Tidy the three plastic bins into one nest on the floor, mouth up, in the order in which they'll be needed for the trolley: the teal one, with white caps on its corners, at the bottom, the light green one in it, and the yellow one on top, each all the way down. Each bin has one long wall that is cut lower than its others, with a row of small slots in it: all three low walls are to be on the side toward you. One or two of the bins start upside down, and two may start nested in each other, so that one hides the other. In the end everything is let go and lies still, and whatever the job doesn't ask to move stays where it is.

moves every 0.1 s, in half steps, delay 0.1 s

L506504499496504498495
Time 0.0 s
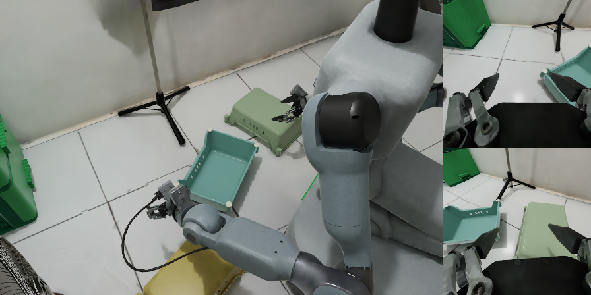C552 R547747489425556534543503590102e680669428 L448746397454559566579492561102e560685302

L510506499492508499495
L520512498480516496482
L532520499471522495485
L536518500467528495472
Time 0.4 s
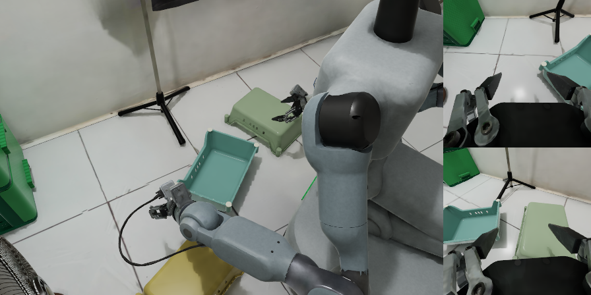C552 R547747489425556534543503590102e680669428 L451749396461568563583496556089e555682299

L544524500463532492480e410456461
L542522500463534492471e398452468
L544522500463534492480
L544526500461534492479
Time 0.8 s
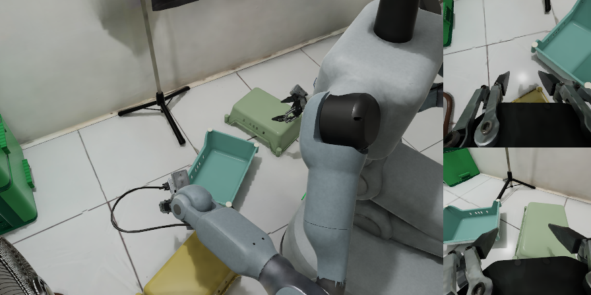C552 R547747489425556534543503590102e680669428 L460755394478584549593503536057e535672292

L544526496459534494488e248310509
L546534475453536493492e259312566
L552542461445538491500e273318619
L544544437437542492500e271310669
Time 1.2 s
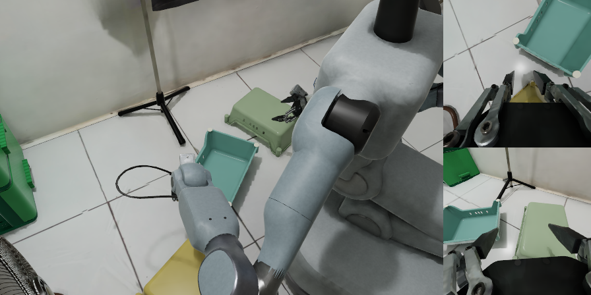C552 R547747489425556534543503590102e680669428 L470758401492592538599503515040e502652294

L535546408423546495500e268286732
L517546382415548498500e283282766
L492542354408550505500e306276796
L445530327409546515500e344282775
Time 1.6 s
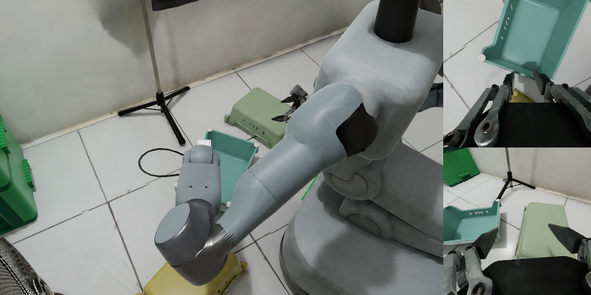C552 R547747489425556534543503590102e680669428 L490764413509595530600491497039e482644313

L401516315416538524500e383296743
L371500330434524529500e427328676
L375486372456512526500e466380606
L424486443483504516500e493448533
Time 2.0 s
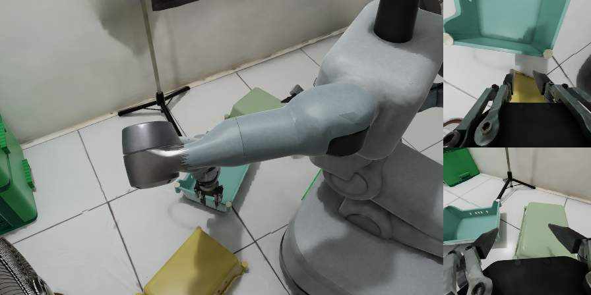C552 R547747489425556534543503590102e680669428 L486769394507600495598492482039e465625343

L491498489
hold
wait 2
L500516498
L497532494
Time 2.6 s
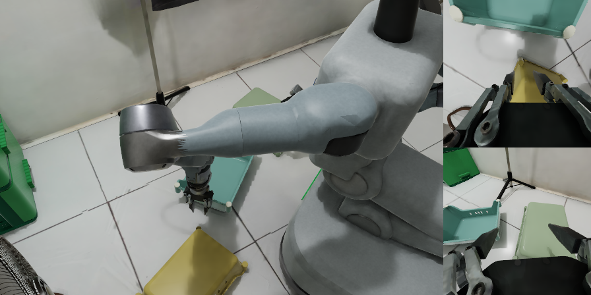C552 R547747489425556534543503590102e680669428 L481768390503600491598495481039e464620347

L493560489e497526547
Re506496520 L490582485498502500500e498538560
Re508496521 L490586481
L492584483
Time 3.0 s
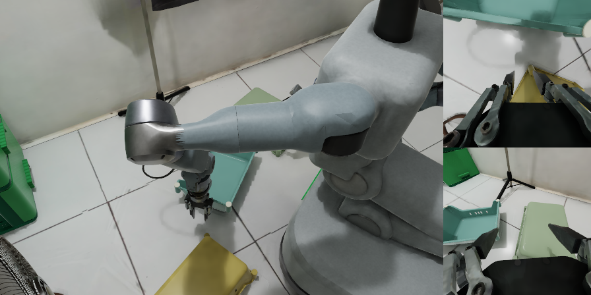C552 R548747489425556535543503590102e681669429 L480781389503599491598495480039e464626355

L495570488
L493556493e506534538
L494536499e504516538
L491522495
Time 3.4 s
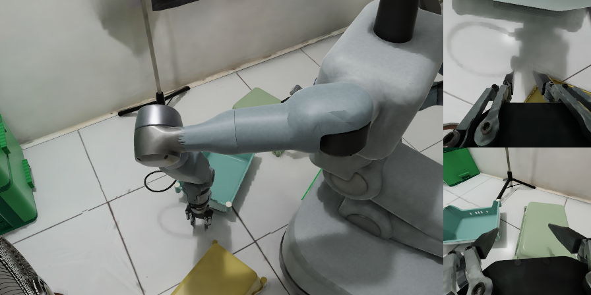C552 R548747489425556534543503590102e681669430 L480794387504599490598495480039e465635361

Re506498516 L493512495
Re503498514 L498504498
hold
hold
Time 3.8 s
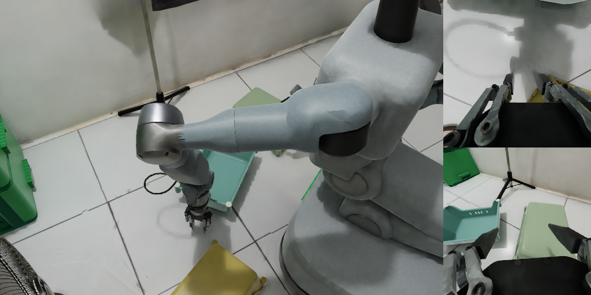C552 R548747489425556534543503590102e681668432 L479796386503599490598495480039e465636363

hold
L512494497
L521488492
L544474480
L560464472
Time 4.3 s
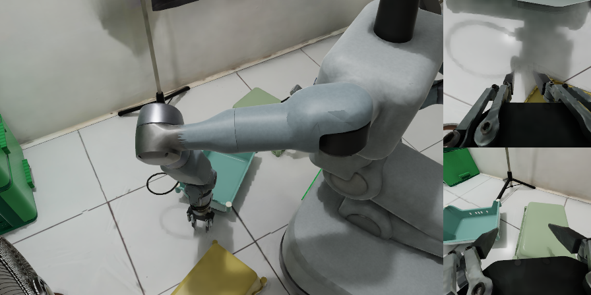C552 R548747489425556534543503590102e681668432 L482794385502599490598496480039e465635362

L569466469e495474494
L565470469e496478502
L539494466500500498500
L518518462
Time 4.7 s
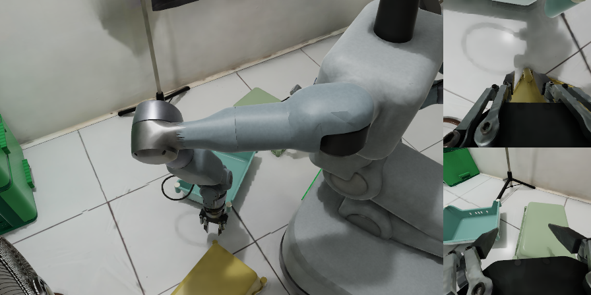C552 R548747489425556534543503590102e681668432 L493788379503599490598495480039e464632360

L501534466
L495538472e505524514
L494528484e504518520
L495518490
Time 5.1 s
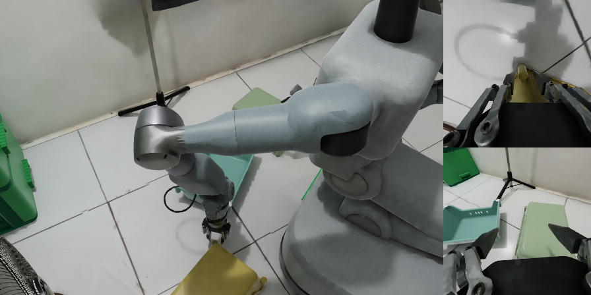C552 R548747489425556534543503590102e681668432 L494794374504599490598495481039e465635360

L496510498
L500504498
hold
hold
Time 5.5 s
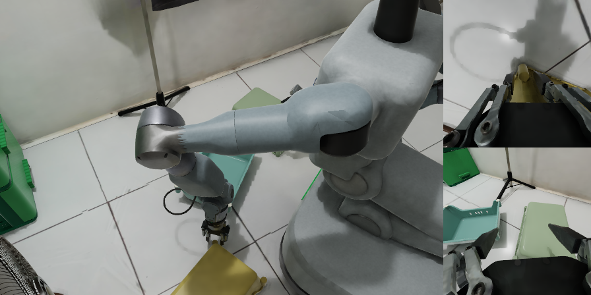C552 R548747489425556534543503590102e681668432 L494796373503599490598495481039e465636361

L500500500500500500461
L500500500500500500461
L500500500500500500473
L500500500500500500478
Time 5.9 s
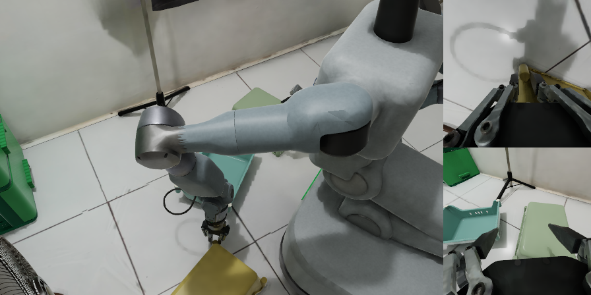C552 R548747489425556534543503590102e681668432 L493796373503599490598495481023e465636360

L500500500500500500478
L500500500500500500478
L494484505506498499490
L489468507510496499490
R500502498502494498500 L474434517518490496490
R502504496504490496500 L464410526523486494490
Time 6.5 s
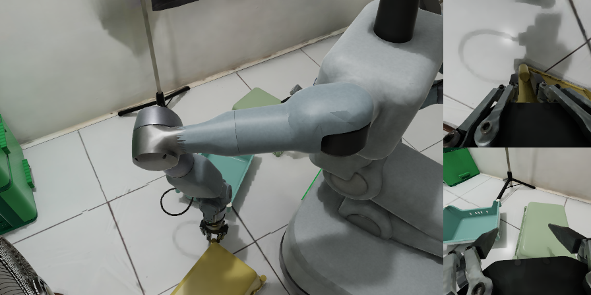C552 R547747489425556534543502590102e682668433 L492791374504600495598495483023e464631355

R503508494509478489490 L449400533528486495490
R505512491513468485490 L448400539528486497490e519416386
R507512489516460482483 L440404546528486497490e529432389
R509516487518456480488 L435408555530486497490
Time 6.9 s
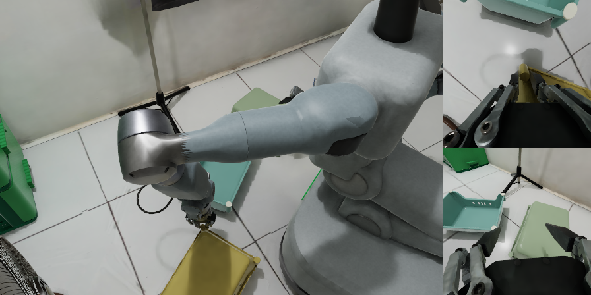C552 R548749487424560525526493596091e684666443 L482772380508599515599493492023e466614336

R509516487518456480483 L425412560528488499490
R507516487518456480488 L425416558526488501490
R507518487518454480483 L421420560526488501490e534484434
R507516487518454480489 L419422560526488501490e532496441
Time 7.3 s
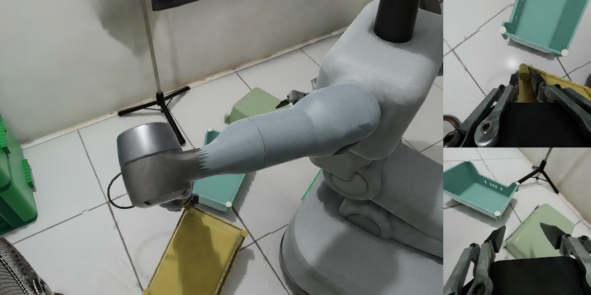C552 R550752484428569509491478597072e685661462 L470754392508593535600492499023e472605321

R509518489518456478484 L414422563526488503490
R509516487518456480489 L412420567528488503490
R507514485518456480484 L414424565528488503490
R507514485518456480489 L414426563529488505490
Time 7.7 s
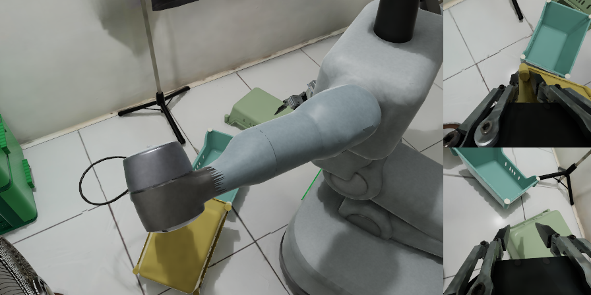C552 R552756482438579497457469585054e680656481 L454739405505585552599491506023e477605313

R505512485518454480488 L414424563531488505490e510520479
R507514487518454480493 L414424561531488505490e508524483
R505512487516456480495 L411426557533488505490
R505514487516456480500 L413428555535488507490
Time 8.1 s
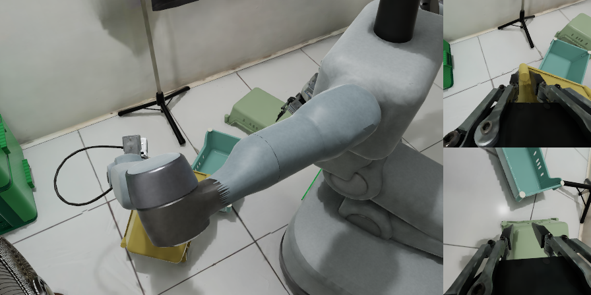C552 R555760479454588490427469561040e672654494 L438724417498572570599491513023e478608310

R503514488518456482500 L418436544537488508490
R505514489518456482500 L425442537539488508490
R505514487518456480500 L436454522539488508490e498538500
R505514487518456480500e457542508 L445460515539488510490e498544500
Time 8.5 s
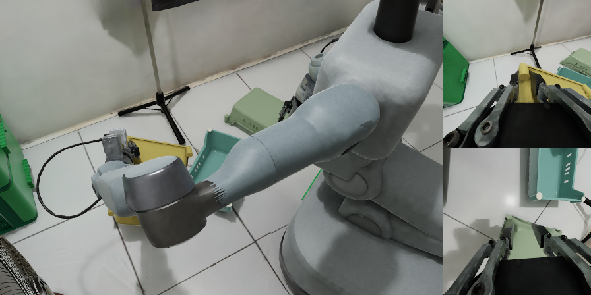C552 R557763477471595490408474529039e663658501 L423711426488549586598492518023e477612311

R502514484516456480500 L456472498539488510490
R505514485516456480500 L467482489539490510490
R503514488516456480500 L475492486539490510490
R505516487518456480500 L481498488537490512490
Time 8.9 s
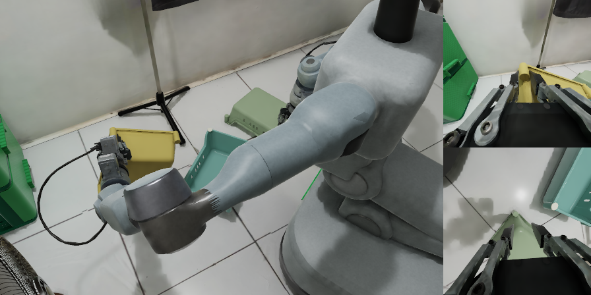C552 R559766475488599496401488494039e654666502 L415705426478520596597492524023e476622312

R503514488517462484500 L482506498538492514490e538642480
R505512487513466485500 L480506506542492514490
R503508492509476487500 L472498505548488515490e598722494
R499506494507484493500e467504513 L465502493552484517490e625750528
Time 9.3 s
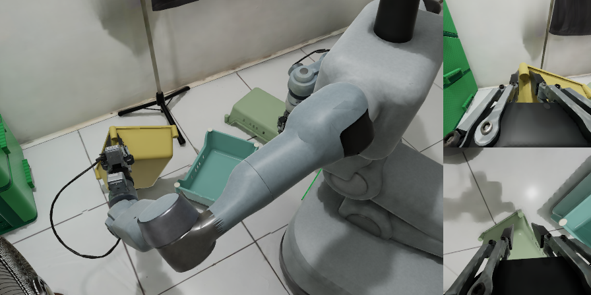C552 R561768473500600505406501467039e645672503 L416706429477498597597494523023e481643313

R500504498504492498500e478492518 L463512469546482514490e627728542
L457524446539478510490e622696552
R500500504 L455530432524478504490e592630535
L464530437512480499490e556566517
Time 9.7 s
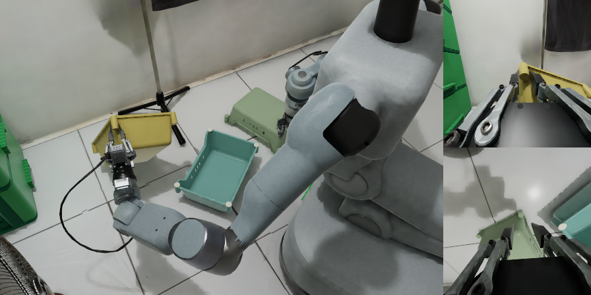C552 R561769473501600507408504462039e641672505 L415704433477474594597497523023e493671319

L477510466504490500490
L490484497
L492484501
L494488501
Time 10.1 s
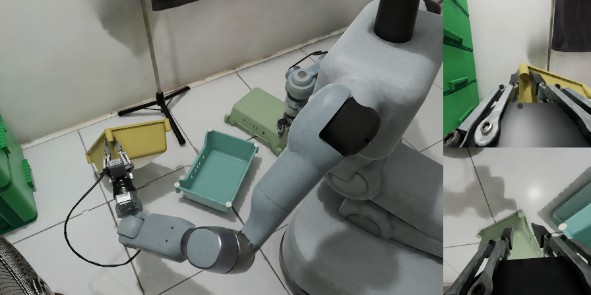C552 R561769473501600507408504462039e641672505 L412709427472472592596495528023e499678321

L494488501
L496490500
L498494500
L498496500
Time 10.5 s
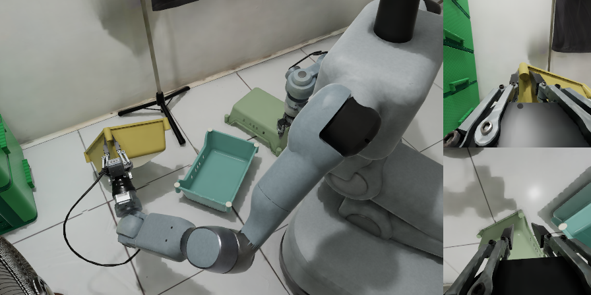C552 R561769473501600507408504462039e641672505 L411708427471471591596496529023e499678321

hold
hold
hold
hold
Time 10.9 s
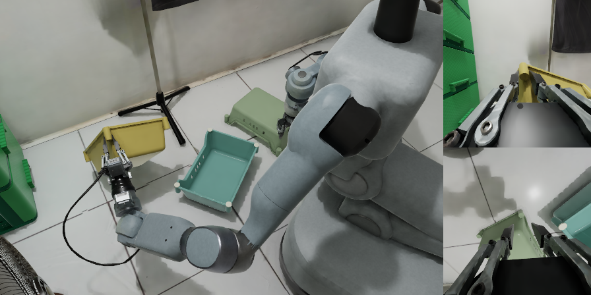C552 R561769473501600507408504462039e641672505 L411707427471471591596496529023e499678321

L507506485
L511510471
L522522440
L530528417e550514461
L533538402494498497490
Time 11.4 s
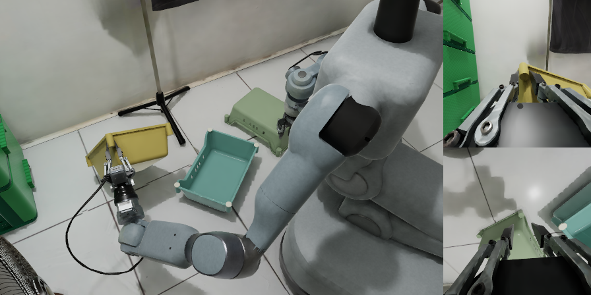C552 R561769473501600507408504462039e641672505 L415709419472470591596496528023e503679317

L533544402491498495490
L537544404487500495490e551494449
L537548406483498494490e553492449
L535550404477498490490
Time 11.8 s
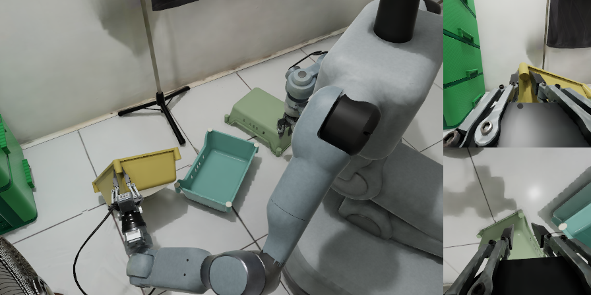C552 R561769473501600507408504462039e641672505 L421717400471477593596495529023e512678307

L537558408471500489490
L542566412469502487490e537460442
L546574415466502485490e541468452
L544578413466502483490
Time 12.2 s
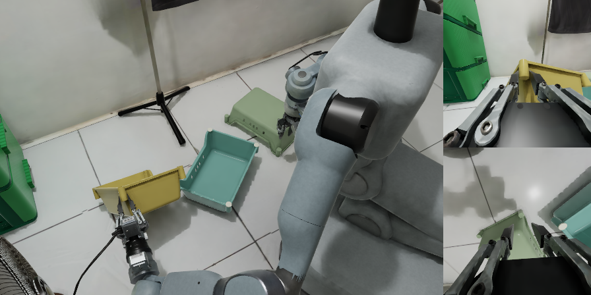C552 R561769473501600507408504462039e641672505 L427726382469496595595495531023e518670295

L544578413466502483490
L538582418466500485490
L537586422466500485490e524482480
L535592426466502485490e525496488
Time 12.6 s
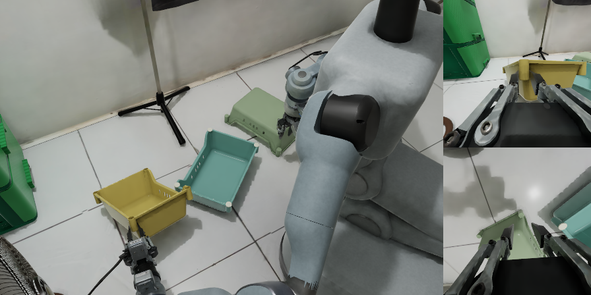C552 R561769473501600507408504462039e641672505 L434741366470521593595493532023e522662288

L529590427469498487490
L526594433467498487490
L528598437466500485490
L525586447473500487490
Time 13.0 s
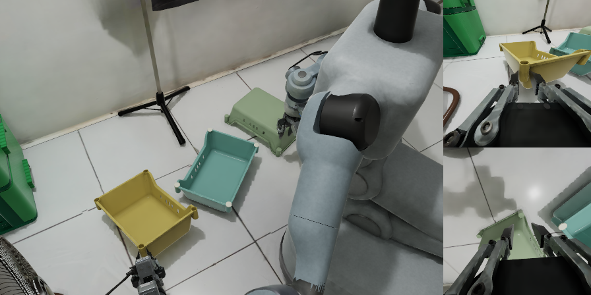C552 R561769473501600507408504462039e641672505 L439759354473544586594493534023e524661286

L518574456477500490490e503516508
L515562466483500494490e507524513
L511548473491498495490
L510542475
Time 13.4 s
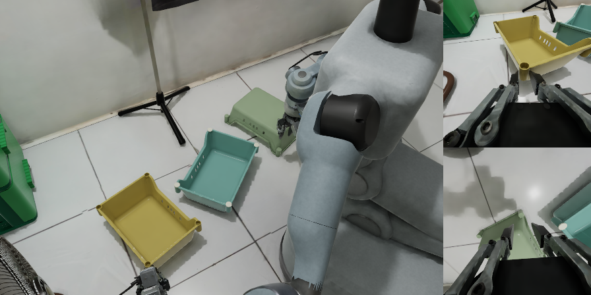C552 R561769473501600507408504462039e641672505 L441771347475556579593492535023e524664288

L512542477
L510536479
L508528481
L507516485498500498517
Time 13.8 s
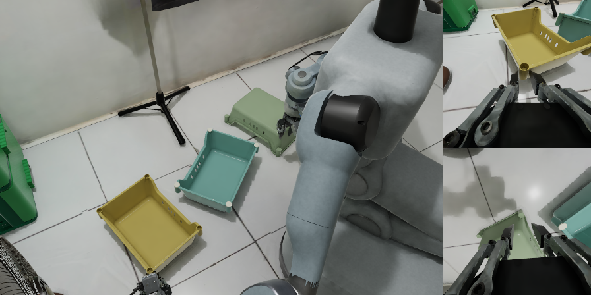C552 R561769473501600507408504462039e641672505 L442777345475556579593492535023e524668291

L507512489498500498517
L507510493498500498514
L510508495498500498505
L510508495
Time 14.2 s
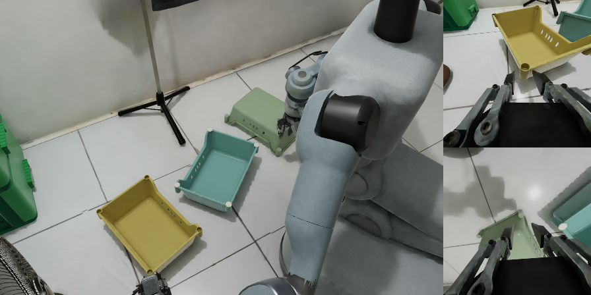C552 R561769473501600507408504462039e641672505 L442778344475556579593492535038e523669292

L509508493
L508508495
L506506495
L502502498
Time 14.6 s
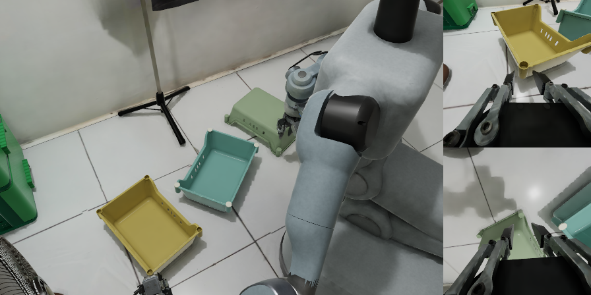C552 R561769473501600507408504462039e641672505 L443778343475557579593492535038e524669291

hold
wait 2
R498516502 L505494491
R498532504 L508488481
R499560506 L507464471
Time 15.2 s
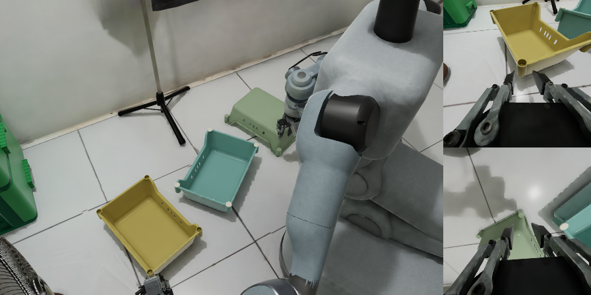C552 R560771474501600507408504462039e641673505 L444778342476558578593491535038e524667290

R499582506 L507442469
R503588508 L508428475
R505584508e481522488 L509426487
R505570506e481518492 L508442497e517456472
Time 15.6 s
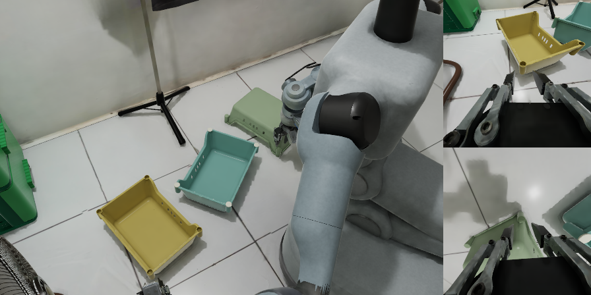C552 R559786475501600507408503462039e639677502 L445767336475558578593492536038e526657283

R503556506 L504460504e517478484
R498536504 L500478504
R498522500 L498492504
R498510498 L496496502
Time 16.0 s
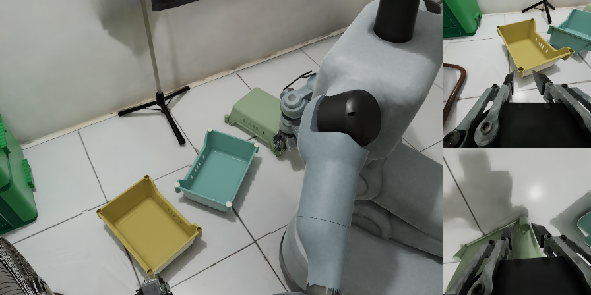C552 R560795476502600507408504462039e636679500 L446761335476558578593491535038e528651280

R498504496 L496496502
L496496502
R498500496 L496496500
R498500496
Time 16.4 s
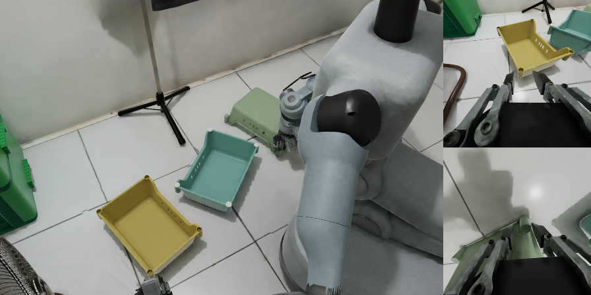C552 R560796476502600507407504462039e636680500 L446760336476557578593491535038e528651280

hold
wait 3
R498500498500500500495
R498500496500500500495
R500500496500500500462
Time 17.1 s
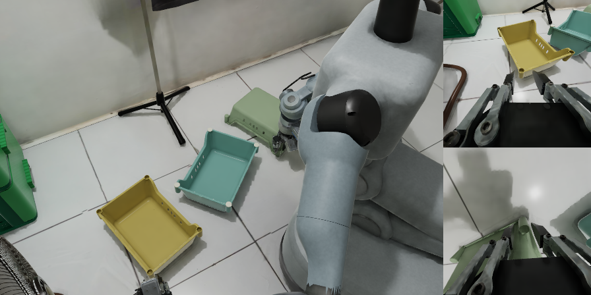C552 R559796476501600507408504462036e636680500 L446760336476557578593492535038e528651280

R500500500500502500465
R500500502500502500478
R500500502500500500478
R500500500500500500478
R496484500496502496490
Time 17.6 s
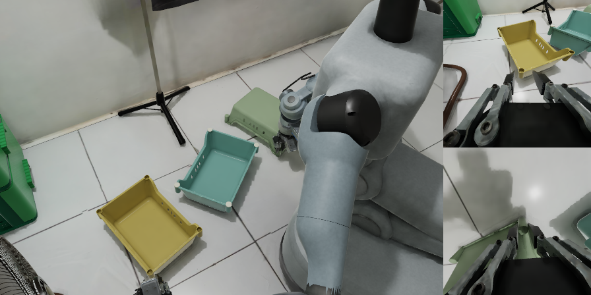C552 R559796476501600507408504462023e636680500 L446760336476557578593492535038e528651280

R494466501491504495490
R478432502483508496490
R468406505477512492490
R449394513475518494490
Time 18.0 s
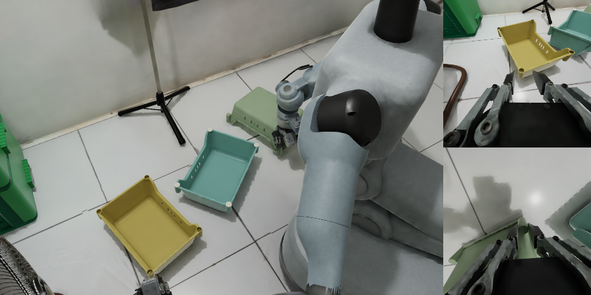C552 R558787474507600496406505466023e635678502 L446760336476557578593492535038e528651280

R437394516476524496490
R434400523476526496490
R429406529476528496490e456468541
R427414535478530496490e456460545
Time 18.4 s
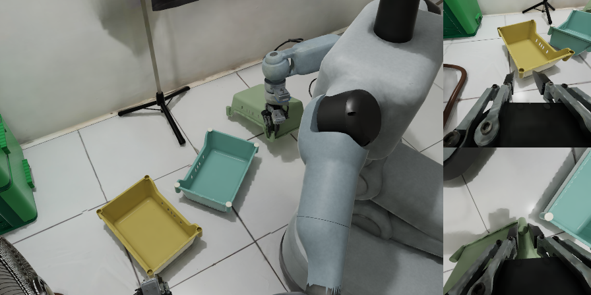C552 R547766474509596474402505482023e630675507 L446760336476557578593492535038e528651280

R432418545480532498490
R434424549478534500490
R435428553478534500490
R437432554476534502490e479460530
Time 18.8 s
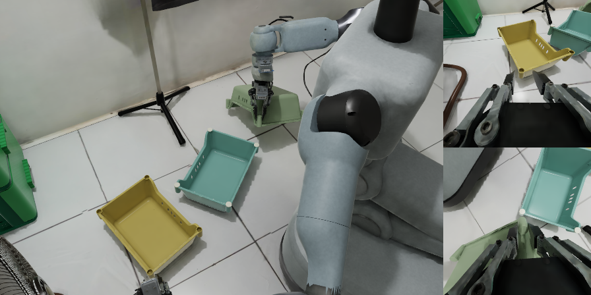C552 R533749480503590456400505504023e623669513 L446760336476557578593492535038e528651280

R437432554476534504490e483452534
R446440566480534504490
R448442565480534506490
R452444565479536508490
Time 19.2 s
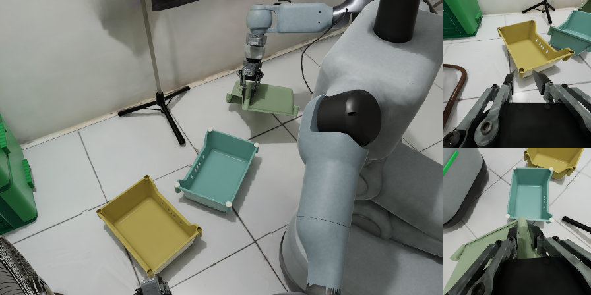C552 R521736489488580441404505527023e620663518 L446760336476557578593492535038e528651280

R454444567479536508490e510466519
R462448568481536510490e518462520
R471454571483534510490
R476456567481534512490
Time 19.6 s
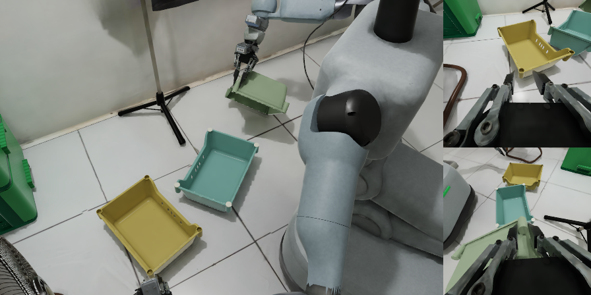C552 R512724501467568435413505549023e623659520 L446760336476557578593492535038e528651280

R478460566481536514490
R488464565483536516490e546484497
R494466561483534516490e550484497
R501472556485534515490
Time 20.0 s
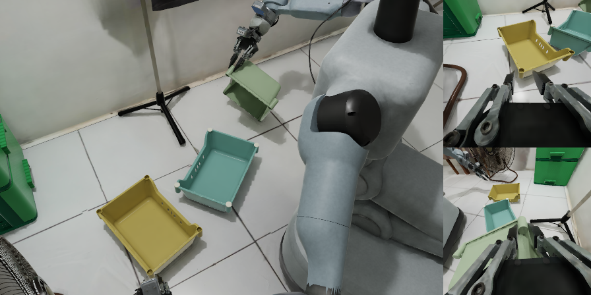C552 R507715514444554438428504569023e630657519 L446760336476557578593492535038e528651280

R503474552486534519490
R512478545486532519490
R516478541486532521490
R521482534490532523490
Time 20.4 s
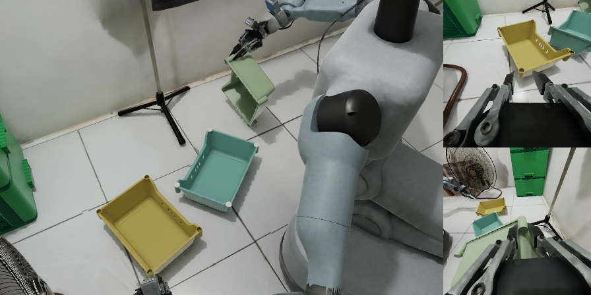C552 R507710525423539449447504584023e641655516 L446760336476557578593492535038e528651280

R527486528490532523490
R532488519490530523490
R534492515492530523490
R531494509492530525490
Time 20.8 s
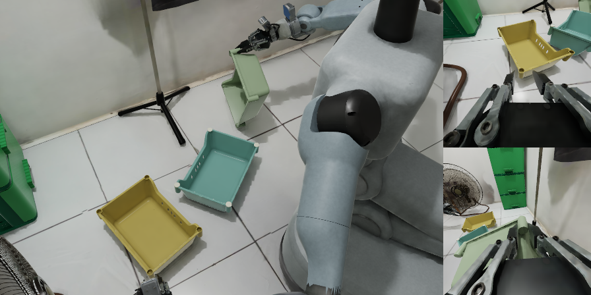C552 R512707532408521468468503595023e654653512 L446760336476557578593492535038e528651280

R526494501495528527490
R518496496495528529490
R510496495495528531490e521560448
R501500492497526532490e511586431
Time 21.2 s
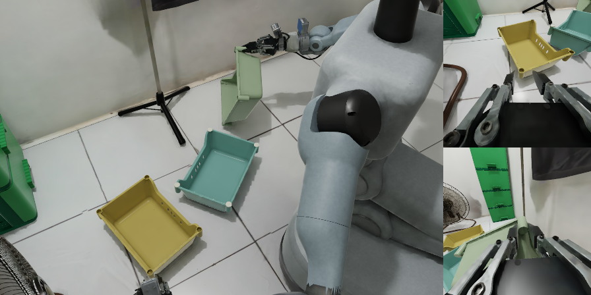C552 R517707533401501489489502599023e660655505 L446760336476557578593492535038e528651280

R498500496499528532490
R496500502501528532490
R496502502503524532490e471604408
R496502504502518524490e470590415
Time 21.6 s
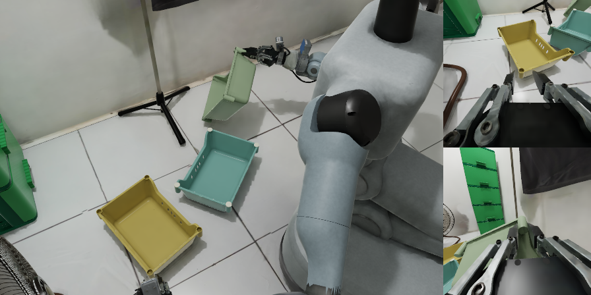C552 R516708531403479506506501600023e660672492 L446760336476557578593492535038e528651280

R501498512502514518490
R503492512503508510490
R499492506e492512485
R500490504e497508490
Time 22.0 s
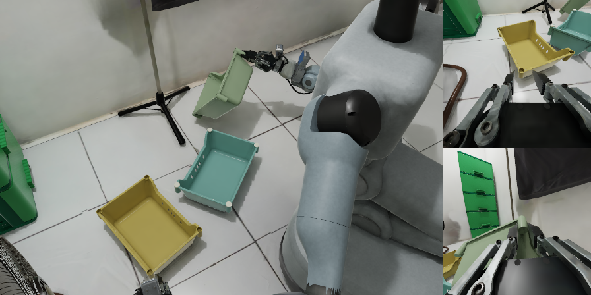C552 R516709532406470514514501599023e656683481 L446760336476557578593492535038e528651280

R500490504
R500492502
R498490502
R498490502
R498492500
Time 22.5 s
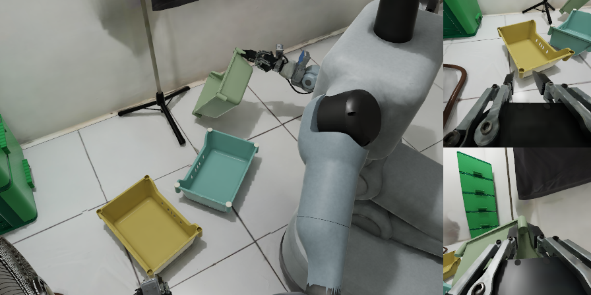C552 R516709532406469514514501599023e655684480 L446760336476557578593492535038e528651280

R500494500
hold
hold
hold
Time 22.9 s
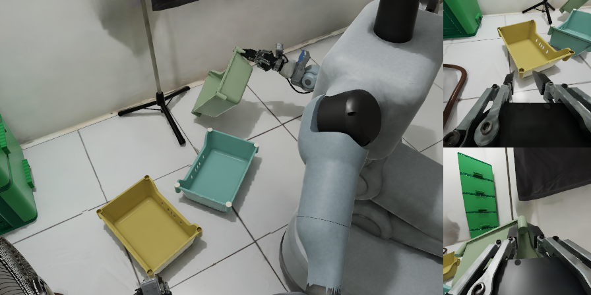C552 R516708532406469514514501599023e656684479 L446760336476557578593492535038e528651280

hold
R516504496
R532508495
R563522488e526510441
R587528483e532516414
R601540484497502494490
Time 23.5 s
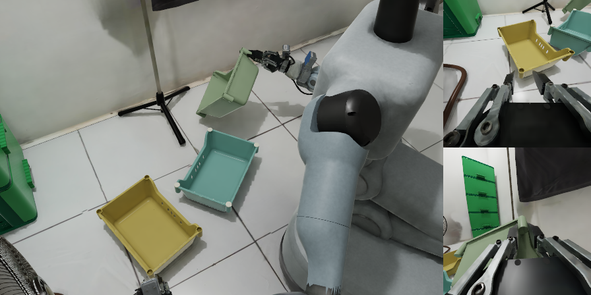C552 R524709530406468513513500599023e659684473 L446760336476557578593492535038e528651280

R603544488497502490490
R601546484497502486490e546480439
R601550482494502482490e546478437 Le510510501
R599554480493502475490 L507502511498498496500e514502497
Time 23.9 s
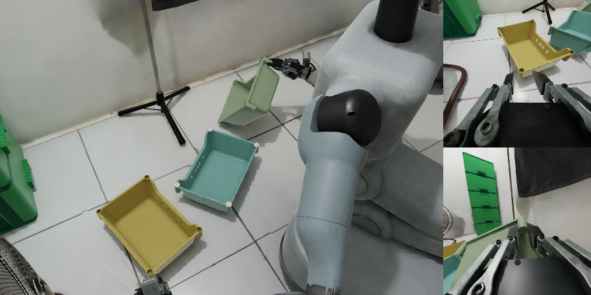C552 R545717527404474514514501599023e668681461 L446760336476557578593492535038e528651280

R599562480493500469490 L511502525495494494500
R598570474493498465490e547458451 L528502556493490489500
R596576474490498463490e536466440 L540502578488484481500
R596580474491500465490 L555500605488482477500
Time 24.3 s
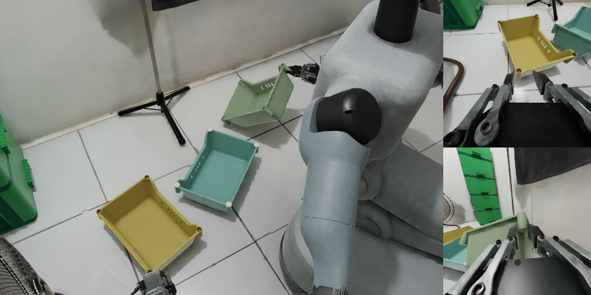C552 R563726524401494515515501599023e678673453 L448762341473564572589488544038e530648278

R594578477491500465490 L558496619488480475500
R590584479490502463490 L560496625486480475500
R584586480492500463490e517476470 L556494623486480475500
R578590480491500465490e507490473 L556494625488480475500
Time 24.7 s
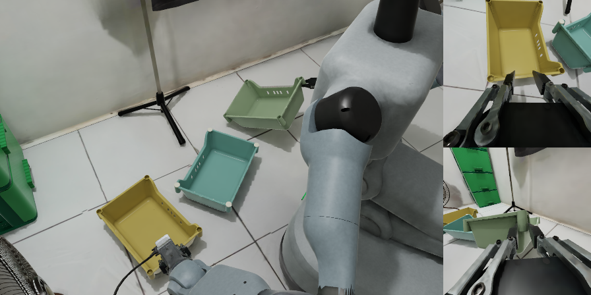C552 R581742520403519514515502599023e685665448 L457764361474577558576479562038e532646277

R577592484491502467490 L556494625488480475500e503580532
R575598483491502465490 L553494625488478477500
R569598485491502465490 L549492626488478477500
R557586486493500471490 L547492626488478477500e426568568
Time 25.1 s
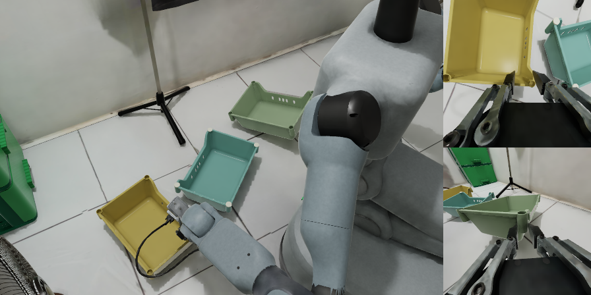C552 R592757518409539514516504599023e686663445 L467765379480587544561476576038e533659282

R549576487493500475490 L542492622486480477500e405560580
R537564488494500484490 L538496605486482479500
R527552491497500492490 L536496599488484483500
R527548491497500494490 L523498570493488489500e467546570
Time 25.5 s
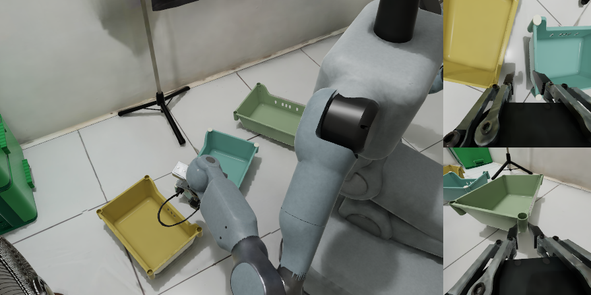C552 R601772516416553512517504599023e686663448 L478766404491595530539476589038e519675299

R525544491 L509496549497494494500e460514542
R523536490 L498500516
R519528490 L497500510
R515520490498502496517 L498500504e478486498
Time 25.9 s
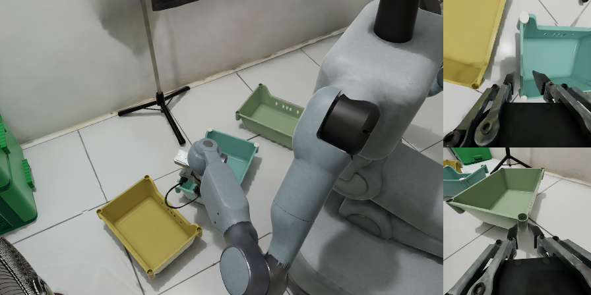C552 R603777516416554512516504599023e684666449 L481766411495596526534477591038e514680308

R511514491498502496517 L496498504e478486498
R509512491498500496514 L494496503
R509510493498500498505 L499496506
R509510493
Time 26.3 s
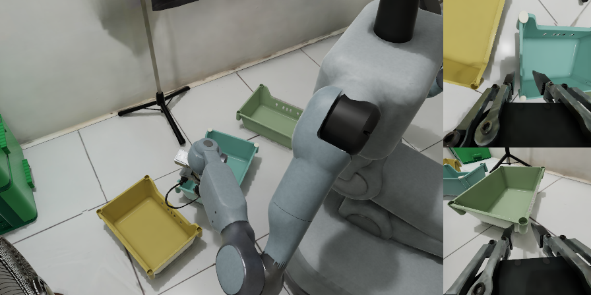C552 R604778516417554512517504599038e683667448 L481766412495596527534477591038e512679308

R509510493
R505506493
R506504495
R504504498
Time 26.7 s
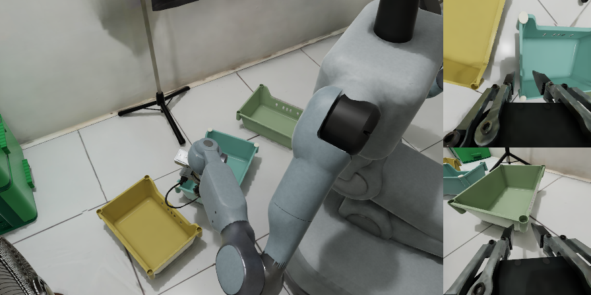C552 R604779516417555512517504598038e683667448 L480766412494596527534477591038e512679308

R504502498
hold
hold
hold
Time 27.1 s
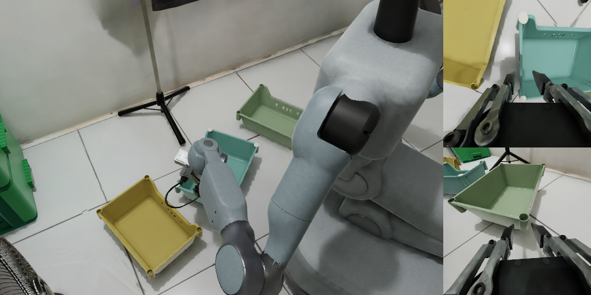C552 R605780515417555512517505598038e684666448 L480766412494596527534477591038e512679308

hold
R508494497 L498514502
R518488496 L496528502
R528464495 L496548504e477496512
R534444495 L497562506e470496519
R528430497 L492558501
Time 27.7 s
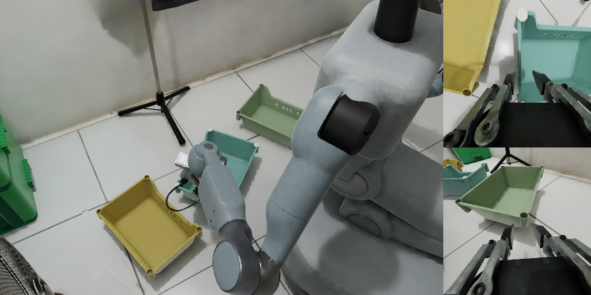C552 R609775514417555512517505598038e686662447 L480772414494596528534476591038e510679310

R516424498 L496550502
R504440500 L498534504e477496514
R500458500 L500522500e471486509
R498478500 L496510496498500500461
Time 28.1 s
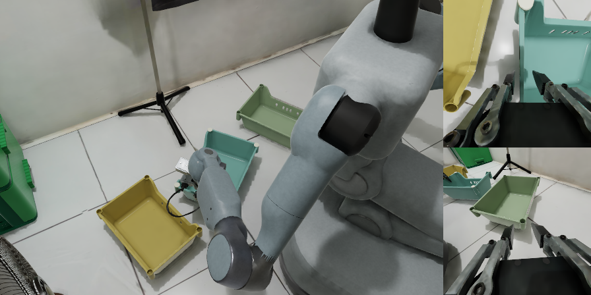C552 R613763513417555512517505598038e691652444 L479780415494596527534476591038e507679313

R498492502 L500504498498500498461
L500502498500500500473
L500502500500500500493
hold
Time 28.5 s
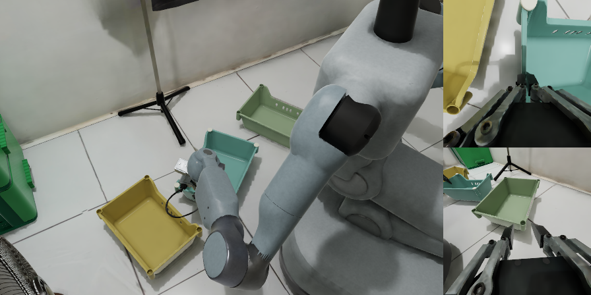C552 R613761513417555512517505598038e692651443 L479781414494596527534477591003e505678313

hold
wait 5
L500490500
L500478500
L493464507500510500498
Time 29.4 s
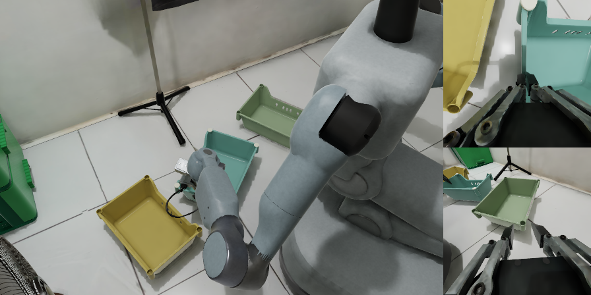C552 R613761513417555512517505598038e692651444 L479781414495596526534477591003e504677313

L484454518502520500498e454462503
L471466529504532502498e439458516
L463482532502544502498
L465494532500546500498
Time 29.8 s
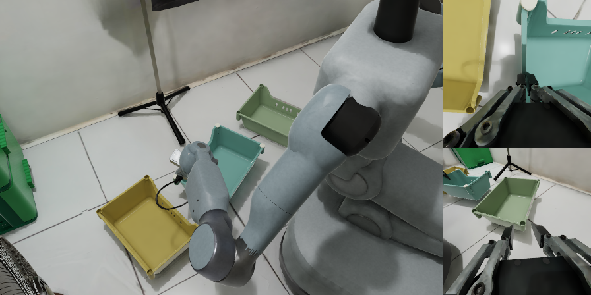C552 R613761513417555512517505598038e692651444 L476775417500596527550477583003e496671315

L463496536500546502498
R494500501500498498500 L461496534498548504498
R488498503500494496500 L463498532496546504498
R473494507499488492500 L470496539498546502498
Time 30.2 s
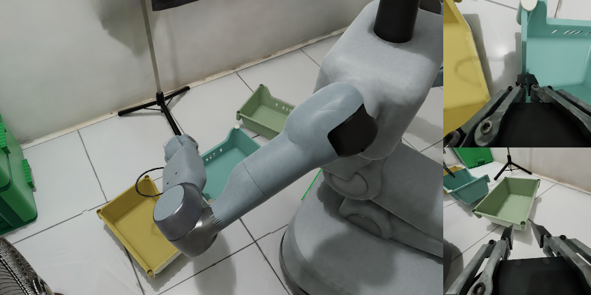C552 R612761514418556511516505599038e692650445 L473775424509596526575476562003e478657328

R463494512499484488500 L474496545500548502498
R445488515500478484500 L478498544498546502498
R435488518500472480500 L482498546498546502498e471456597
R422482522500468480500 L491496547500546502498
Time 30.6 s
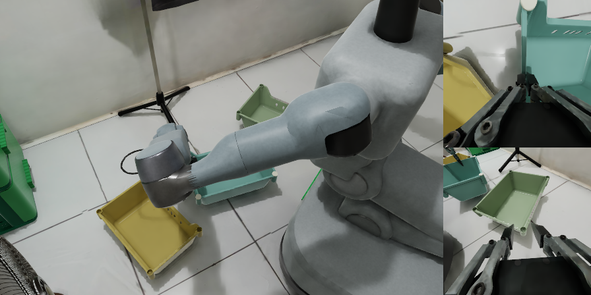C552 R605760516424565499504505600038e692648456 L471775433518596521592476532003e468645348

R418482522500466478500 L493496549500546502498
R418484520500464478500 L501498550498544502498e496468599
R418484520500464476500 L507496552500544502498e500466604
R420484522500466476500 L509494549500546502498
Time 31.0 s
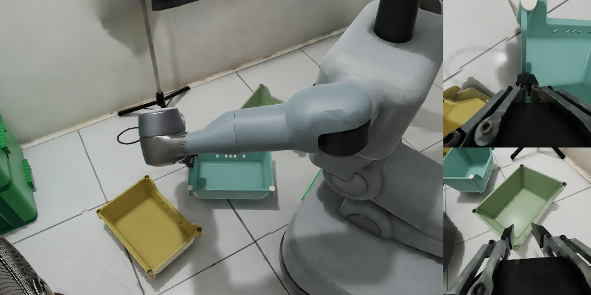C552 R589758520439577482480508598038e686645478 L473775443524596514597476499003e466640367

R420484522498466476500 L512498543498546502498
R422488524498466476500 L520500544500546502498
R423488530500466476500 L529498545500546500498
R423488530500466476500 L532498541500546500498
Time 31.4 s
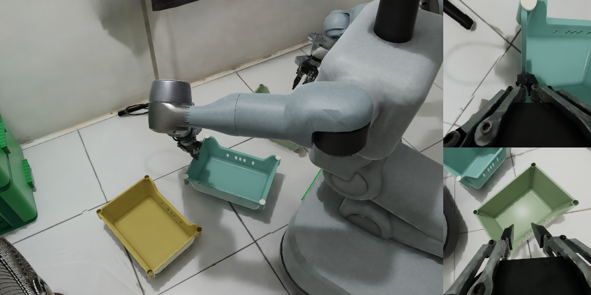C552 R574755523460586467458516590038e669645502 L478775451527596505591477465003e469636384

R413484533500468478500 L536496541500546500498
R407482531500468478500 L542496534500546500498
R411482531498468478500 L545498532500546502498
R411482531498468478500e343504558 L549498525500546502498e521514534
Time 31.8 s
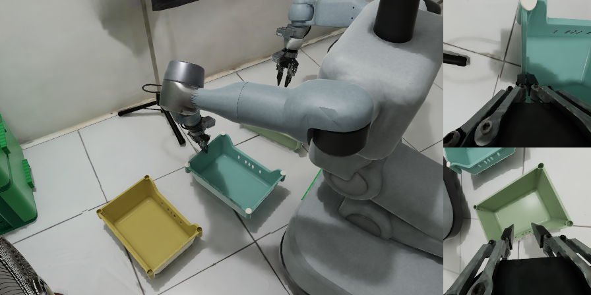C552 R559752528487590459441526576038e644657513 L487774458527596496573477436003e475636398

R415484532500468476500e334440573 L554498523500546500498e521520526
R427490535502470478500 L566498522500542496498
R435498538504470478500e325416539 L570498517500546498498
R445516536509476485500e360450512 L565498506500548500498
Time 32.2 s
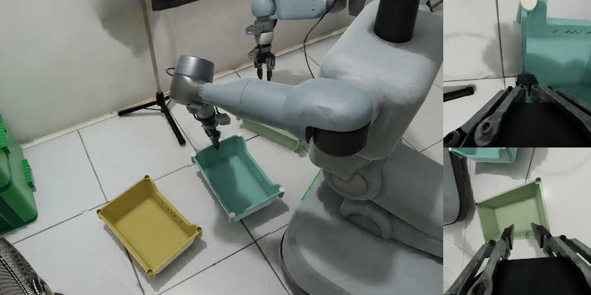C552 R542750531510589456429537560038e613652524 L497774462524596487548477415003e480638405

R456530539515480492500 L564498498498546500498e513518511
R468550521514488501500 L569498491498546498498e506532495
R469558509513492509500 L582498492501544494498
R486560501511496513500 L581498484500546496498
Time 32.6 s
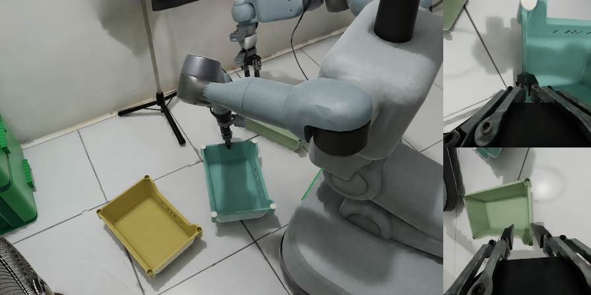C552 R532756536517593466423534554038e595648524 L508775460517597480516477404003e483641408

R494558497512498515500e524502504 L576496478500548498498e507534491
R499540494507498511500e521496506 L582496472500546496498
R502524496505498506500 L579496464500546496498
R498512498 L568498459500546498498
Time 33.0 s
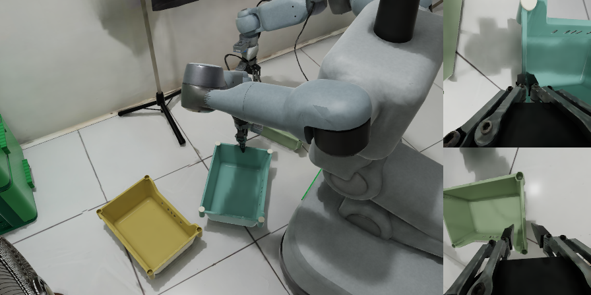C552 R531766536509596473419523555038e598649524 L521775455509596475483477404003e484646408

R502508498 L568498457500544496498e505528489
L555496464498532498498e503532486
L540496476500520498498
L519498490500510498498
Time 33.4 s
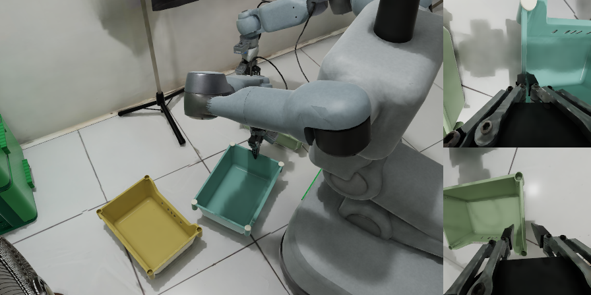C552 R530767536508596473419522555038e598649524 L531775448502596473458476413003e485650406

L506498495
hold
Le499508494
Le499508494
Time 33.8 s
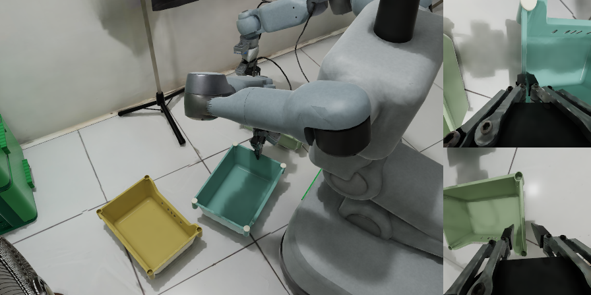C552 R531767536508596473419522555038e598649524 L532774447502596473455476414003e485651406

hold
hold
hold
L500508502
L500516500
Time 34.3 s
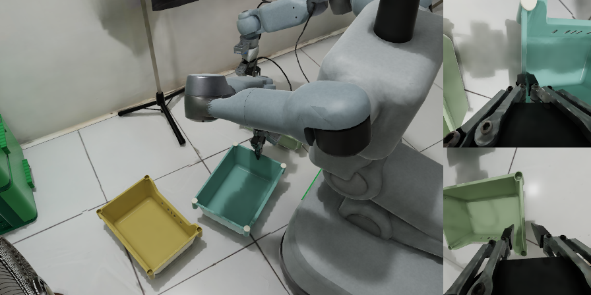C552 R531767536508596473419522555038e598649524 L533774447502596473455476414003e485652406

L502530500e510538483
L502538498e514548479
L506530495
L500516498
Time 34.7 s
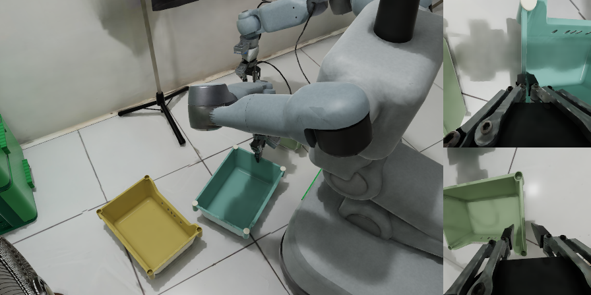C552 R531767536508596473419522555038e598649524 L533780447502596473455476414003e487658403

L498506502502500500528
L500504502502500500528e501512490
L502502500500500500521e501512492
L506502497500500498506
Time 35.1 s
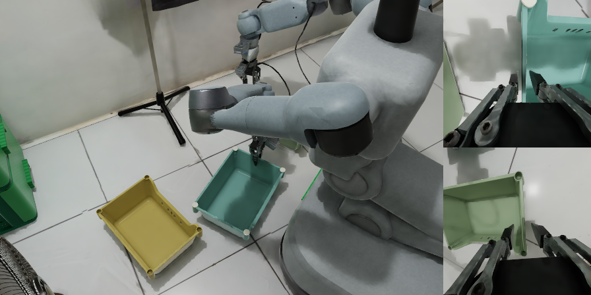C552 R531767536508596473419522555038e598649524 L532781447502596473455477414027e488660402

hold
hold
hold
hold
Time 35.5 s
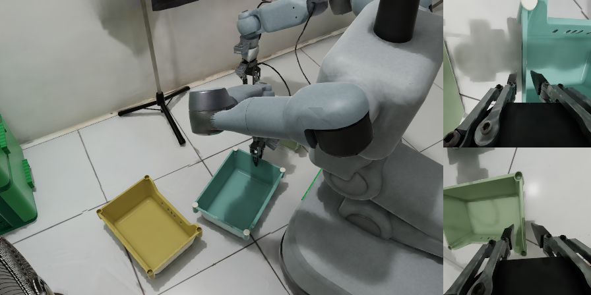C552 R531767536508596473419522555038e598650524 L533781446502596473455477414029e488660402

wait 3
R500512498 L500492504
R502526498 L498482504
R505546493 L497464508500500500505
R507558491 L497450512500500500505e489488495
R509552489 L498444516500500502507e488486497
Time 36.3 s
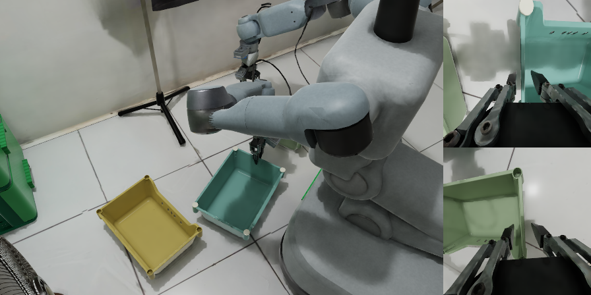C552 R530774535507596473419521554038e596652523 L533777447502596473454477414032e487658402

R507544493 L500444516500500500505
R504528498 L501458512502500500505
R504518498 L497472510
R502508502500500500461 L500486502
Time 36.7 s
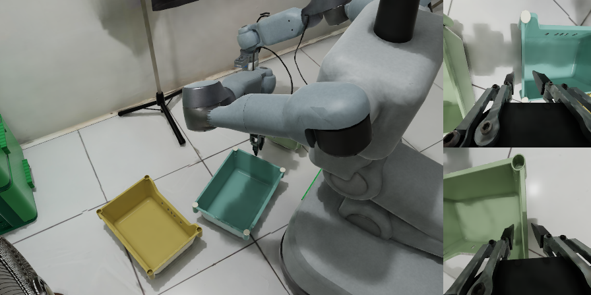C552 R531782533508596473419522555038e594657520 L532767450502596473454477414038e485655402

R500502502500500500461 L500494502
R500500502500500500474
R500500500500500500493
hold
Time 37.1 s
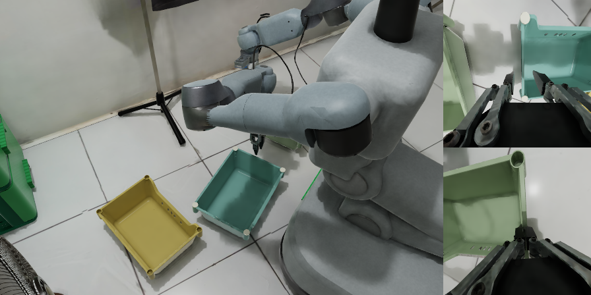C552 R531782534508596473419522554003e594657520 L532766450502596474454477414039e484655401

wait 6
R500488498500502500498 L487500491
R500476496500504500498 L476500482
R494452482500514500498 L448500463506504499500
R487430469500524502498 L429500449508506499500
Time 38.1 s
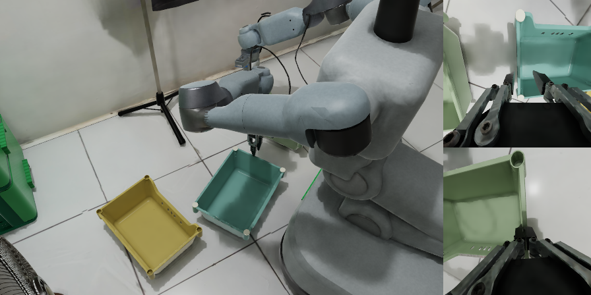C552 R532780533508596473421522558003e596655521 L529766448502597474454478414039e481653397

R482410458498526502498 L411500428508506501500
R482400456498524502498 L406500427510508501500
R483402451498526502498 L404500419510508499500
R487410447498528504498 L404498421510506499500
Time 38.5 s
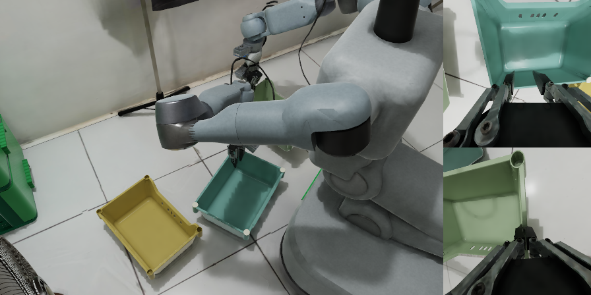C552 R531763526502596473435522573003e606648526 L509766434501598481451484414039e471647378

R490436435498534504498 L402498419510506501500
R493458424500540502498 L402498421510508501500
R506482421502538498498e442334526 L404500421510508499500
R519490428506548495498e443352514 L402500421510506499500e505478383
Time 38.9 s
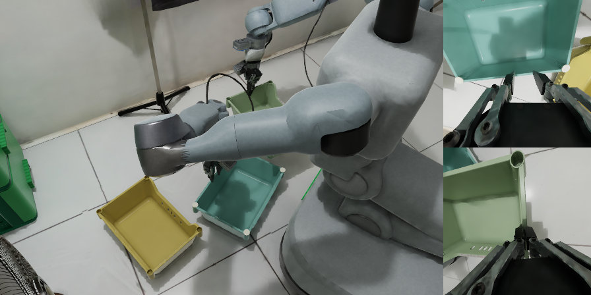C552 R526752513492595471454523586003e610634529 L489766419500599490446491416039e466639355

R530496417505556493498e464396506 L398500420508504501500e513484388
R535498404503558494498e490446501 L400502423510504501500
R533498386501556494498e506488501 L398500424510504499500
R526496377498548496498 L393500418508504499500
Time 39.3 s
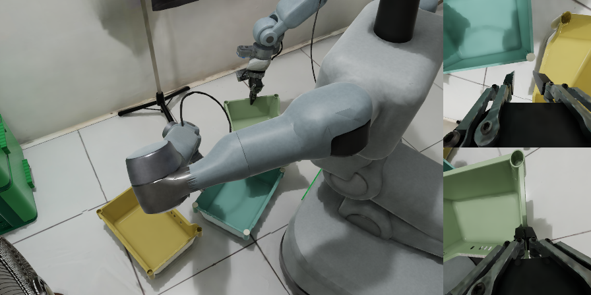C552 R527752501484596477483521596003e604619531 L471767405499600497442497418039e467634336

R516496376496542500498 L391502418510504501500
R510496378496540500498 L393502418510504501500
R510494376496540500498e463530496 L393502414508504501500
R508494373498538500498e453542491 L391502416508504501500
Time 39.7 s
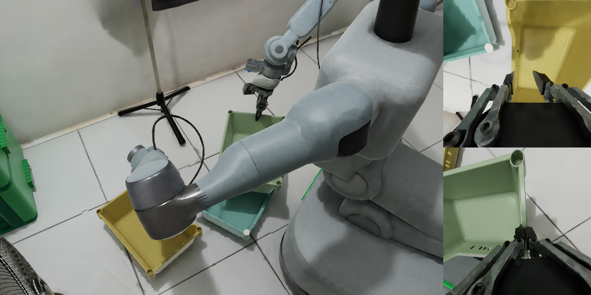C552 R530752477478596485523521595003e603625530 L447767388500600506438505422039e472630322

R508492377498536500498 L389502412508502501500
R508490377496534500498 L389502410506502501500
R503490407496524502498 L395500416506502503500e491490513
R500492436496514502498 L402500423506502503500e488496523
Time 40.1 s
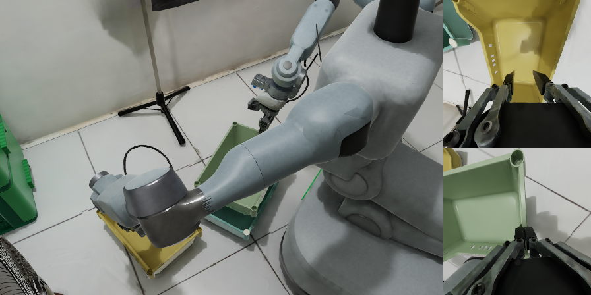C552 R531751455474596491548521585003e593634528 L427767373501599514435511425039e473628319

R501494472500506500498 L430502441
R497494486 L452502457500500502500
R497496494e506508499 L482504482
R496496496e508506501 L493502489
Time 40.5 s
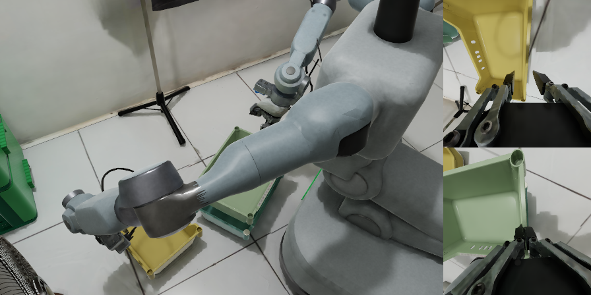C552 R532751449474596492551521583003e590638526 L415767364500598518433513427039e471628322

R498496498 L500502496
R496496500 L502502496
R498496498 L502502498
L502502496
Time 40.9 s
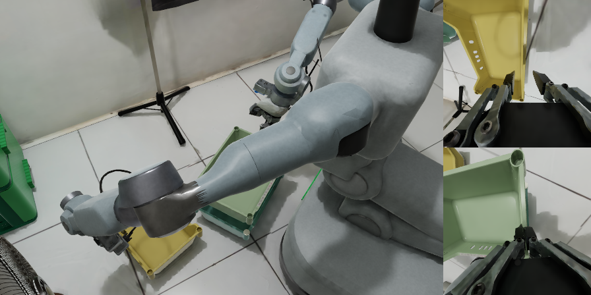C552 R532751449474596492551521583003e590639526 L414767364500598517433513427039e471629322

hold
hold
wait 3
R500510502
R500520502
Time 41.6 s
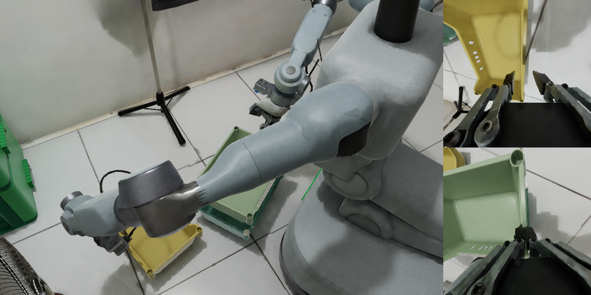C552 R531750449474596492551521583003e590639526 L414767363500599517433513427039e471629322

R502542504
R502558504
R504566504
R502566504e503542488
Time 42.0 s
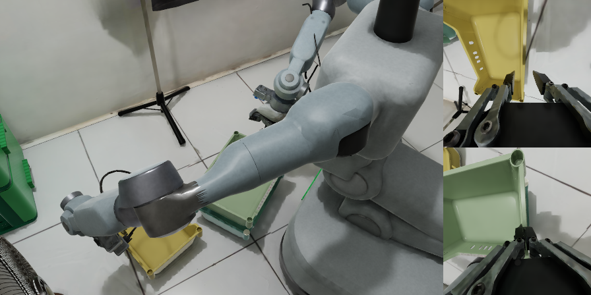C552 R532759449473596491551522583003e590643525 L414767363500599517433513427039e471629322

R500560502e505540487
R500554502
R498534500
R500522502
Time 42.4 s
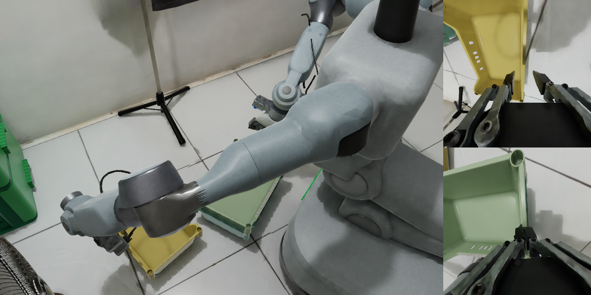C552 R532770449474596492551521583003e590650522 L414767363500599517433513427039e471629322

R500510500500498500528
R500504500500498500528
R502504502500500500521
R502504504500500500506
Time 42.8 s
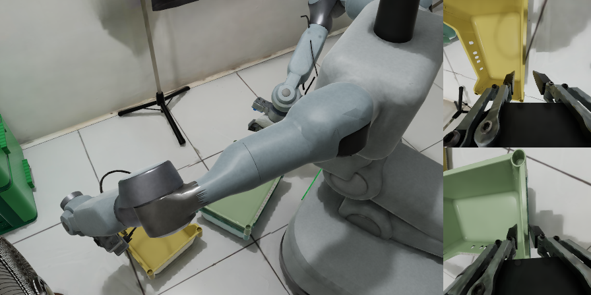C552 R531771449473596491551522583026e589651522 L414767363500599517433513427039e471629322

R504504504
R504504504
R502502504
hold
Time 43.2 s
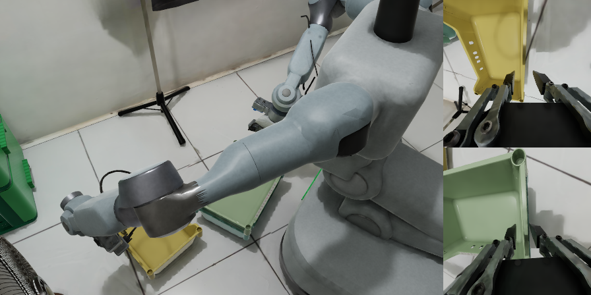C552 R531771449473596491551522583029e590651522 L414767363500599517433513427039e471629322

hold
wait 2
R502484502
R506468501
R513436507 L500512502
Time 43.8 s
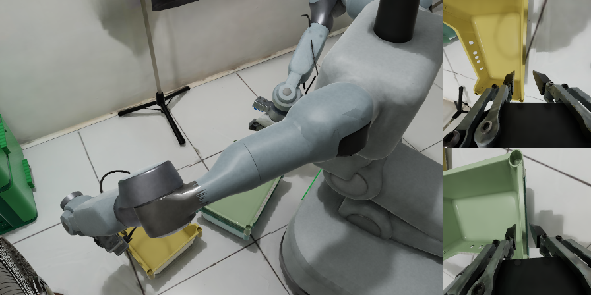C552 R532770450473596491551522583029e591649523 L414767363500599517433513427039e471629322

R519412514 L500524504
R522416540 L501538510
R526430560e595448525 L499546512e488526539
R528444582e612450519 L499544510e490526539
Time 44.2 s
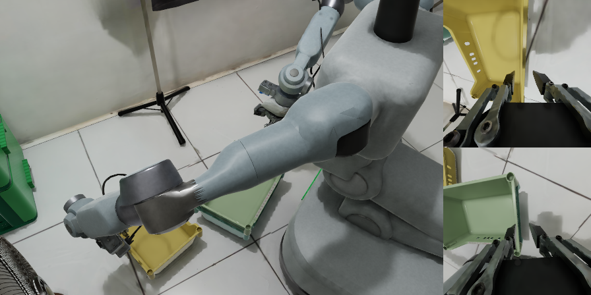C552 R537756457474596491551522583029e601639527 L414773364500599517433513427039e470632326

R529450590 L500540502
R525454594 L498534502
R525456590 L501528506
R519468567 L499518506
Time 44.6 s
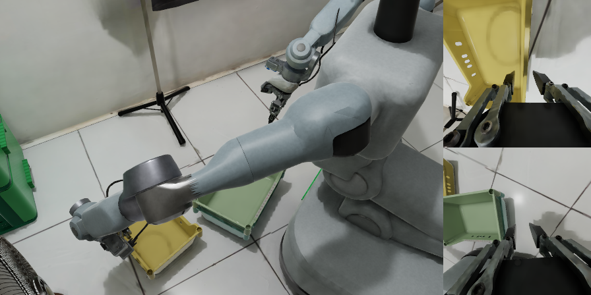C552 R544746475474596491551522583029e623629529 L415781365500599516433512427039e469637332

R510476545 L496512504
R504488520e525500493 L496506504500500500460
R499496508e510506497 L499500506500500500460
L499498506500500500473
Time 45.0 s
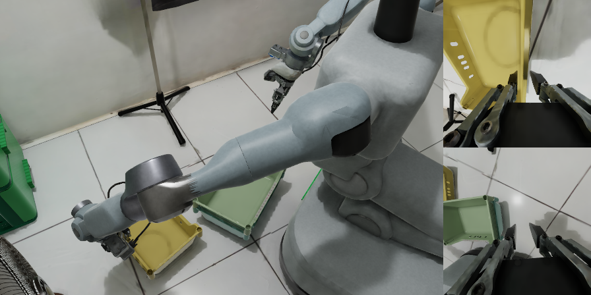C552 R546742483473596491551522583029e633625528 L415783366500599516433512427017e469640334

L498498504502500500493
L498498504
L498498504
L498498504
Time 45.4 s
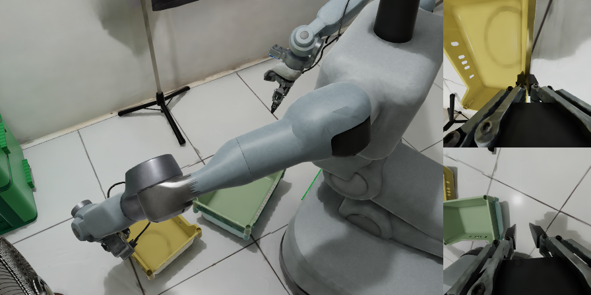C552 R546742483473596491551522583029e633625528 L415783366501599516433513427003e469640334

hold
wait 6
L500490500
L500480500
L500458498
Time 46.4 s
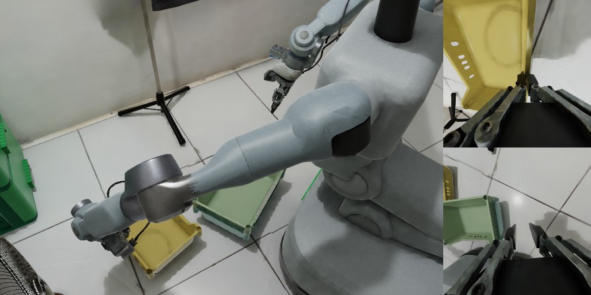C552 R546742483473596491551522583029e633625528 L415782367500598517433513427003e469638333

L502442498
L502424500
L504416504
L502412504
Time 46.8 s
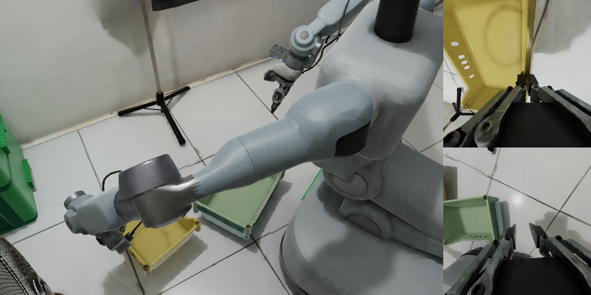C552 R546742483473596491551522583029e633625528 L414769366500599517433513427003e470629326

L505412506
L505414506e513442469
L505414506e513442473
L515426513498508500498
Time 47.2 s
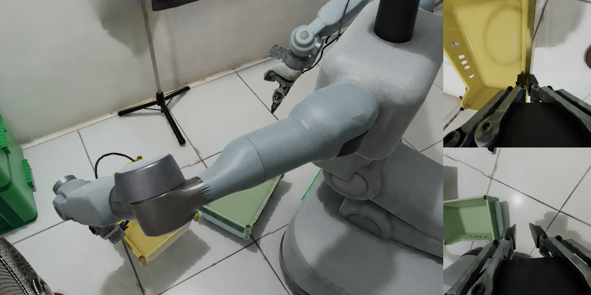C552 R546742483473596491551522583029e633625528 L414751366500599517433513427003e473618318

L524440524498514502498
L553464547500528500498
L571480563502538498498e492464521
L588492576500544498498e484460538
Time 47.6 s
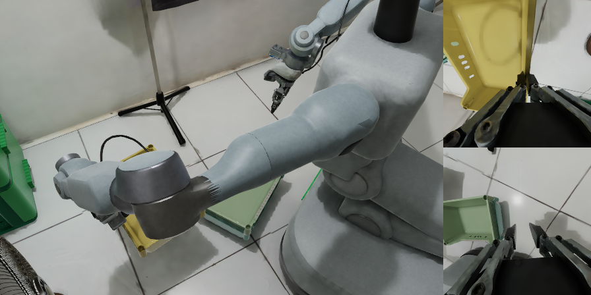C552 R546742483473596491551522583029e633625528 L420740373502599516423512437003e474611315

L590496578498548500498
L594502579500548498498
L596502579500546498498
L596502575500544498498
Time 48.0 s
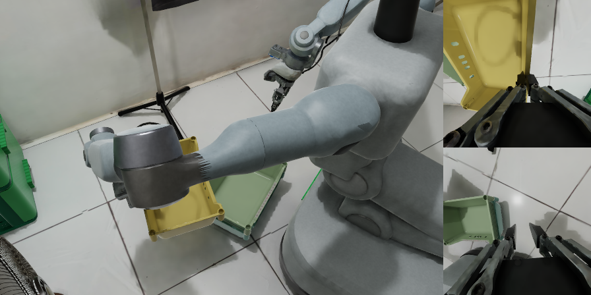C552 R546742483473596491551522583029e633625528 L437740390507599515407512466003e471605324

L598500575500544498498e479466574
L598500575500542498498e480464586
L597500569498542500498
L599504565498540500498
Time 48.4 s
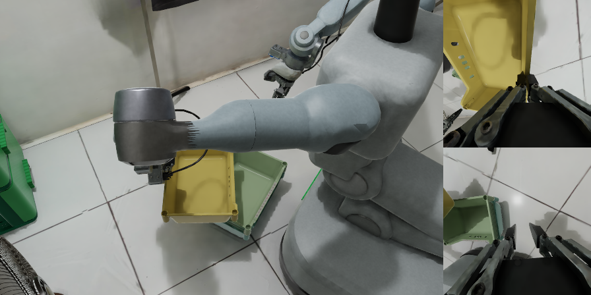C552 R546742483473596491551522583029e633625528 L455739407511599512401512496003e467600339

L601502568500540498498
L603500568500540498498e495482595
L601500564500540500498e502480602
L592498553498536500498
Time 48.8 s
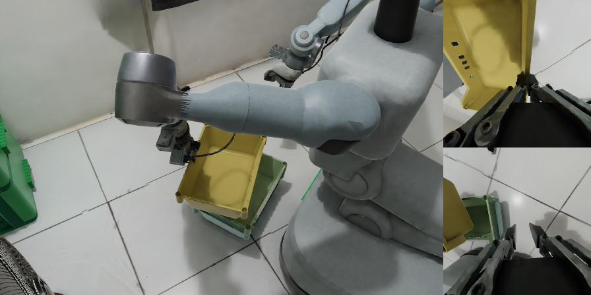C552 R546742483473596491551522583029e633625528 L475739422514599508404512525003e466597355

L581498546498532500498
L558498535500522500498
L540498520500514498498
L515502505e509486529
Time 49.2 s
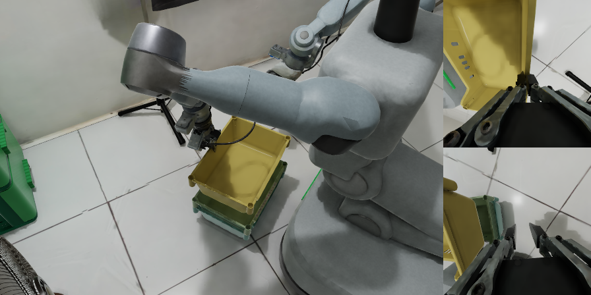C552 R546742483473596491551522583029e633625528 L489739432516599505411512543003e467596370

L504502502e508486521
L493502495
L496502496
hold
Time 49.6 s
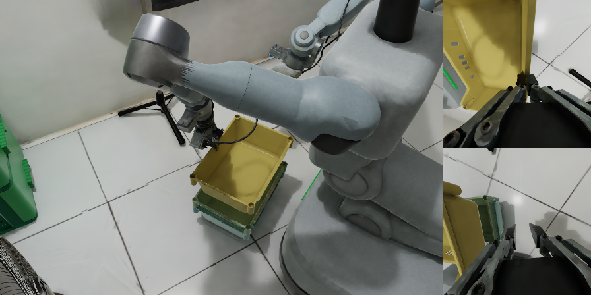C552 R546742483473596491551522583029e633625528 L491739432517599505411513545003e468594373

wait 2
L500512496
L499522494
L499542492500498500498
L500558496
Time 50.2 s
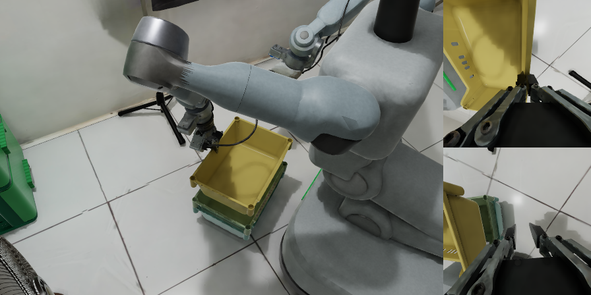C552 R546742483473596491551522583029e633625528 L490742432516599505411512544003e467596374

L500568496e497542534
L502570498e500546536
L498562498
L498556498
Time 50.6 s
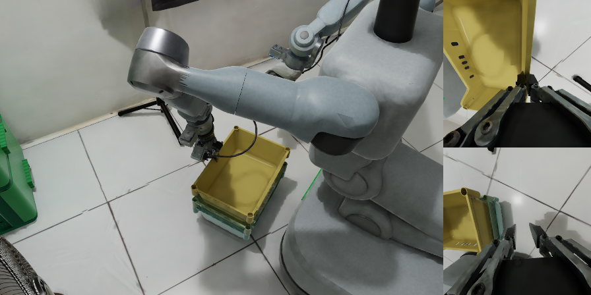C552 R546742483473596491551522583029e633625528 L490753431516599505411512544003e467604378

L498536500
L500522500
L500510502500500500528
L500504502500500500528
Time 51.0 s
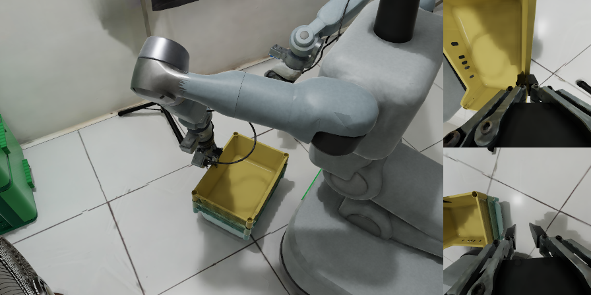C552 R546742483473596491551522583029e633625528 L490761431516599505411513543006e467610381

L500500502500500500521
L500500500500500500506
hold
hold
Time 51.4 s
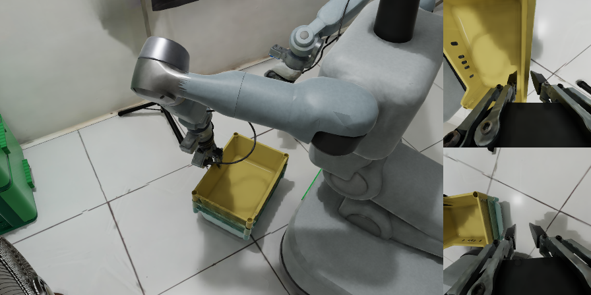C552 R546742483473596491551522583029e633625528 L490761431516599505411513543029e467610381

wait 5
L498490500
L496480500
L492456499
L487438495
L477424494
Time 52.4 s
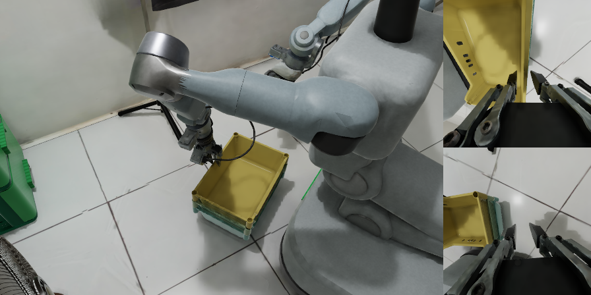C552 R546742483473596491551522583029e633625528 L489755431516599505411513544029e467605379

L473418491
L469426489
L469434489
L475456488
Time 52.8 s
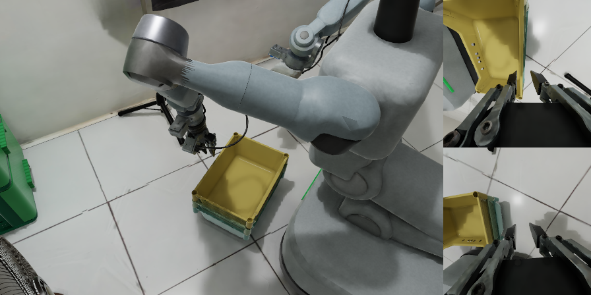C552 R546742483473596491551522583029e633625528 L484740430517598505411513544029e468594373

L481472492
L493488493
L498496496
L500500496
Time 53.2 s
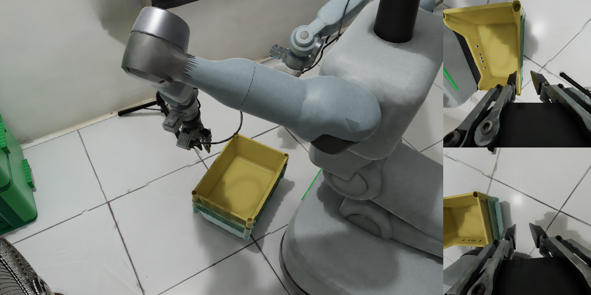C552 R546742483473596491551522583029e633625528 L481735429516599505411512543029e469589370

L500500496
hold
hold
hold
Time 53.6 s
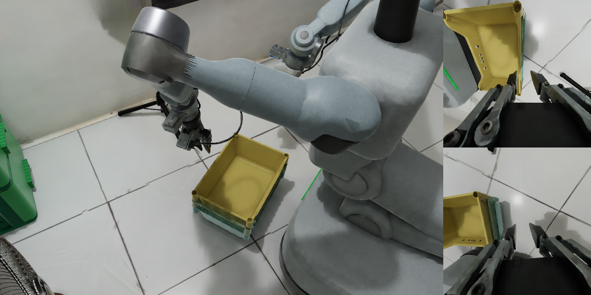C552 R546742483473596491551522583029e633625528 L481735429516599505411513543029e469589370

hold
hold
hold
hold
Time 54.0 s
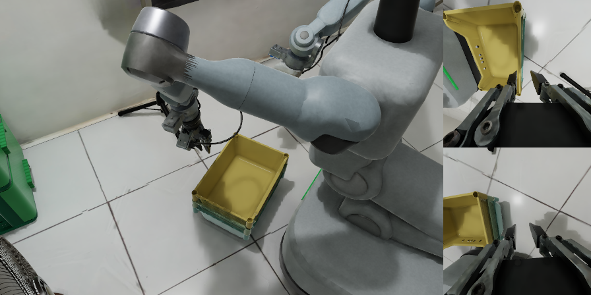C552 R546742483473596491551522583029e633625528 L481735429516599505411513543029e469589370

hold
hold
hold
hold
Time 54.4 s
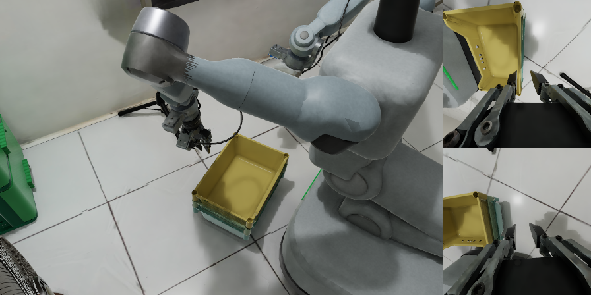C552 R546742483473596491551522583029e633625528 L481735429516599505411513543029e469589370

done
